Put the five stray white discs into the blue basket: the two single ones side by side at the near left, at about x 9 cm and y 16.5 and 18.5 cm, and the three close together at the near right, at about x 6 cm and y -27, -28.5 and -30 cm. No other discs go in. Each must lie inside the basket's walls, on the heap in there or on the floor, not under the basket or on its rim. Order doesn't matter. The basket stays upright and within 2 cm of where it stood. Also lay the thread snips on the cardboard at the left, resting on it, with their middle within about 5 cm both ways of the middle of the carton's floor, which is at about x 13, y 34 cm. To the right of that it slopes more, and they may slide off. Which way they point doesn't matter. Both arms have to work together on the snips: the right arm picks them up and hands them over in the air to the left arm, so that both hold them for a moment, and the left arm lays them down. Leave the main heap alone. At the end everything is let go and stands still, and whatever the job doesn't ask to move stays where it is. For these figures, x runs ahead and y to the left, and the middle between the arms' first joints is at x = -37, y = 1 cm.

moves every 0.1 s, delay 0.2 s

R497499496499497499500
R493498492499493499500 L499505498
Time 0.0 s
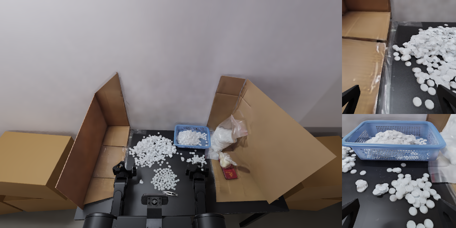C549 R546784384502536593600500498099e555780263 L430784384499538593600499502099e421781263

R490495485498487498500 L499506497
R487495478497483496500 L499505498
R484495473497480494500 L499504498
R480495473496478495500 L499504499
R481494473496477495500 L500503499
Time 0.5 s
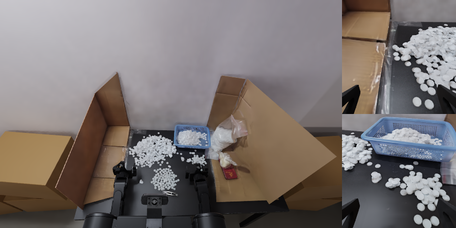C549 R541783380485540591598499517099e564778261 L430784384499538593600499501099e421781263

R482495474497477495500 L500502499
R483498474496477495500
R483500474496478495500
R482501473496478495490
R479500472496477495490
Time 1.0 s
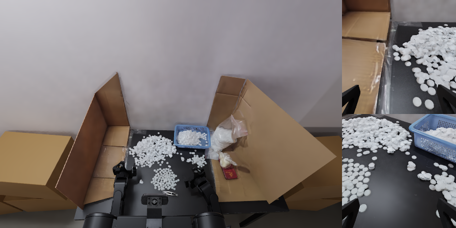C549 R532780368454547575584495555099e581770260 L430784384499538593600499502099e421781263

R478502471496477495479
R478501473497477496485
R479503475497477496477
R481506475497478495486
R483509477496478495477
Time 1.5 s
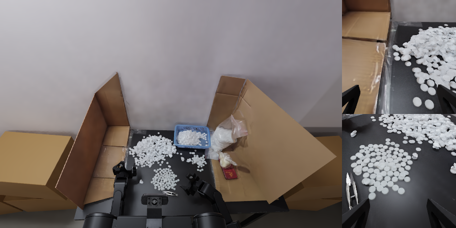C549 R523782355434555551559496581073e593763264 L430784384499538593600499502099e421781263

R483511477495478496486
R487513483496481496481
R490513486496483496490
R491519489497490497492
R491524493499496498500
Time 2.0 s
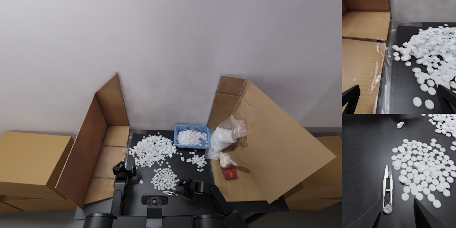C549 R513785342423562517520498598035e598759276 L430784384499538593600499502099e421781263

R492524493
R489520492497499501500
R493514492497499501500
R496508494
R497505494
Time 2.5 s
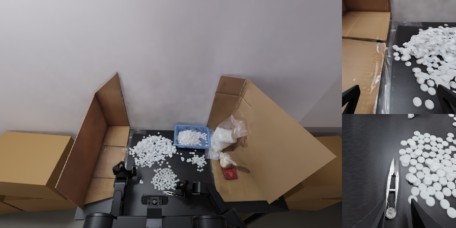C549 R510792341424564512514498599031e596761280 L430784384499538593600499502099e421781263

R497504494
R497504494
R497505494
R497504495
R498503497
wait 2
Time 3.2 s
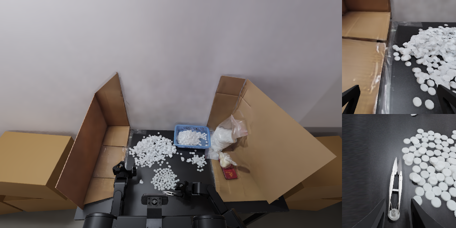C549 R510794340424564511513500599031e595761279 L430784384499538593600499502099e421781263

hold
R497505498500503499500
R494509497500505499500
R492509495500504501500
R496507499
R500504504
R502503505
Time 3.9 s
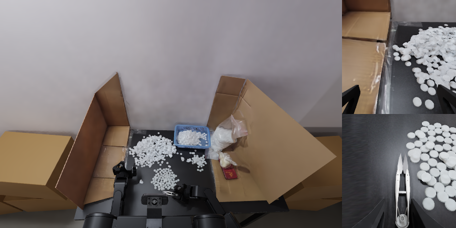C549 R507798338425565513517500599031e593763276 L430784384499538593600499502099e421781263

R503502504
R503502504
R503502504500501500495
R503502504500502500495
R503502504500502499490
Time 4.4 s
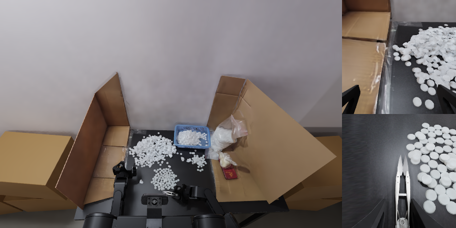C549 R507799338424564513517499599030e593764275 L430784384499538593600499502099e421781263

R503502504500502499490
R503502504500502499490
R504501504500502499491
R504501504500502499492
R504501504500501500492
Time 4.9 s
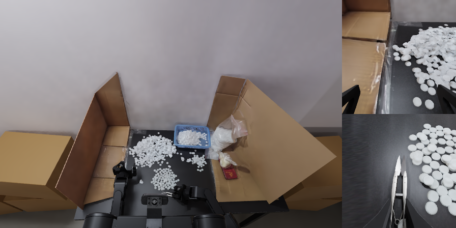C549 R506799338424564513516500599016e592764275 L429784384499538593600499502099e421781263

R504501504500501500493
R504501504500501499495
R504501503500501499495
R503496503500501499505
R503492503
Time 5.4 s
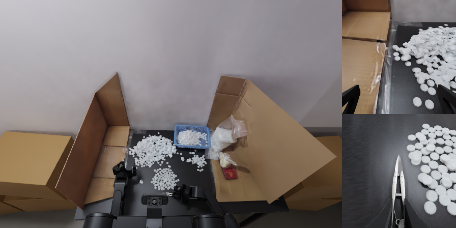C549 R507799338424563513517500599014e592764275 L429784384499538593600499502099e421781263

R502482502
R500474501
R500478501503498501500
R500485502504498501500
R500490503503499501500
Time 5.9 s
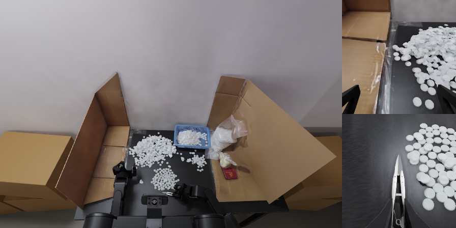C549 R507797338425565513520503598014e593764275 L429784384499538593600499502099e421781263

R499490502503499501500
R500490502
R499491502502499501500
R500493502
R500495502
R500498501
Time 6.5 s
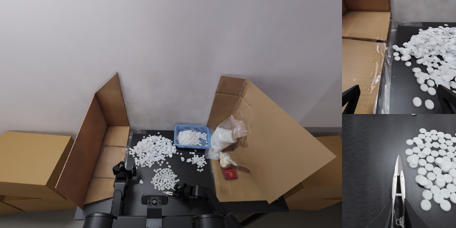C549 R507794338425565514519501598014e594763275 L429784384499538593600499502099e421781263

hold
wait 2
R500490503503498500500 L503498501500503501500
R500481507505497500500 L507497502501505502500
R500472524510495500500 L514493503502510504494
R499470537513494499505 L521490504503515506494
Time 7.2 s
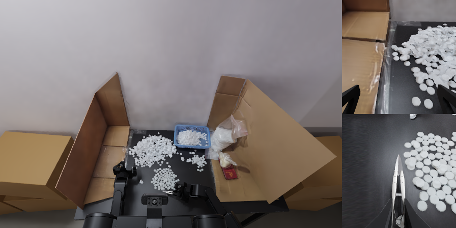C549 R507791339425564514518499598013e594762278 L430784384500538593600500500099e420780263

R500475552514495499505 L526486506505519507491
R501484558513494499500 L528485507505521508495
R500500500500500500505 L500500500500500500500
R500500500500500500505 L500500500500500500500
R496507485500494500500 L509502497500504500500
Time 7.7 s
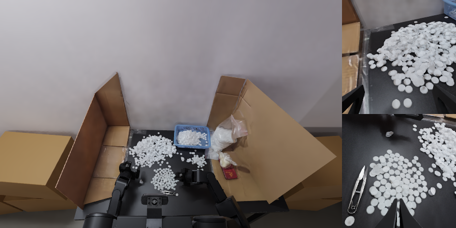C549 R509777360424561522510477597003e594759293 L440782384519536591597510476088e412779265

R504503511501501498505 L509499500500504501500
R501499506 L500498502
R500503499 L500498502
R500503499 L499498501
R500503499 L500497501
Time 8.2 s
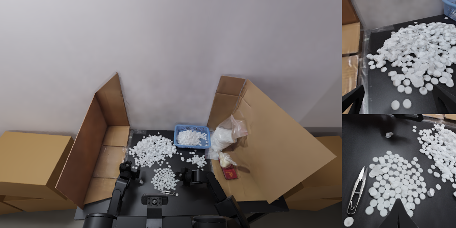C549 R508777358423561520507476597000e594759294 L441783384520536591596509475088e412779266

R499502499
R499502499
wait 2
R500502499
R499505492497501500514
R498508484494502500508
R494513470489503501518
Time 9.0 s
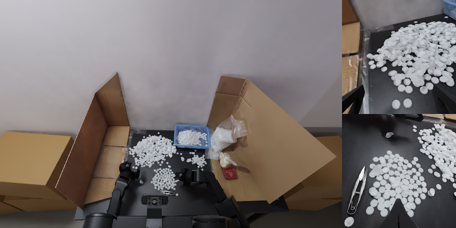C549 R508778357423561520507476597000e594759294 L441783384520536591596510475088e412778266

R492515461487504501511
R491519461487503501519
R491521466488503501512
R492522479493501501508
R490522485497499501500
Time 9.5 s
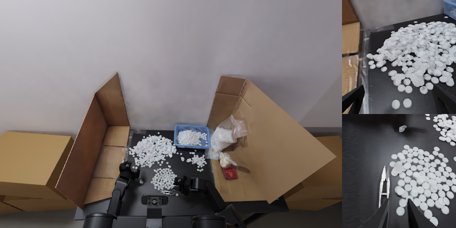C549 R507785345425564516517496598026e594762283 L441783384520537591596510475088e412778266

R491519492
R491515495
R494509497
R495505497
R495502496
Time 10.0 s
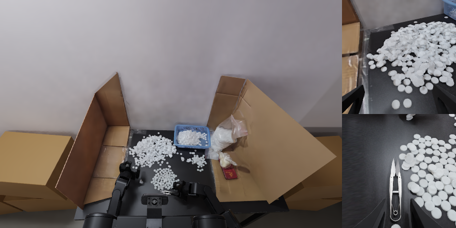C549 R505793341425564515519499598030e592764279 L441783384520536591596510475088e412778266

R495502496
R495502496
R496502497
R498501499
hold
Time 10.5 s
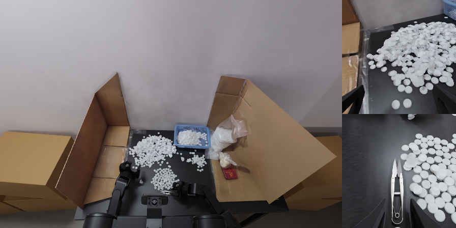C549 R504794341425564514518500598030e592764279 L441783384520536591596510475088e412778266

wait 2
R499506500501498500500
R499511500501497500500
R500513501
R501511503
R500508502
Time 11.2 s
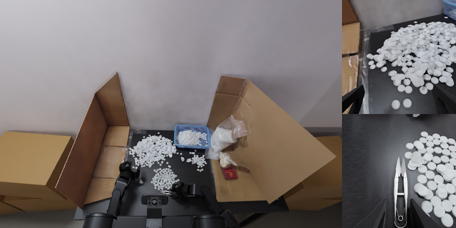C549 R504797340424564512515500599030e591765279 L441783384520536591596510475088e412778266

R500506502
R500504502
R501505502
R501505502499500499495
R501505502499500499495
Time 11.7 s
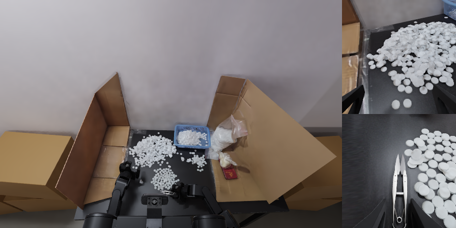C549 R504799340424563512514499599030e590765279 L441783384520536591596510475088e412778266

R501505502499501499490
R501505502499501499490
R502505503499501499490
R502504504499502499491
R503505504499502499492
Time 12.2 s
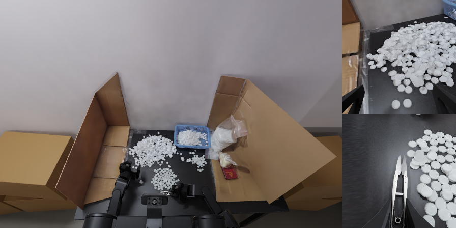C549 R503799339423563511513499599017e590765279 L441783384520536591596510475088e412778266

R503505504499502499493
R503505503499501498493
R503505503500501498495
R503504503500501498505
R504500503
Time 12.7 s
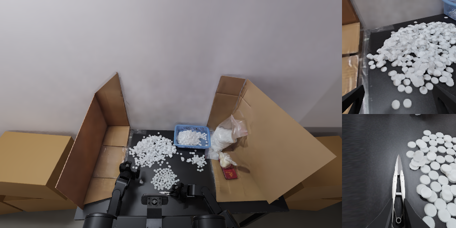C549 R503799340423563511514499599013e590765279 L441783384520536591596510475088e412778266

R504495502
R504486502
R503478503
R502482503
R503489504
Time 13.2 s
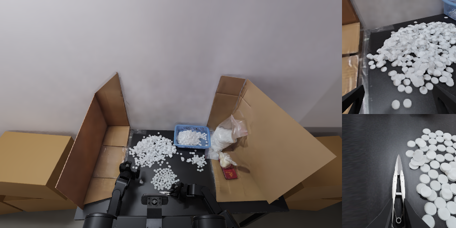C549 R503798340424564510515502599013e590765279 L441783384520536591596510475088e412778266

R504495504
R504495505
R504495504
R504495504
R503496504
R501497503
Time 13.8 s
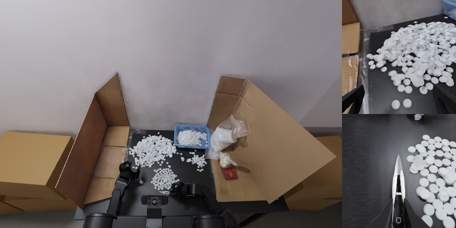C549 R503795339424564510515501599013e591765280 L441783384520536591596510475088e412778266

R500498501
R500499500
hold
hold
hold
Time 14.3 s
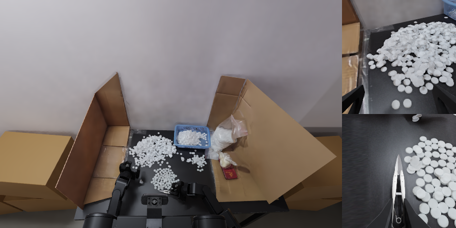C549 R503794340424564511514500599013e591764280 L441783384520536591596510475088e412778266

R501491503502499500500 L504499501501503501500
R501482507504498500500 L508497502501506502500
R502472524510496500500 L515493504502511504493
R502468537513495500500 L521488507504515506493
R504473552514495500500 L526486508505519507490
R505482559514495499500 L528487508504520507495
R507490564512497498500 L528488509504520508491
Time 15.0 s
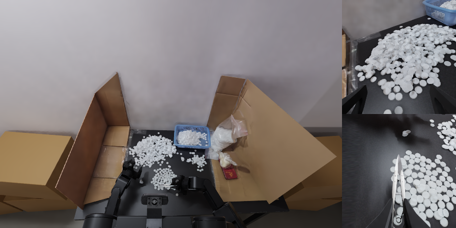C549 R503782349423562514507486599013e592762290 L449779384535535587589517458080e406776271

R503487563511497500500 L527490509504520508494
R501486561512497501500 L527491509504520508491
R503484560511497501500 L526491509504520509495
R503486552509498501500 L527491510503520508491
R501488546508498501500 L527490511503520508494
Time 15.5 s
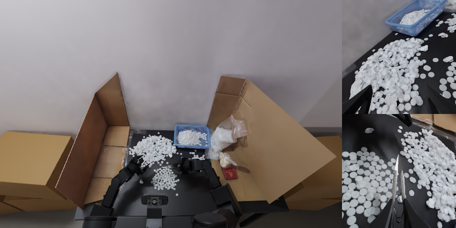C549 R506776375423560521498464593013e589757309 L463772386558534574567531433067e397772285

R498493532505497501500e499480526 L526491511504520508491
R497498524503498500500e500482522 L526491511504519508495
R500501515 L524494511503518509491
R503503511501500499500 L524494511503518508495
R502504505 L521497511502515507494
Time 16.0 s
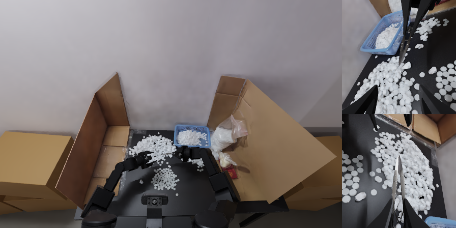C549 R506769395420555525494450587013e586747324 L479765388578539548529546416051e394762308

R502504503 L519501510502512506500
R502503502 L524507510500506503500
R502503502 L531508510
R502503502 L529509508
R502502502 L521508506
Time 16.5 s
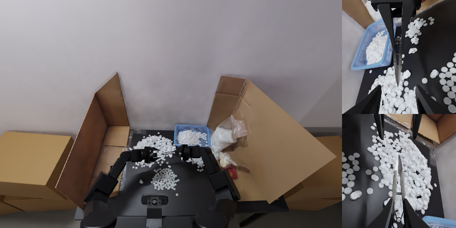C549 R506769397420554525493450586013e586746325 L486764392582546534506552415044e396753322

R502502501 L510505506
L506502504
L506500502
L506500502
L506500502
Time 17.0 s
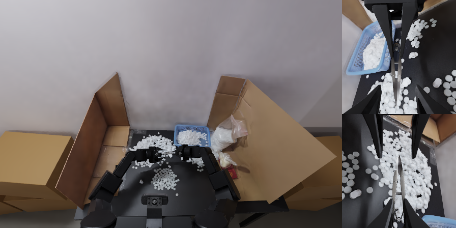C549 R507769397420555526493450586013e586746325 L493767394582546533506551414044e402754325

L505500502
L502500501
hold
hold
hold
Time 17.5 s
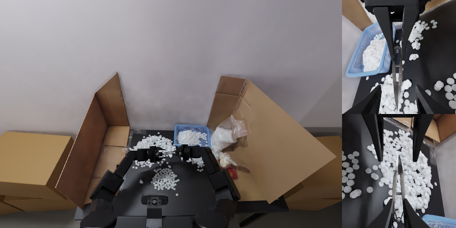C549 R507770397420555526493450586013e586746325 L494767394583546533506550414044e403755326

L505503503
L510506505
L514507506
L515507505
L511507505
L508506504
L504503502500500500495
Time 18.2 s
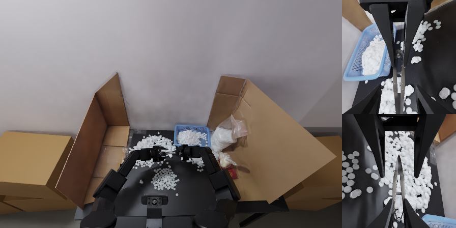C549 R507770397420555526493450586013e586746325 L499769397583546533506551414044e407755328

L501501501500500500495
L500500500500500500490
L500500500500500500490
L500500500500500500490
L500500500500500500490
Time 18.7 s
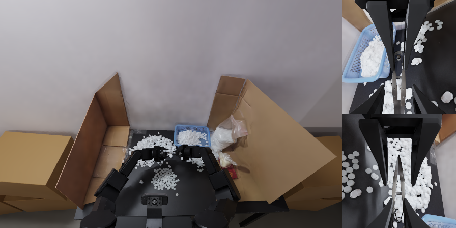C549 R507770397420555526493450586013e586746325 L501770398583546533507550414032e409755329

L500500500500500500490
L500500500500500500490
L500500500500500500491
L500500500500500500493
L500500500500500500493
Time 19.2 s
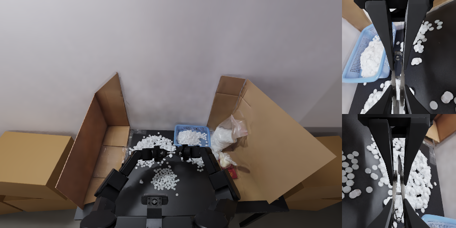C549 R507769397420555526493450586013e586746325 L501770398583546533506550414015e409755329

L500500500500500500495
L500500500500500500505
hold
hold
hold
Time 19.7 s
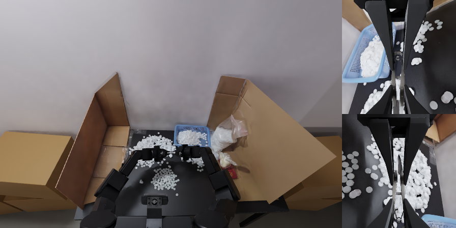C549 R507769397420555526493450586013e586746325 L501770398583546533506550414014e409755329

hold
R500500500500500500514
R500499500500500500513
R500499500500500500509
hold
hold
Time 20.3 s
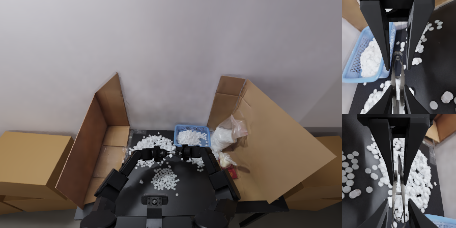C549 R507769397420555526493450586025e587746325 L501770398583546533506550414014e409755329

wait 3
R509494498
R518488494
R532487492497503496500 L489499499
R538489492495506493500 L478497498
R534499493492509490500 L462498497499495499500
R531511492489511488500e517488493 L446499499498488498500
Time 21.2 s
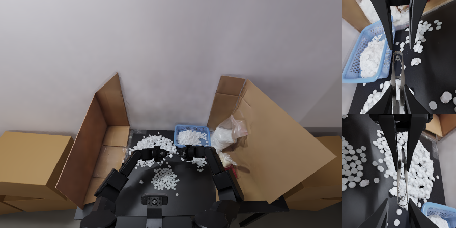C549 R515767395424560525493454589025e591744323 L501770397583546532506550414014e408755328

R528519491487511487500e518482497 L444502497497482496500
R535525490485510482500 L450507493496480496500
R532519495487511485500 L454504492497479495500
R529516497488511485500 L454500494497478495500
R530519493486511484500 L452500494497478495500
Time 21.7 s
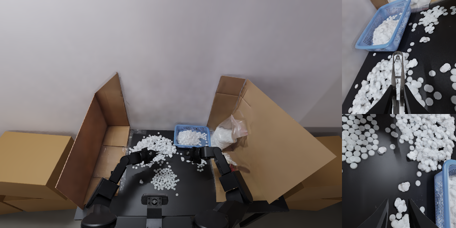C549 R531773390445581522502475597025e599738320 L480772398574544550530544416014e398760314

R530519493486510485500 L453501494497479495500
R527517494487510486500 L453501493496479495500
R525517495487511486500 L452501494497478495500
R517522492492506491500 L452500494497478496500
R512528490496503496500e504497498 L454502493496479496500
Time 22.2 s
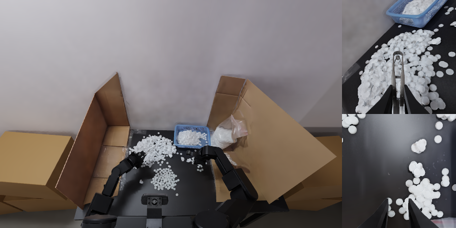C549 R545782386472596509517496598025e602732321 L458774397554543572565534432014e396768296

R509530488498502498500e504500494 L456500493497479495500
R509533485498500497500 L459500494497478494500
R502526488 L461501493497479494500
R499521490 L460501494497479494500
R499512495 L456501494497478495500
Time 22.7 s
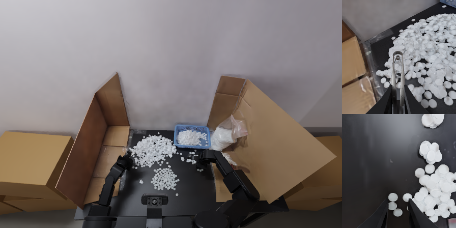C549 R550793383478597507521498598025e603731320 L435777395526547585589524460014e398772283

R498506498 L457501494497478495500
R498503499 L460502494497479495500
R499503499 L460503494496479495500
R499503499 L463507495497483496500
R498503499 L466511497498487497500
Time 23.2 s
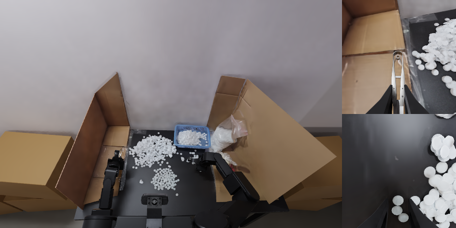C549 R550796381478597506521499598025e603733319 L414779394496552585599514496014e404776278

R499503499 L466520496498493499500
R498502499 L467528496499497499500
R498502500 L472528496
R498501500 L472527493497498502500
R498500500 L481520494498498501500
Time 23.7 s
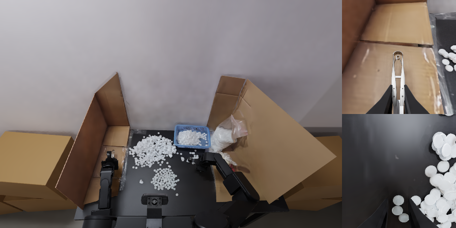C549 R551797381479598505521499598025e603733319 L402785394488552585599509509014e406776277

L488517495
L490511495
L492506495
L492504495498500501514
L493504495498500501505
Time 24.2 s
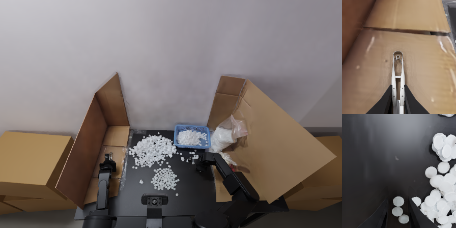C549 R550797381479598505521499598025e603733319 L398791394486553584599510510014e404776276

L491504495
L491504495
L493504496
L494504496
L494504496
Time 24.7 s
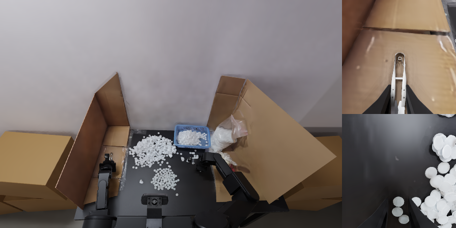C549 R550797381478598505521499598025e603733319 L397791394487553584599510509019e404776276

L495504496499499500530
L495504497499499500530
L496503497499499500519
L496502499
L498502500
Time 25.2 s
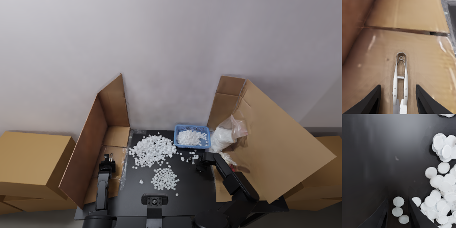C549 R550797381478598505521499598025e603733319 L397792393487553584599510509045e403775275

L499502500
L499502500
L499502500
L499502500
L499502500
L499502500
L499502500
L499502500
L499502500
L499502500
L499502500
L499502500
L499502500
L499502500
L499502500
R500502499 L499492494
R500504499 L499481489
R500505498 L501467475
R501505498 L507455468504501501500
R501505499 L511452469506502501500
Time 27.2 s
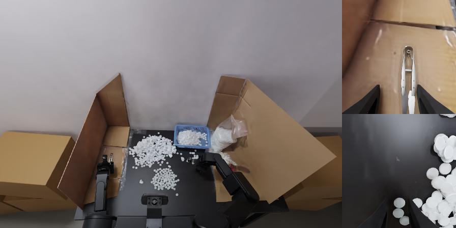C549 R550798381478597505521500598025e603733319 L394791388485558580599510512047e402775272

R501506499 L512453475507503500500
R501506500 L510463485507503501500
R502506500 L509470491506503501500
R503504500 L510479499505503500500
R503503500 L509482503505502500500
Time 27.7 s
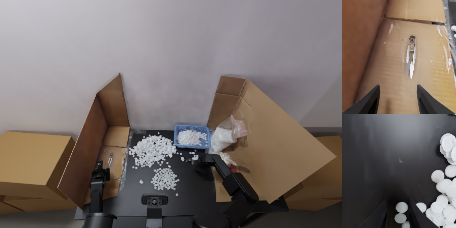C549 R550800380478597505521499598025e602734319 L394781373484558580599510512047e401774260

R503503500 L509485504504502501500
R502504500 L510485504504502500500
R503503500 L510485504504502500500
R503503500 L510485505504502500500
R503503500 L509489504503502500500
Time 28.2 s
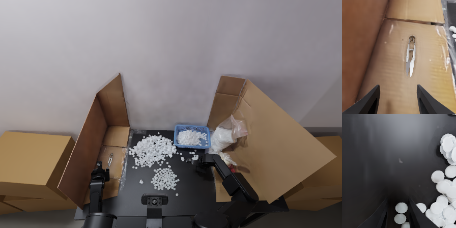C549 R549800380478597505520499598025e602734319 L394779372484557581599510512047e401774258

R503503500 L506494503
R503503500 L504497501
R502503500 L503498501
R502503500 L502499501
R503503500 L502500501
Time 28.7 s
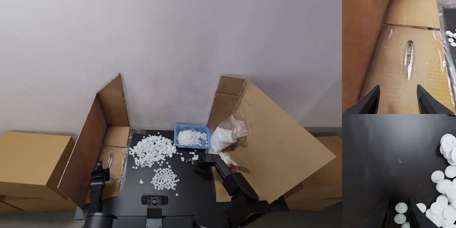C549 R549800380478597506520499598025e602734319 L395776373485555582599511511047e401774258

R502503500 L502500501
R503503500
R503503500
R503503500
R502503500
R502503500
R502503500499501499495
R502503500499501499495
R501503500499501499495
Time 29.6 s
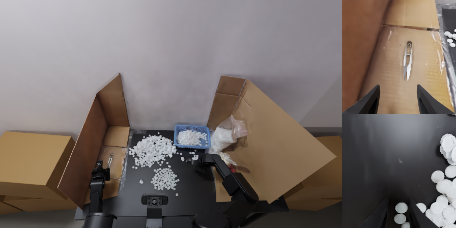C549 R549800380478597505520499598025e602734319 L395776373485555582599511511047e401774259

R502503501499502499492
R502503501500502499495
R502503501500501500492
R502503500500501499493
R503503500499501499495
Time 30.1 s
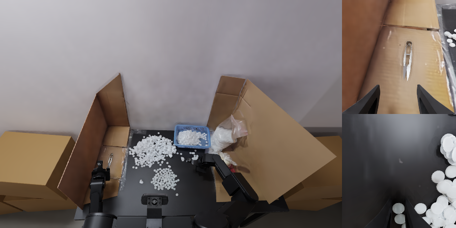C549 R549800380478597505521499598015e602734319 L396776373485555582599511511047e401774259

R503502499499502499495
R502501499499502499495
R502501499500501499495
R502496499500500500506
R502490499
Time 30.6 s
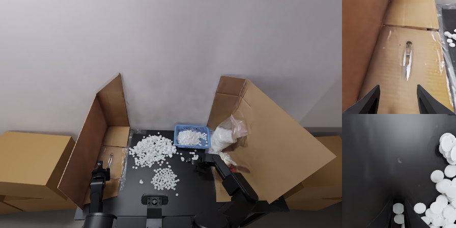C549 R550800381478597505522500598013e602734319 L396776373485555582599511511047e401774259

R502484499
R501480501
R503483502
R505488504
R504490505
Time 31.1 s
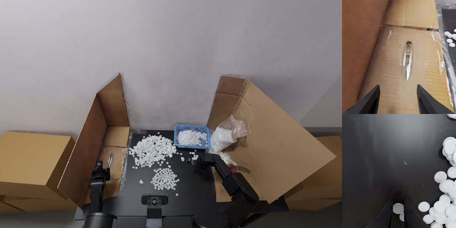C549 R549797379478597503522502598013e603734319 L396776373485555582599511511047e401774259

R504491505
R504491505
R504491505
R503493503
R501496501
hold
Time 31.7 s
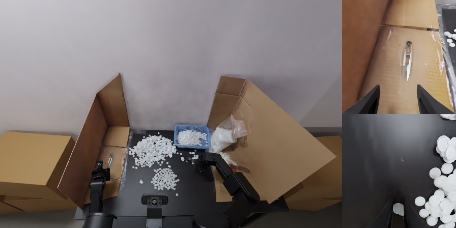C549 R549795380478598504522501598013e603733318 L396776373485555582599511511047e401774259

hold
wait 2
R498489501
R495479502
R482470509503502500500
R470467512505505501500
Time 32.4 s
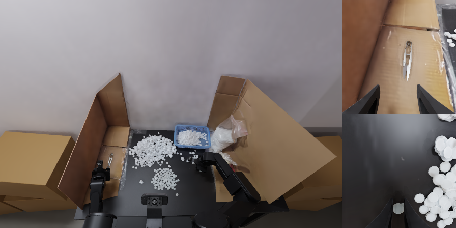C549 R549793380478598504522501597013e604732319 L396776373485555582599511511047e401774259

R460472524508506503500e488496519
R454477537510508505500e479499527
R469482552511509503500
R483489558511511504500
R500496563509515504500
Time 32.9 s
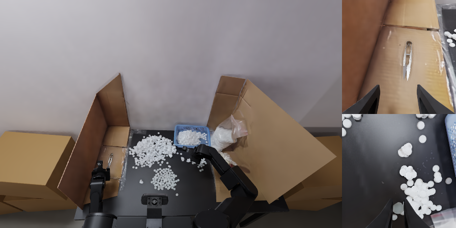C549 R537778393477595519536490593013e600729326 L396776373485555582599511511047e401774259

R504496565508515504500
R503499566508514503500
R500504564508513504500
R501510555506512503500
R504515547504511502500
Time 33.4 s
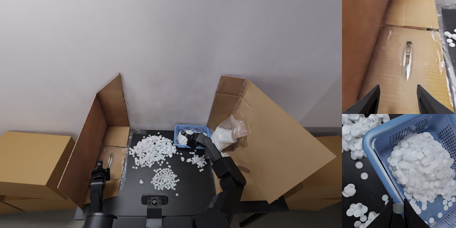C549 R536774423478588542555476580013e588727338 L396776373485555582599511511047e401774259

R503520534502508501500
R502524525500505500500
R500525513498502499500
R500523507497501499500
R499514503
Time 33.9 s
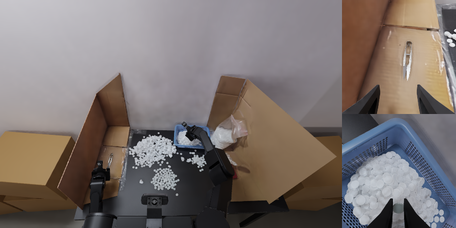C549 R537778443480583553567472569013e576724347 L396776373485555582599511511047e401774259

R498509500
R496504499499500499516
R494504499499499499516
R493503499499499499512
R495503499
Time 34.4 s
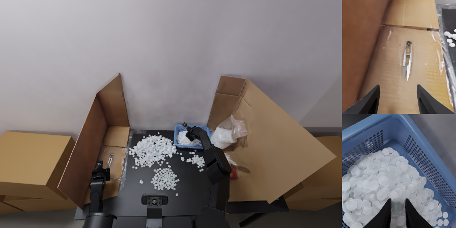C549 R538782444481583552567473569022e572722349 L396776373485555582599511511047e401774259

R497501500
hold
hold
hold
hold
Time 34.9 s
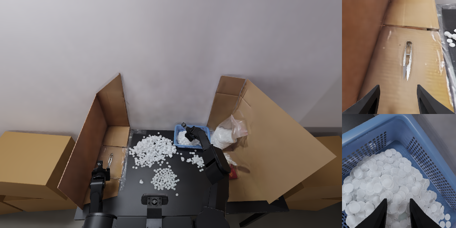C549 R537783444481584551567473569028e571723350 L396776373485555582599511511047e401774259

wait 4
R502492493498497500500
R503484487497494499500
R507478473496490499500
R519479459494488498500
R524485448493486498500
R521497439491485497500
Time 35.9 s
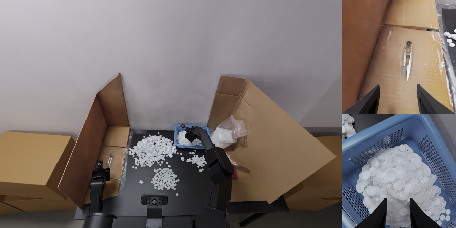C549 R537777437479588542558476578028e577722347 L396776373485555582599511511047e401774259

R517506436490484497500
R516508437491484497500
R519513439491485497500e529508469
R519519437490485496500e527507469
R516523442490486497500
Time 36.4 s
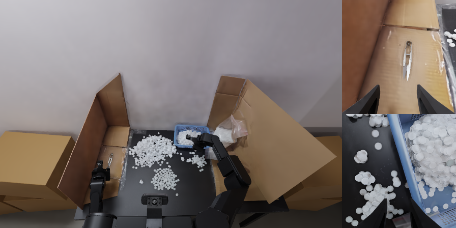C549 R546776409477595521533488593028e595723334 L396776373485555582599511511047e401774259

R516519448491486497500
R512524460494492498500
R508532468497498499500
R504533475
R503526482
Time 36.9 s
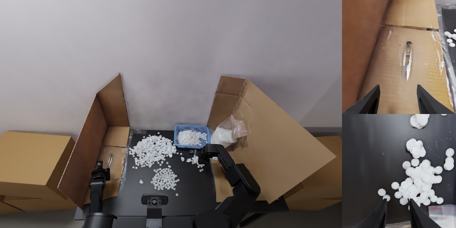C549 R553786387480598504513498599028e603725325 L396776373485555582599511511047e401774259

R503515492
R502512494
R502509494
R502505494
R502501497
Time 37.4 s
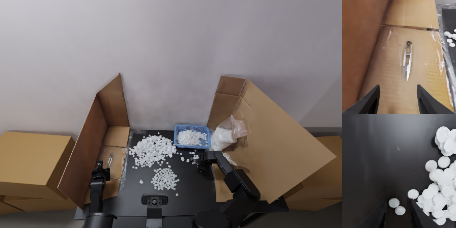C549 R553797381480598503513499599028e603730321 L396776373485555582599511511047e401774259

R502500498
R502500498
R502500498
R501501498
R501502497
hold
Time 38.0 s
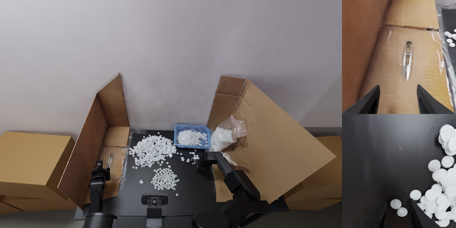C549 R553797381480598503513500599028e603730321 L396776373485555582599511511047e401774259

hold
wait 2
R502500500
R503501500
R504503499
R505504499
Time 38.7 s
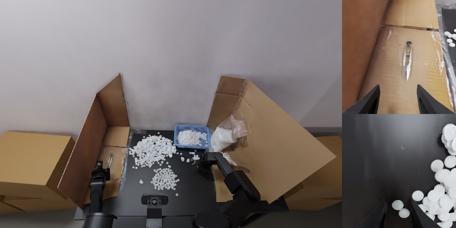C549 R553798380479598503513500599028e604731320 L396776373485555582599511511047e401774259

R504505498
R503505499
R502506500
R502508500
R501506499
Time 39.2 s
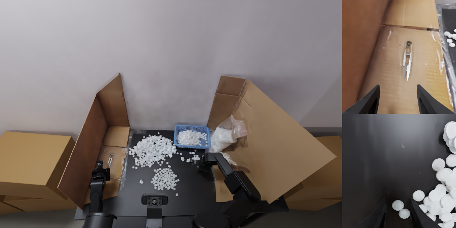C549 R554799380479598503513499599028e604731320 L396776373485555582599511511047e401774259

R500504499
R499502500
R498503500
R499503500
R500503500
R500502500
R500502500
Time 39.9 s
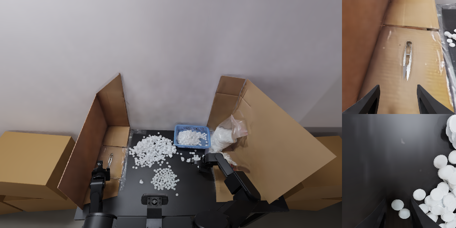C549 R555800380479598503514500599028e604731319 L396776373485555582599511511047e401774259

R500502500
R500502500
R500502499
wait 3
R499501500500499500495
R498502500500500500495
R498502500500500500492
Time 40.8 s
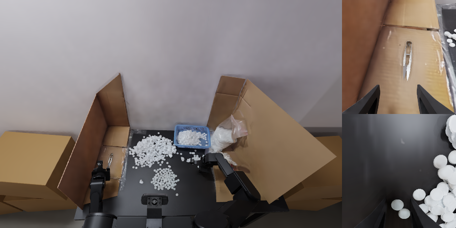C549 R555800380479598503513500599028e604731319 L396776373485555582599511511047e401774259

R499502501500501500492
R499500500500501500492
R498501499500501500492
R498500499500501501495
R497500499500500501493
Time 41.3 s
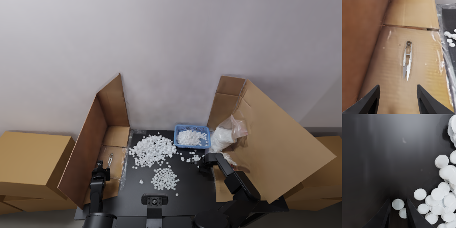C549 R555800380479598503512500599019e604731319 L396776373485555582599511511047e401774259

R498500499500500501494
R498501499500500501495
R498501499500500501506
R498496499
R498490499
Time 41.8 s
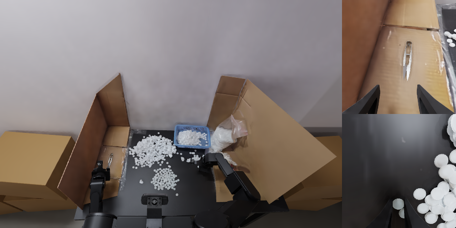C549 R555800380480598503513500599014e604731319 L396776373485555582599511511047e401774259

R497484499
R498479501
R498482501
R501487503
R500490503
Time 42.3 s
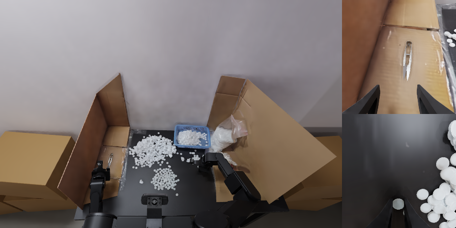C549 R554798379479598501514502599014e604731319 L396776373485555582599511511047e401774259

R499491503
R499491503
R499491503
R500492502
R501496501
hold
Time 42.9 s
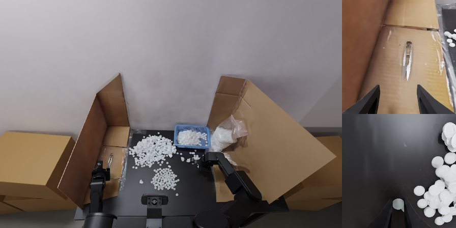C549 R554795379479598502513501599014e605730319 L396776373485555582599511511047e401774259

hold
hold
R496489501
R493478502
R479469508504502500500
R467467513506505501500
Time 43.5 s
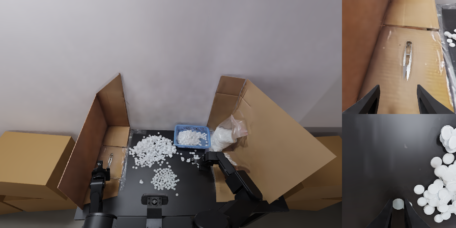C549 R553793379478598501514502599014e605729320 L396776373485555582599511511047e401774259

R453473521509507503500
R447478533511509504500
R457481548512509506500e474506527
R476481561513511506500e476498528
R501486570511515502500
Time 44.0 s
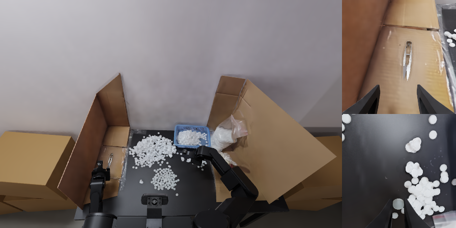C549 R538781390477596517528490595014e600729325 L396776373485555582599511511047e401774259

R507495567508515502500
R503502565508513504500
R502502567508513504500
R505506560506513503500
R506510552505512503500
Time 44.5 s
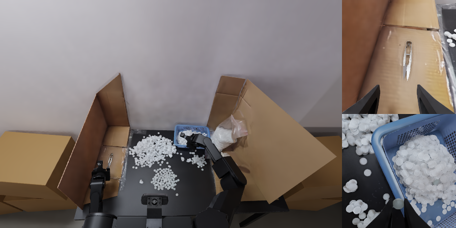C549 R535775422477589541547473584014e589726338 L396776373485555582599511511047e401774259

R504518537503509502500
R504525526500506500500
R502525515498503499500
R502521509498502499500
R501512504
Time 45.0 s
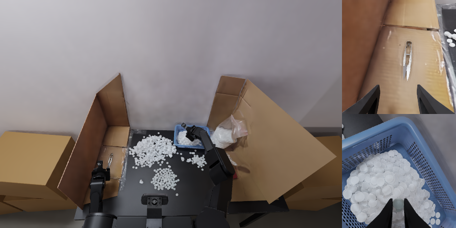C549 R537779443479583552560468574014e576722348 L396776373485555582599511511047e401774259

R501508500
R497504499499500499514
R496503499499500499512
R495502499499499500508
R494502499
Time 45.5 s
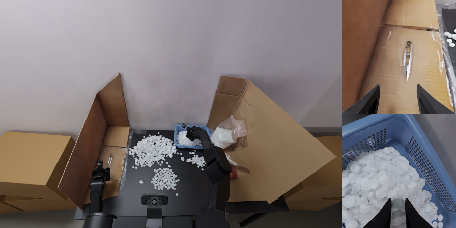C549 R538782445481583552561469573021e572721350 L396776373485555582599511511047e401774259

R496502500
R498501500
hold
hold
hold
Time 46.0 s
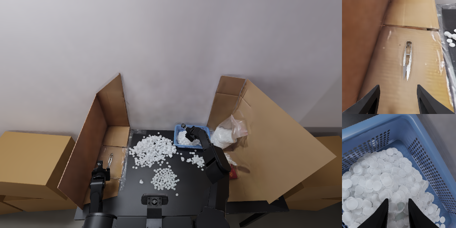C549 R537783444480584551560469574025e572721350 L396776373485555582599511511047e401774259

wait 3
R502492495498498499500
R504483489496496498500
R507478474495492499500
R519476461494489499500
R526484448493488499500
R525498440491487498500
R519509436490486497500
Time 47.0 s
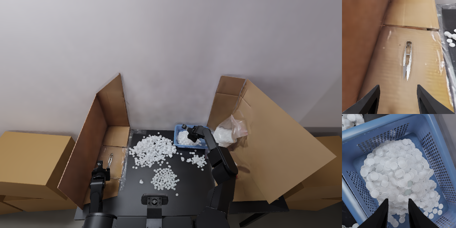C549 R541774433479590539549475584025e581720346 L396776373485555582599511511047e401774259

R518509438490486497500
R519512439490486497500
R522518439490487497500e527507469
R520524441489487496500e521507473
R516526445489488497500
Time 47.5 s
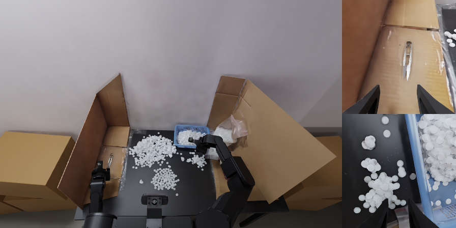C549 R551777404477596517526489596025e598722332 L396776373485555582599511511047e401774259

R512525461494493499500
R508530470497498500500
R505534475
R502528481
R502517491
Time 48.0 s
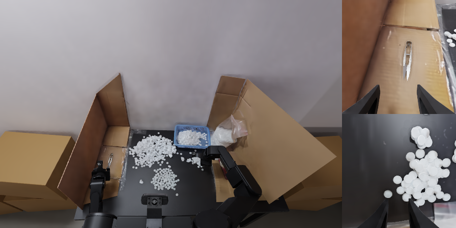C549 R557790385479598503513499599025e604725323 L396776373485555582599511511047e401774259

R501513493
R501509494
R501506494
R501503496
R501502497
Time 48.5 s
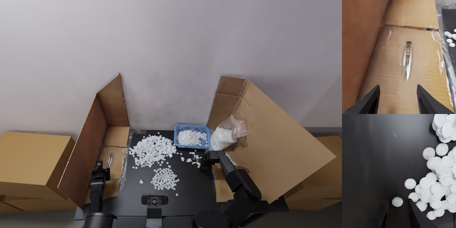C549 R557796382480598503512500599025e604729321 L396776373485555582599511511047e401774259

R501502497
R501502497
R501503496
R501502497
hold
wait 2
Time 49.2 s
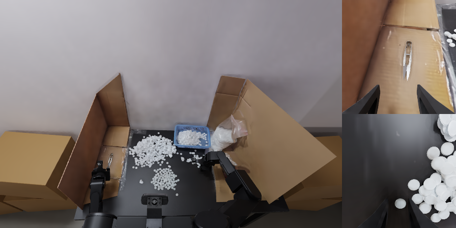C549 R557797381479598502513500599025e604730320 L396776373485555582599511511047e401774259

R500501500
R501502500
R503504499
R503505498
R503506498
R502506499
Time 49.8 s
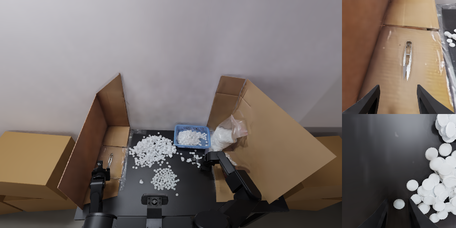C549 R557798382479598503513500599025e604730320 L396776373485555582599511511047e401774259

R502507499
R503508499
R502506499
R501504499
R499502500
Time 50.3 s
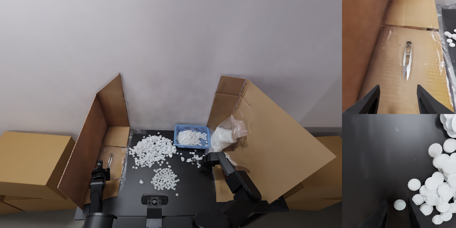C549 R558799381479598504513499599025e604730319 L396776373485555582599511511047e401774259

R499502500
R499502500
R499502500
R499502500
R499502500
R499502500
R499502499
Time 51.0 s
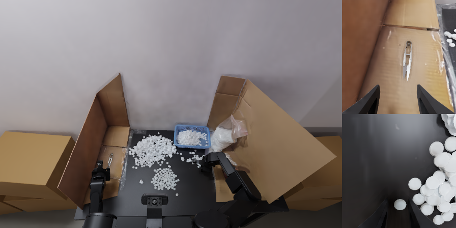C549 R559800381479598503513500599025e604730319 L396776373485555582599511511047e401774259

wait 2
R499502499
R497500500
R495499500
R495500500
R495502500
R496502500501499500495
R495501500500499500495
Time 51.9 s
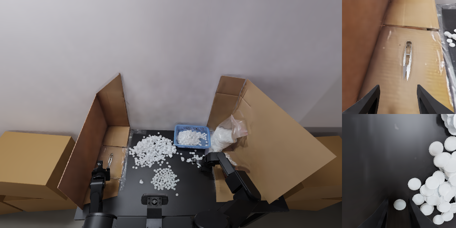C549 R559800381480598503514500599025e604731320 L396776373485555582599511511047e401774259

R495501500500500500495
R496501500500500501492
R496502500500500501495
R497501499500500500492
R498501499500500500494
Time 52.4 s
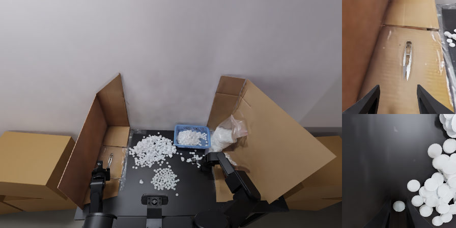C549 R558800382479598503513500599017e604731320 L396776373485555582599511511047e401774259

R498501499500500500495
R498501498500499500494
R498501498500499500506
R498501498
R498496498
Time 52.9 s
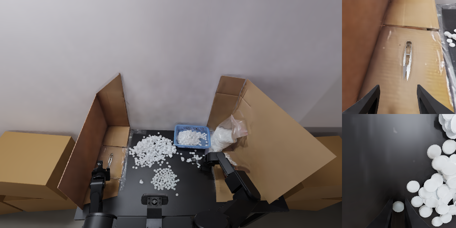C549 R558800382479598504514499599014e604731320 L396776373485555582599511511047e401774259

R498491498
R499485499
R502480501
R504484502
R507487504
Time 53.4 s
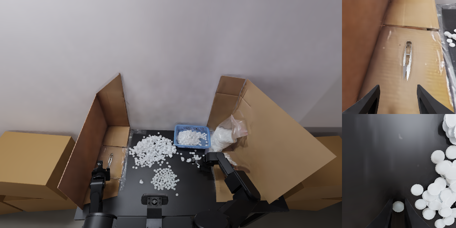C549 R556799380479598501513502599014e604731320 L396776373485555582599511511047e401774259

R509490504
R509491503
R508491503
R508491503
R506493503
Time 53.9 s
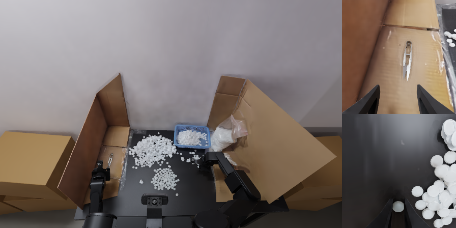C549 R555797380479598502513501599014e604730320 L396776373485555582599511511047e401774259

R502496501
hold
hold
hold
hold
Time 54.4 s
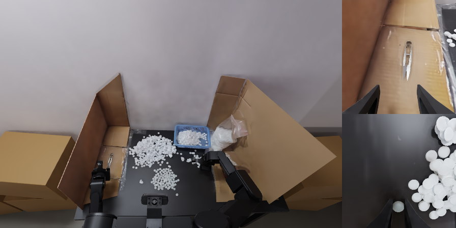C549 R556795381479598503513500599014e605729320 L396776373485555582599511511047e401774259

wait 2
R497490501
R494479502
R478470507504503501500
R465468510506505501500
R448474515508506503500
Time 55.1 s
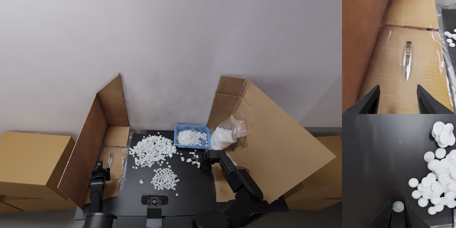C549 R555790381479598503516500599014e605728320 L396776373485555582599511511047e401774259

R442477525511508504500
R449480543513509506500
R466480556513511507500e474504527
R490484568512514505500e476496528
R502489569510514502500
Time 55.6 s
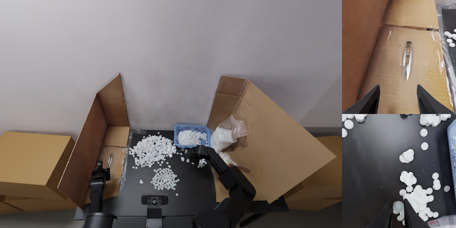C549 R535779394477595522532486594014e598730326 L396776373485555582599511511047e401774259

R501500565508514503500
R499504565508513504500
R500506558506512504500
R503509552505511503500
R502516538503508502500
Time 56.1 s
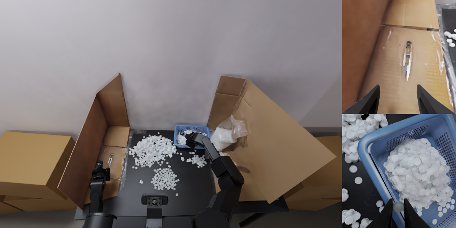C549 R535775426478587545552471581014e586727339 L396776373485555582599511511047e401774259

R502523527500506500500
R501525515499503499500
R499522509
R499513504
R498506501
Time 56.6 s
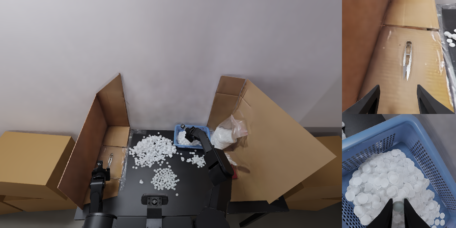C549 R536781442480583552560469573014e575724347 L396776373485555582599511511047e401774259

R495501500500499500519
R494501500500499500519
R495501500500499500514
R495502500
R495501500
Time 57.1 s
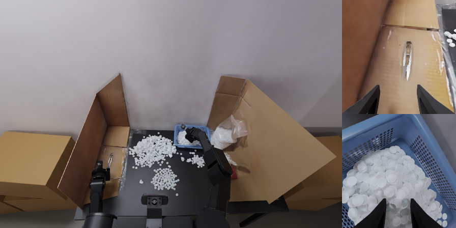C549 R537783442481584552561469573031e574724348 L396776373485555582599511511047e401774259

R496501500
R498501500
hold
hold
hold
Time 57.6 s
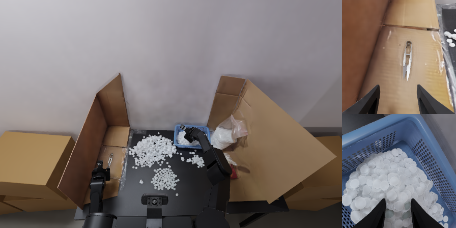C549 R535783442481584551560469573032e573724348 L396776373485555582599511511047e401774259

hold
R495491495499499500500
R490482490497498500500
R472476476498495503500
R466479464498495503500
R460488452497493503500
R455499445495493503500
R452499446496493503500
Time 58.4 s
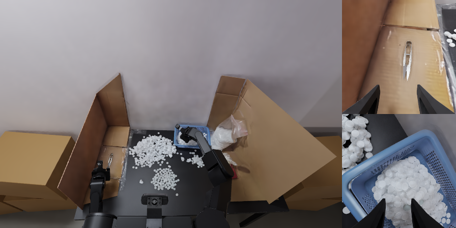C549 R525775432480587545556473578032e576727346 L396776373485555582599511511047e401774259

R452497448496492503500
R451501448495492504500
R448506448495493504500
R440509451495492503500
R436510456494491503500
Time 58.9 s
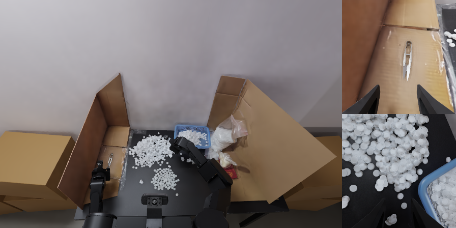C549 R505776409475590535549481585032e574738340 L396776373485555582599511511047e401774259

R433508466494492503500
R434509473493493502500
R433511479493493502500
R435513486493494501500e450492517
R440512491493495500500e451486518
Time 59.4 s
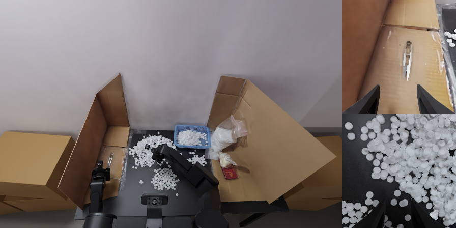C549 R474779392468592523538490592032e557745342 L396776373485555582599511511047e401774259

R445509496495495499500
R459518493496498500500
R472531486496499499500
R490535487497500498500e488504497
R498538486496501498500e495507495
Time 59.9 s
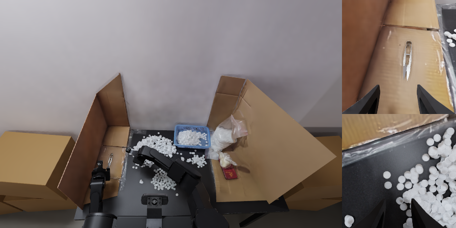C549 R445783387464592514529498596032e534741347 L396776373485555582599511511047e401774259

R502531488497501498500
R502525491
R501515493
R500508494
R500505496
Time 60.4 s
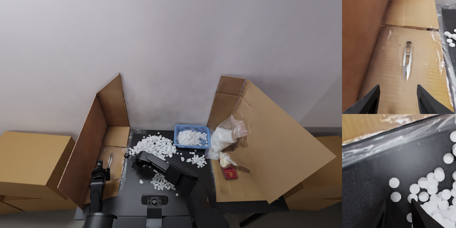C549 R443795384466593512530499595032e531743346 L396776373485555582599511511047e401774259

R499504496
R500504495
R500504495
R500504496
R500503497
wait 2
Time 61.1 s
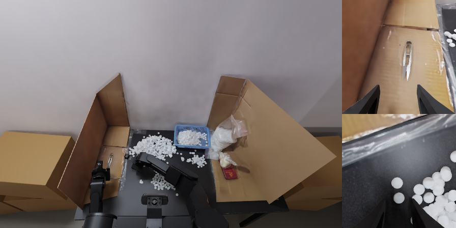C549 R443797383466593511530500595032e531744345 L396776373485555582599511511047e401774259

hold
R499502499
R498504499
R497504498
R497505498
R498505498
R500505499
R501505500
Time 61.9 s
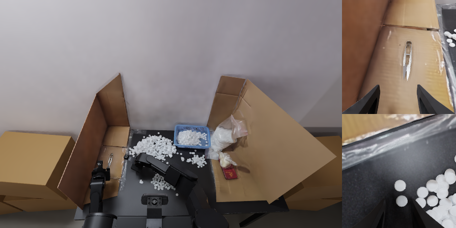C549 R442798382465593511530500595032e530744345 L396776373485555582599511511047e401774259

R501505500e500495504
R501505500e500494504
R502503502
R504503504
R504503504
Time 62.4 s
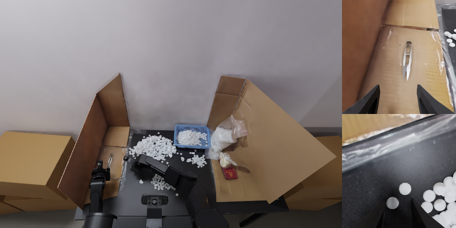C549 R441799381465593511530500595032e529744345 L396776373485555582599511511047e401774259

R504503504
R504503504
R504503504
R504503503
R504503503
R504502503
R504503503
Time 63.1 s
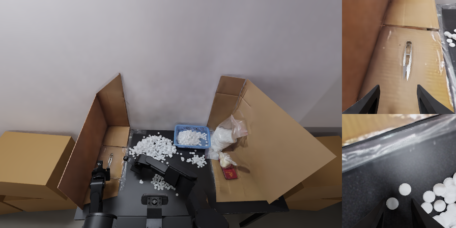C549 R441799381465593511530500596032e529743345 L396776373485555582599511511047e401774259

R504503503
R504503502
R504503502
R503502502
R503502503
R504502503
R502502503
R499501504
R499502504
R500503502
R500500500
R500500500
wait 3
R500501500500500500495
R500502500500500500495
R500503500500500500492
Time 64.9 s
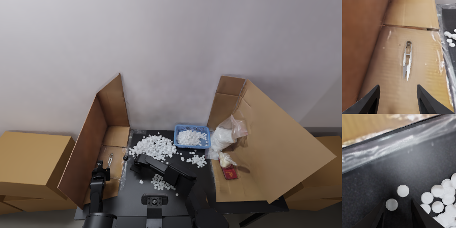C549 R441799382466593511530500595032e528743346 L396776373485555582599511511047e401774259

R500503499500499500492
R501503499500499500492
R501502499500500499492
R501502499500500499492
R501502499500500500492
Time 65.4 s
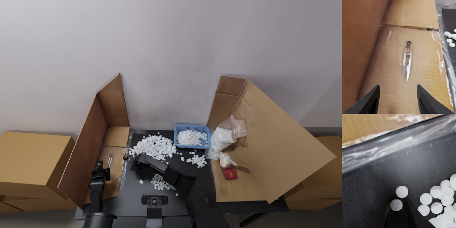C549 R440799382465593511530500595019e528743346 L396776373485555582599511511047e401774259

R501502499500500500494
R501502499499500500495
R501502499500500500495
R501497499500500500506
R501491499
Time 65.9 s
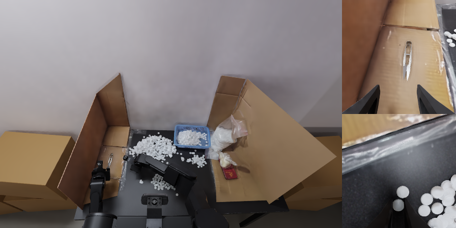C549 R440799382465593511530500596014e528743346 L396776373485555582599511511047e401774259

R498484499
R498479500
R497481501
R498486503
R499490504
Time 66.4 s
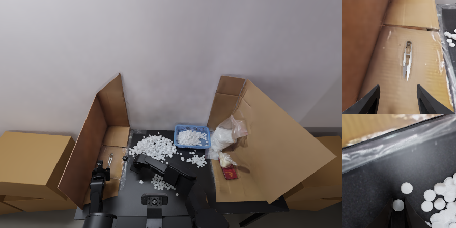C549 R441798380468594510529500596014e528743346 L396776373485555582599511511047e401774259

R500490504
R500492504
R499494503
R499496502
R499497501
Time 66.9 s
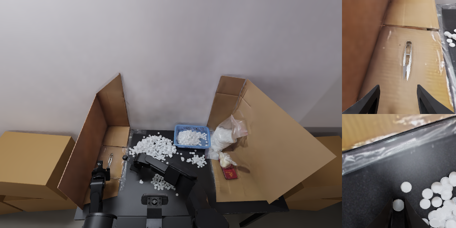C549 R441796381466593510529500596014e529742346 L396776373485555582599511511047e401774259

Re500496503
hold
hold
R501504498
R501504497
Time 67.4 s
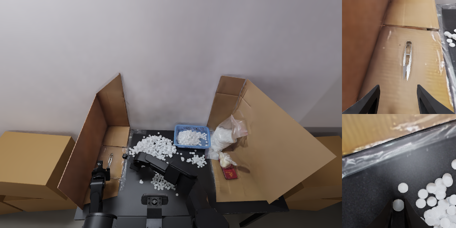C549 R440794382465593510530501595014e530741347 L396776373485555582599511511047e401774259

R501503498
R500502499
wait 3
R503491499
R506481499
R519471497501502501500
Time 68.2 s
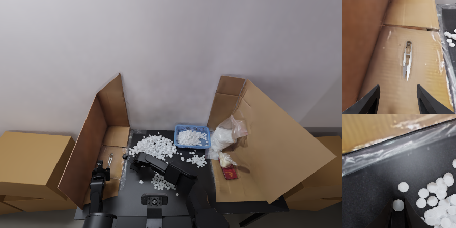C549 R440794381465593510529500596014e530741347 L396776373485555582599511511047e401774259

R532464498502504502500
R547467498504505503500
R555475497505506503500e560499494
R558484500505506503500e560496491
R559489503504506501500
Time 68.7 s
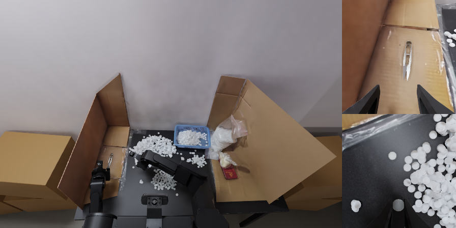C549 R454784381468594514535497594014e543741347 L396776373485555582599511511047e401774259

R557492510504507501500
R556492515504507502500
R558493523504508501500
R557494528504509501500
R552493534504509501500
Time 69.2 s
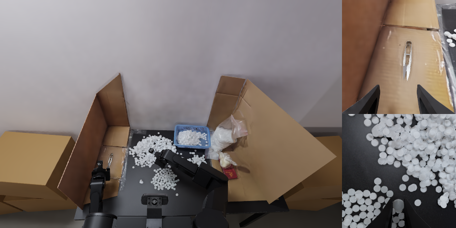C549 R486779387470591527548490587014e571738341 L396776373485555582599511511047e401774259

R550493539504509501500
R547493549504510501500
R545488557505510501500
R541489562505511500500
R540493561504511500500
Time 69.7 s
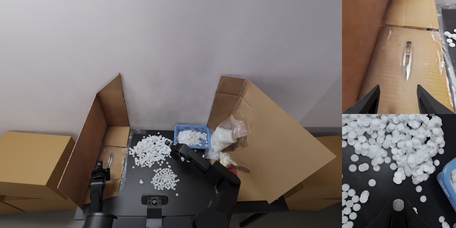C549 R509778403472589537558485580014e584732338 L396776373485555582599511511047e401774259

R539500559503511500500
R536502558504510500500
R527504551503508501500
R525505544502508500500
R521510534501507500500
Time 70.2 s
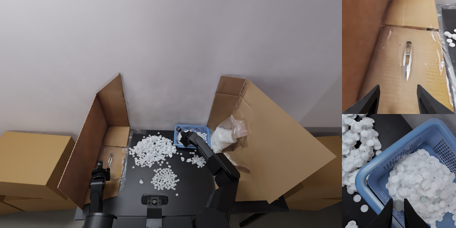C549 R527777431478585548568479570014e581725344 L396776373485555582599511511047e401774259

R515515525500504500500
R508517515
R504515509
R500507505
R497500503
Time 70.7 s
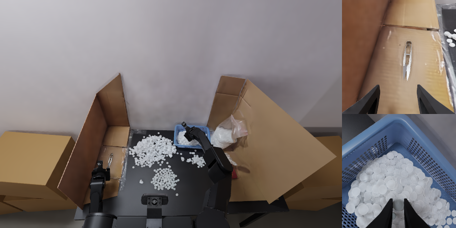C549 R535783443480584551573478564014e573721350 L396776373485555582599511511047e401774259

R495496503501500500518
R494495503501499500518
R493496502500499500513
R494496502
R494496502
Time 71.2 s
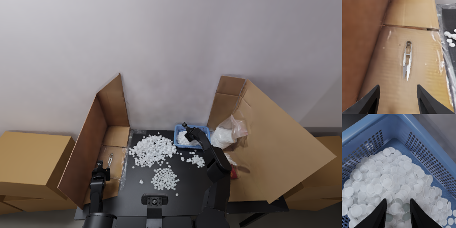C549 R537784444481584551574478564030e572720350 L396776373485555582599511511047e401774259

R496499501
hold
hold
hold
hold
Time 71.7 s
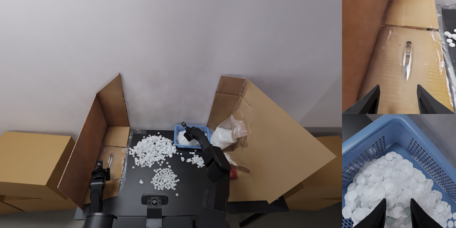C549 R535783444481584551574478564030e571720351 L396776373485555582599511511047e401774259

hold
R496491495500498500500
R491483490499497500500
R475478476499493501500
R471482464498492501500
R461488453497490502500
R455497446496489502500
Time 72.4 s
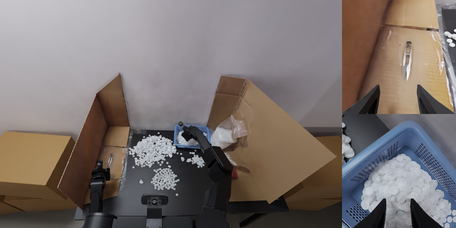C549 R529777439481586547570478568030e574720349 L396776373485555582599511511047e401774259

R452498445496489503500
R455498446497489502500
R458502448497490502500e500525487
R459507446496490501500e496526488
R453510451495491502500
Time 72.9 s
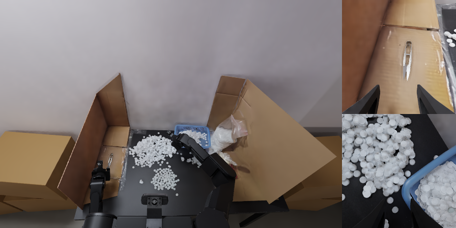C549 R509775416474589538557483580030e577728344 L396776373485555582599511511047e401774259

R442507455496489502500
R434506463496488502500
R435510468495488501500
R436513476494489500500
R438514484493491499500
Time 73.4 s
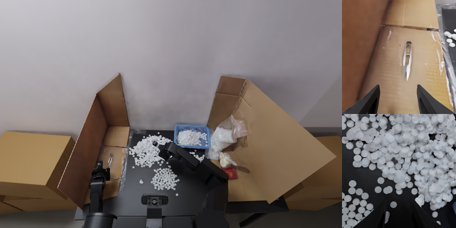C549 R485777397468591527544489589030e568736344 L396776373485555582599511511047e401774259

R439513491494492499500
R438508497495492499500
R443508499495493499500
R448511498495493498500
R466523494496497498500
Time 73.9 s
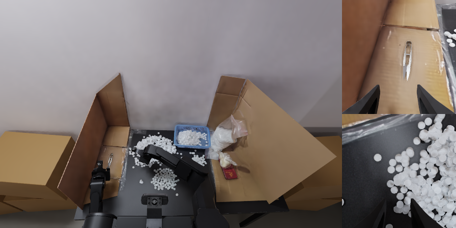C549 R452782389465593513527497596030e542736350 L396776373485555582599511511047e401774259

R480532492
R493534490
R500536488497501498500e494509494
R501530488e496507495
R498521490
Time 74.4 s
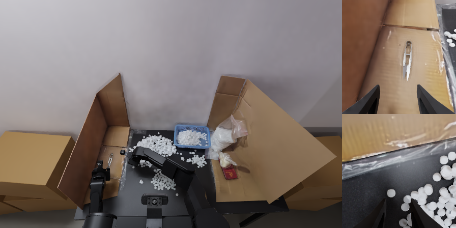C549 R438790387465593510522498598030e525733351 L396776373485555582599511511047e401774259

R498513492
R500510493
R501507495
R501506496
R501506496
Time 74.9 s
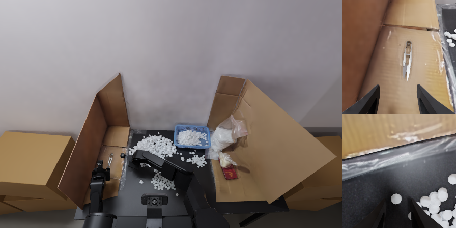C549 R437795385466594508522499598030e524735350 L396776373485555582599511511047e401774259

R501505496
R501504498
hold
hold
hold
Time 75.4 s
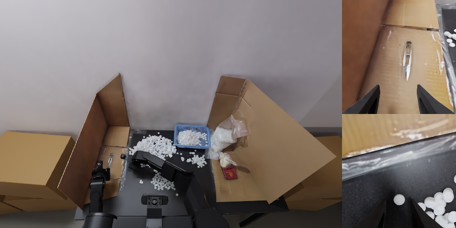C549 R437797384466594508522500598030e524735349 L396776373485555582599511511047e401774259

hold
R500501500
R500503499
R500504499
R499505499
R499505499
R499504499
R498503498
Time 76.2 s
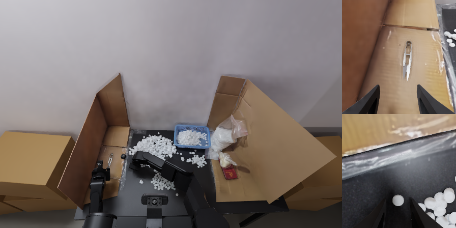C549 R438798384466594508522500597030e524736349 L396776373485555582599511511047e401774259

R497503498
R497503498
R497503497
R498502497e499496502
R498502497e499496502
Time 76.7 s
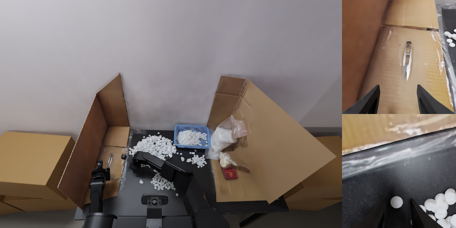C549 R438799385466594508523500597030e523736349 L396776373485555582599511511047e401774259

R499502497
R500502498
R500502498
R500502498
R500502498
R500502498
R500502498
R500502498
R500502498
R500502498
R500502498
R499502498500499500495
R498502498500499500495
R499502499500500500492
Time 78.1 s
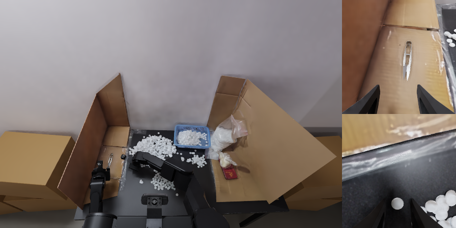C549 R437799384466594508523500597030e523735350 L396776373485555582599511511047e401774259

R499502500500500500492
R500502500500500500492
R501502500500501499492
R501502501500501499492
R501502501500501500493
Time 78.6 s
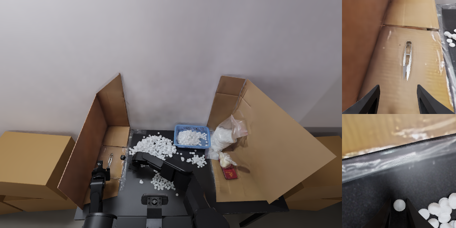C549 R436799384465593508521500598017e522735350 L396776373485555582599511511047e401774259

R502502501500501500494
R502502501499501500495
R502502501499500500495
R502497501500501499506
R502492501
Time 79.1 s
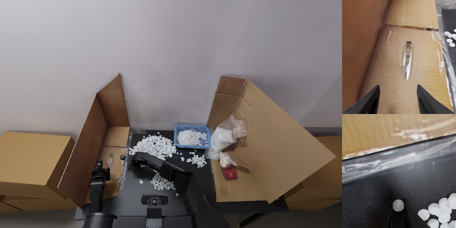C549 R436799384465593508521500598014e522735350 L396776373485555582599511511047e401774259

R500485500
R497479499
R497481502500499503500
R499487504
R502490507
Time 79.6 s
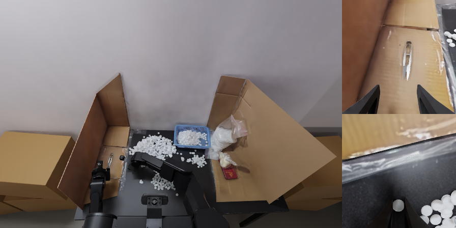C549 R436798382468594507522500598014e522735350 L396776373485555582599511511047e401774259

R502490507
R501490506
R501490506
R500492505
R500494503
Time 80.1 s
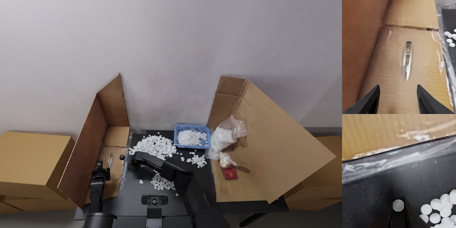C549 R436797382467594507522501598014e523735350 L396776373485555582599511511047e401774259

R499497500
hold
hold
hold
hold
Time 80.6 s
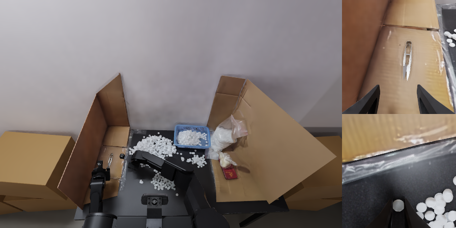C549 R436795383465594507522501598014e525734350 L396776373485555582599511511048e401774259

R504490500
R508480499
R522471498503502501500
R534468494504503501500
R549476489504504502500
R555483486505505502500
R558491488504505501500
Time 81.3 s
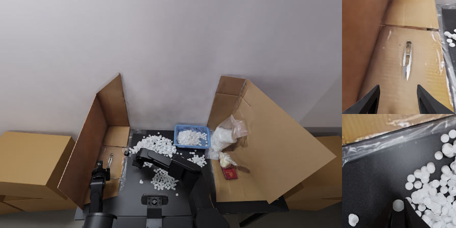C549 R445786383468594510526498597014e535734352 L396776373485555582599511511048e401774259

R558494492504505501500
R558494505505506501500
R560495512505507501500e552491485
R560499519504508501500e547489485
R559499522504508500500
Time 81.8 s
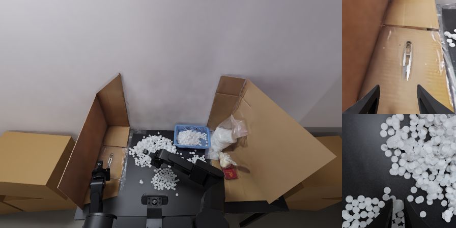C549 R475778384468592522537490592014e565735346 L396776373485555582599511511048e401774259

R554498530504509500500
R551497534504508500500
R548496545504509499500
R549495553504510499500
R545497557504510499500
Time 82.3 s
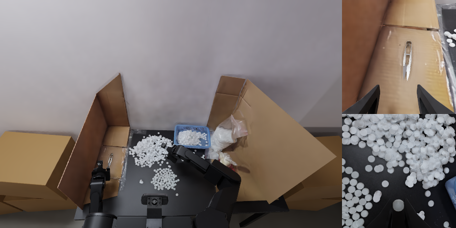C549 R504777398470589534549484585014e584729340 L396776373485555582599511511048e401774259

R544500557504511499500
R544505557504511499500e490494510
R542508556503511498500e485495512
R533512549502510500500
R526512543502507500500
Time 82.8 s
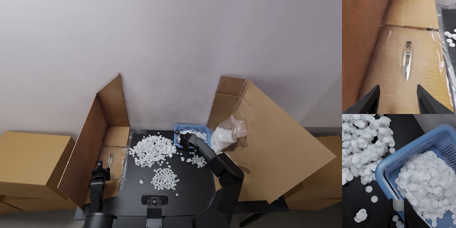C549 R526774424476585546561476575014e585722342 L396776373485555582599511511048e401774259

R522516532501506499500
R520521525500505498500
R509524513498502498500
R505523506497501497500
R500514502
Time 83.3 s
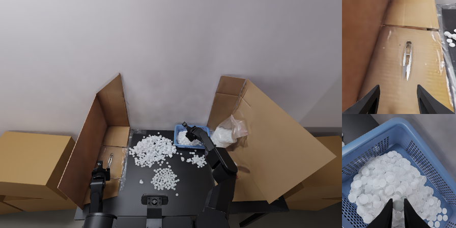C549 R537778442479583552569474568014e578719348 L396776373485555582599511511048e401774259

R499507501
R496504500500499499514
R494503500500499499514
R495504499500499499511
R494505499
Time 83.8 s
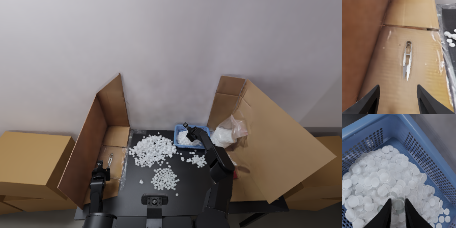C549 R539782443480583552569475567021e575719350 L396776373485555582599511511048e401774259

R495504498
R496503499
R499503499
R500502499
R500502499
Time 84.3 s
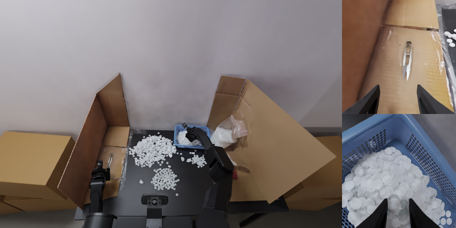C549 R537782443480583551568474568027e574719350 L396776373485555582599511511048e401774259

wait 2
R500492496
R501484493
R500472483
R511468474
R513471467
R509477465
R503482469
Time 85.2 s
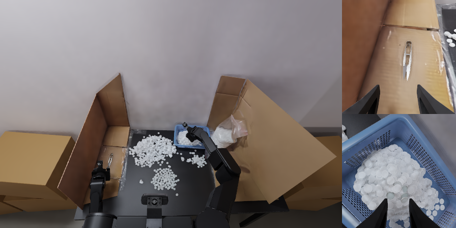C549 R539773436483584551568473568027e583719345 L396776373485555582599511511048e401774259

R503484474
R504487483
R506491488
R505495493
R505498496
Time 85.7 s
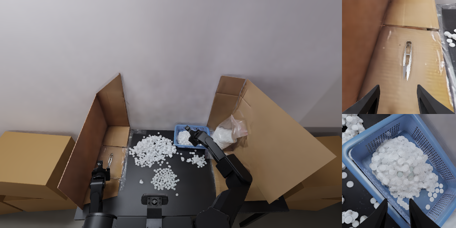C549 R541767425481584552567473569027e594719336 L396776373485555582599511511048e401774259

R505499498
R506499498
R505499498
R505499498
R506500499
R503500500
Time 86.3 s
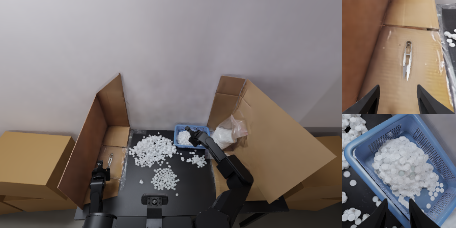C549 R541766424480583552567473569027e596720335 L396776373485555582599511511048e401774259

hold
hold
hold
hold
hold
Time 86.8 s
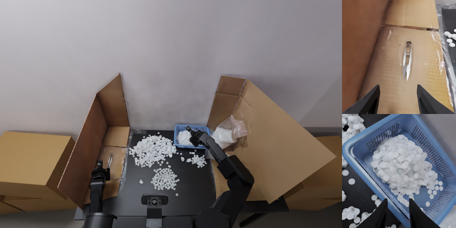C549 R542766424481583552568473568027e596720335 L396776373485555582599511511048e401774259

hold
hold
hold
hold
hold
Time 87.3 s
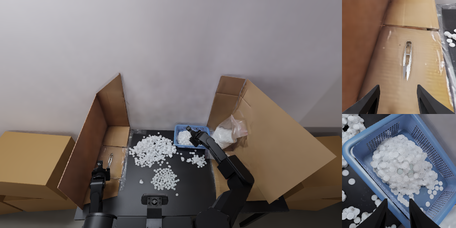C549 R542766424481583552568473568027e596720335 L396776373485555582599511511048e401774259

hold
hold
hold
hold
hold
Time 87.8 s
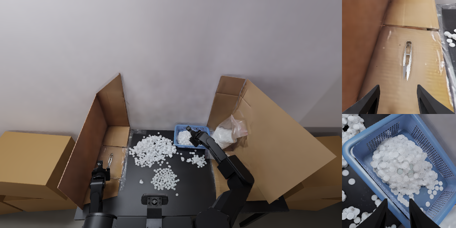C549 R542766424481583552568473568027e596720335 L396776373485555582599511511048e401774259

done
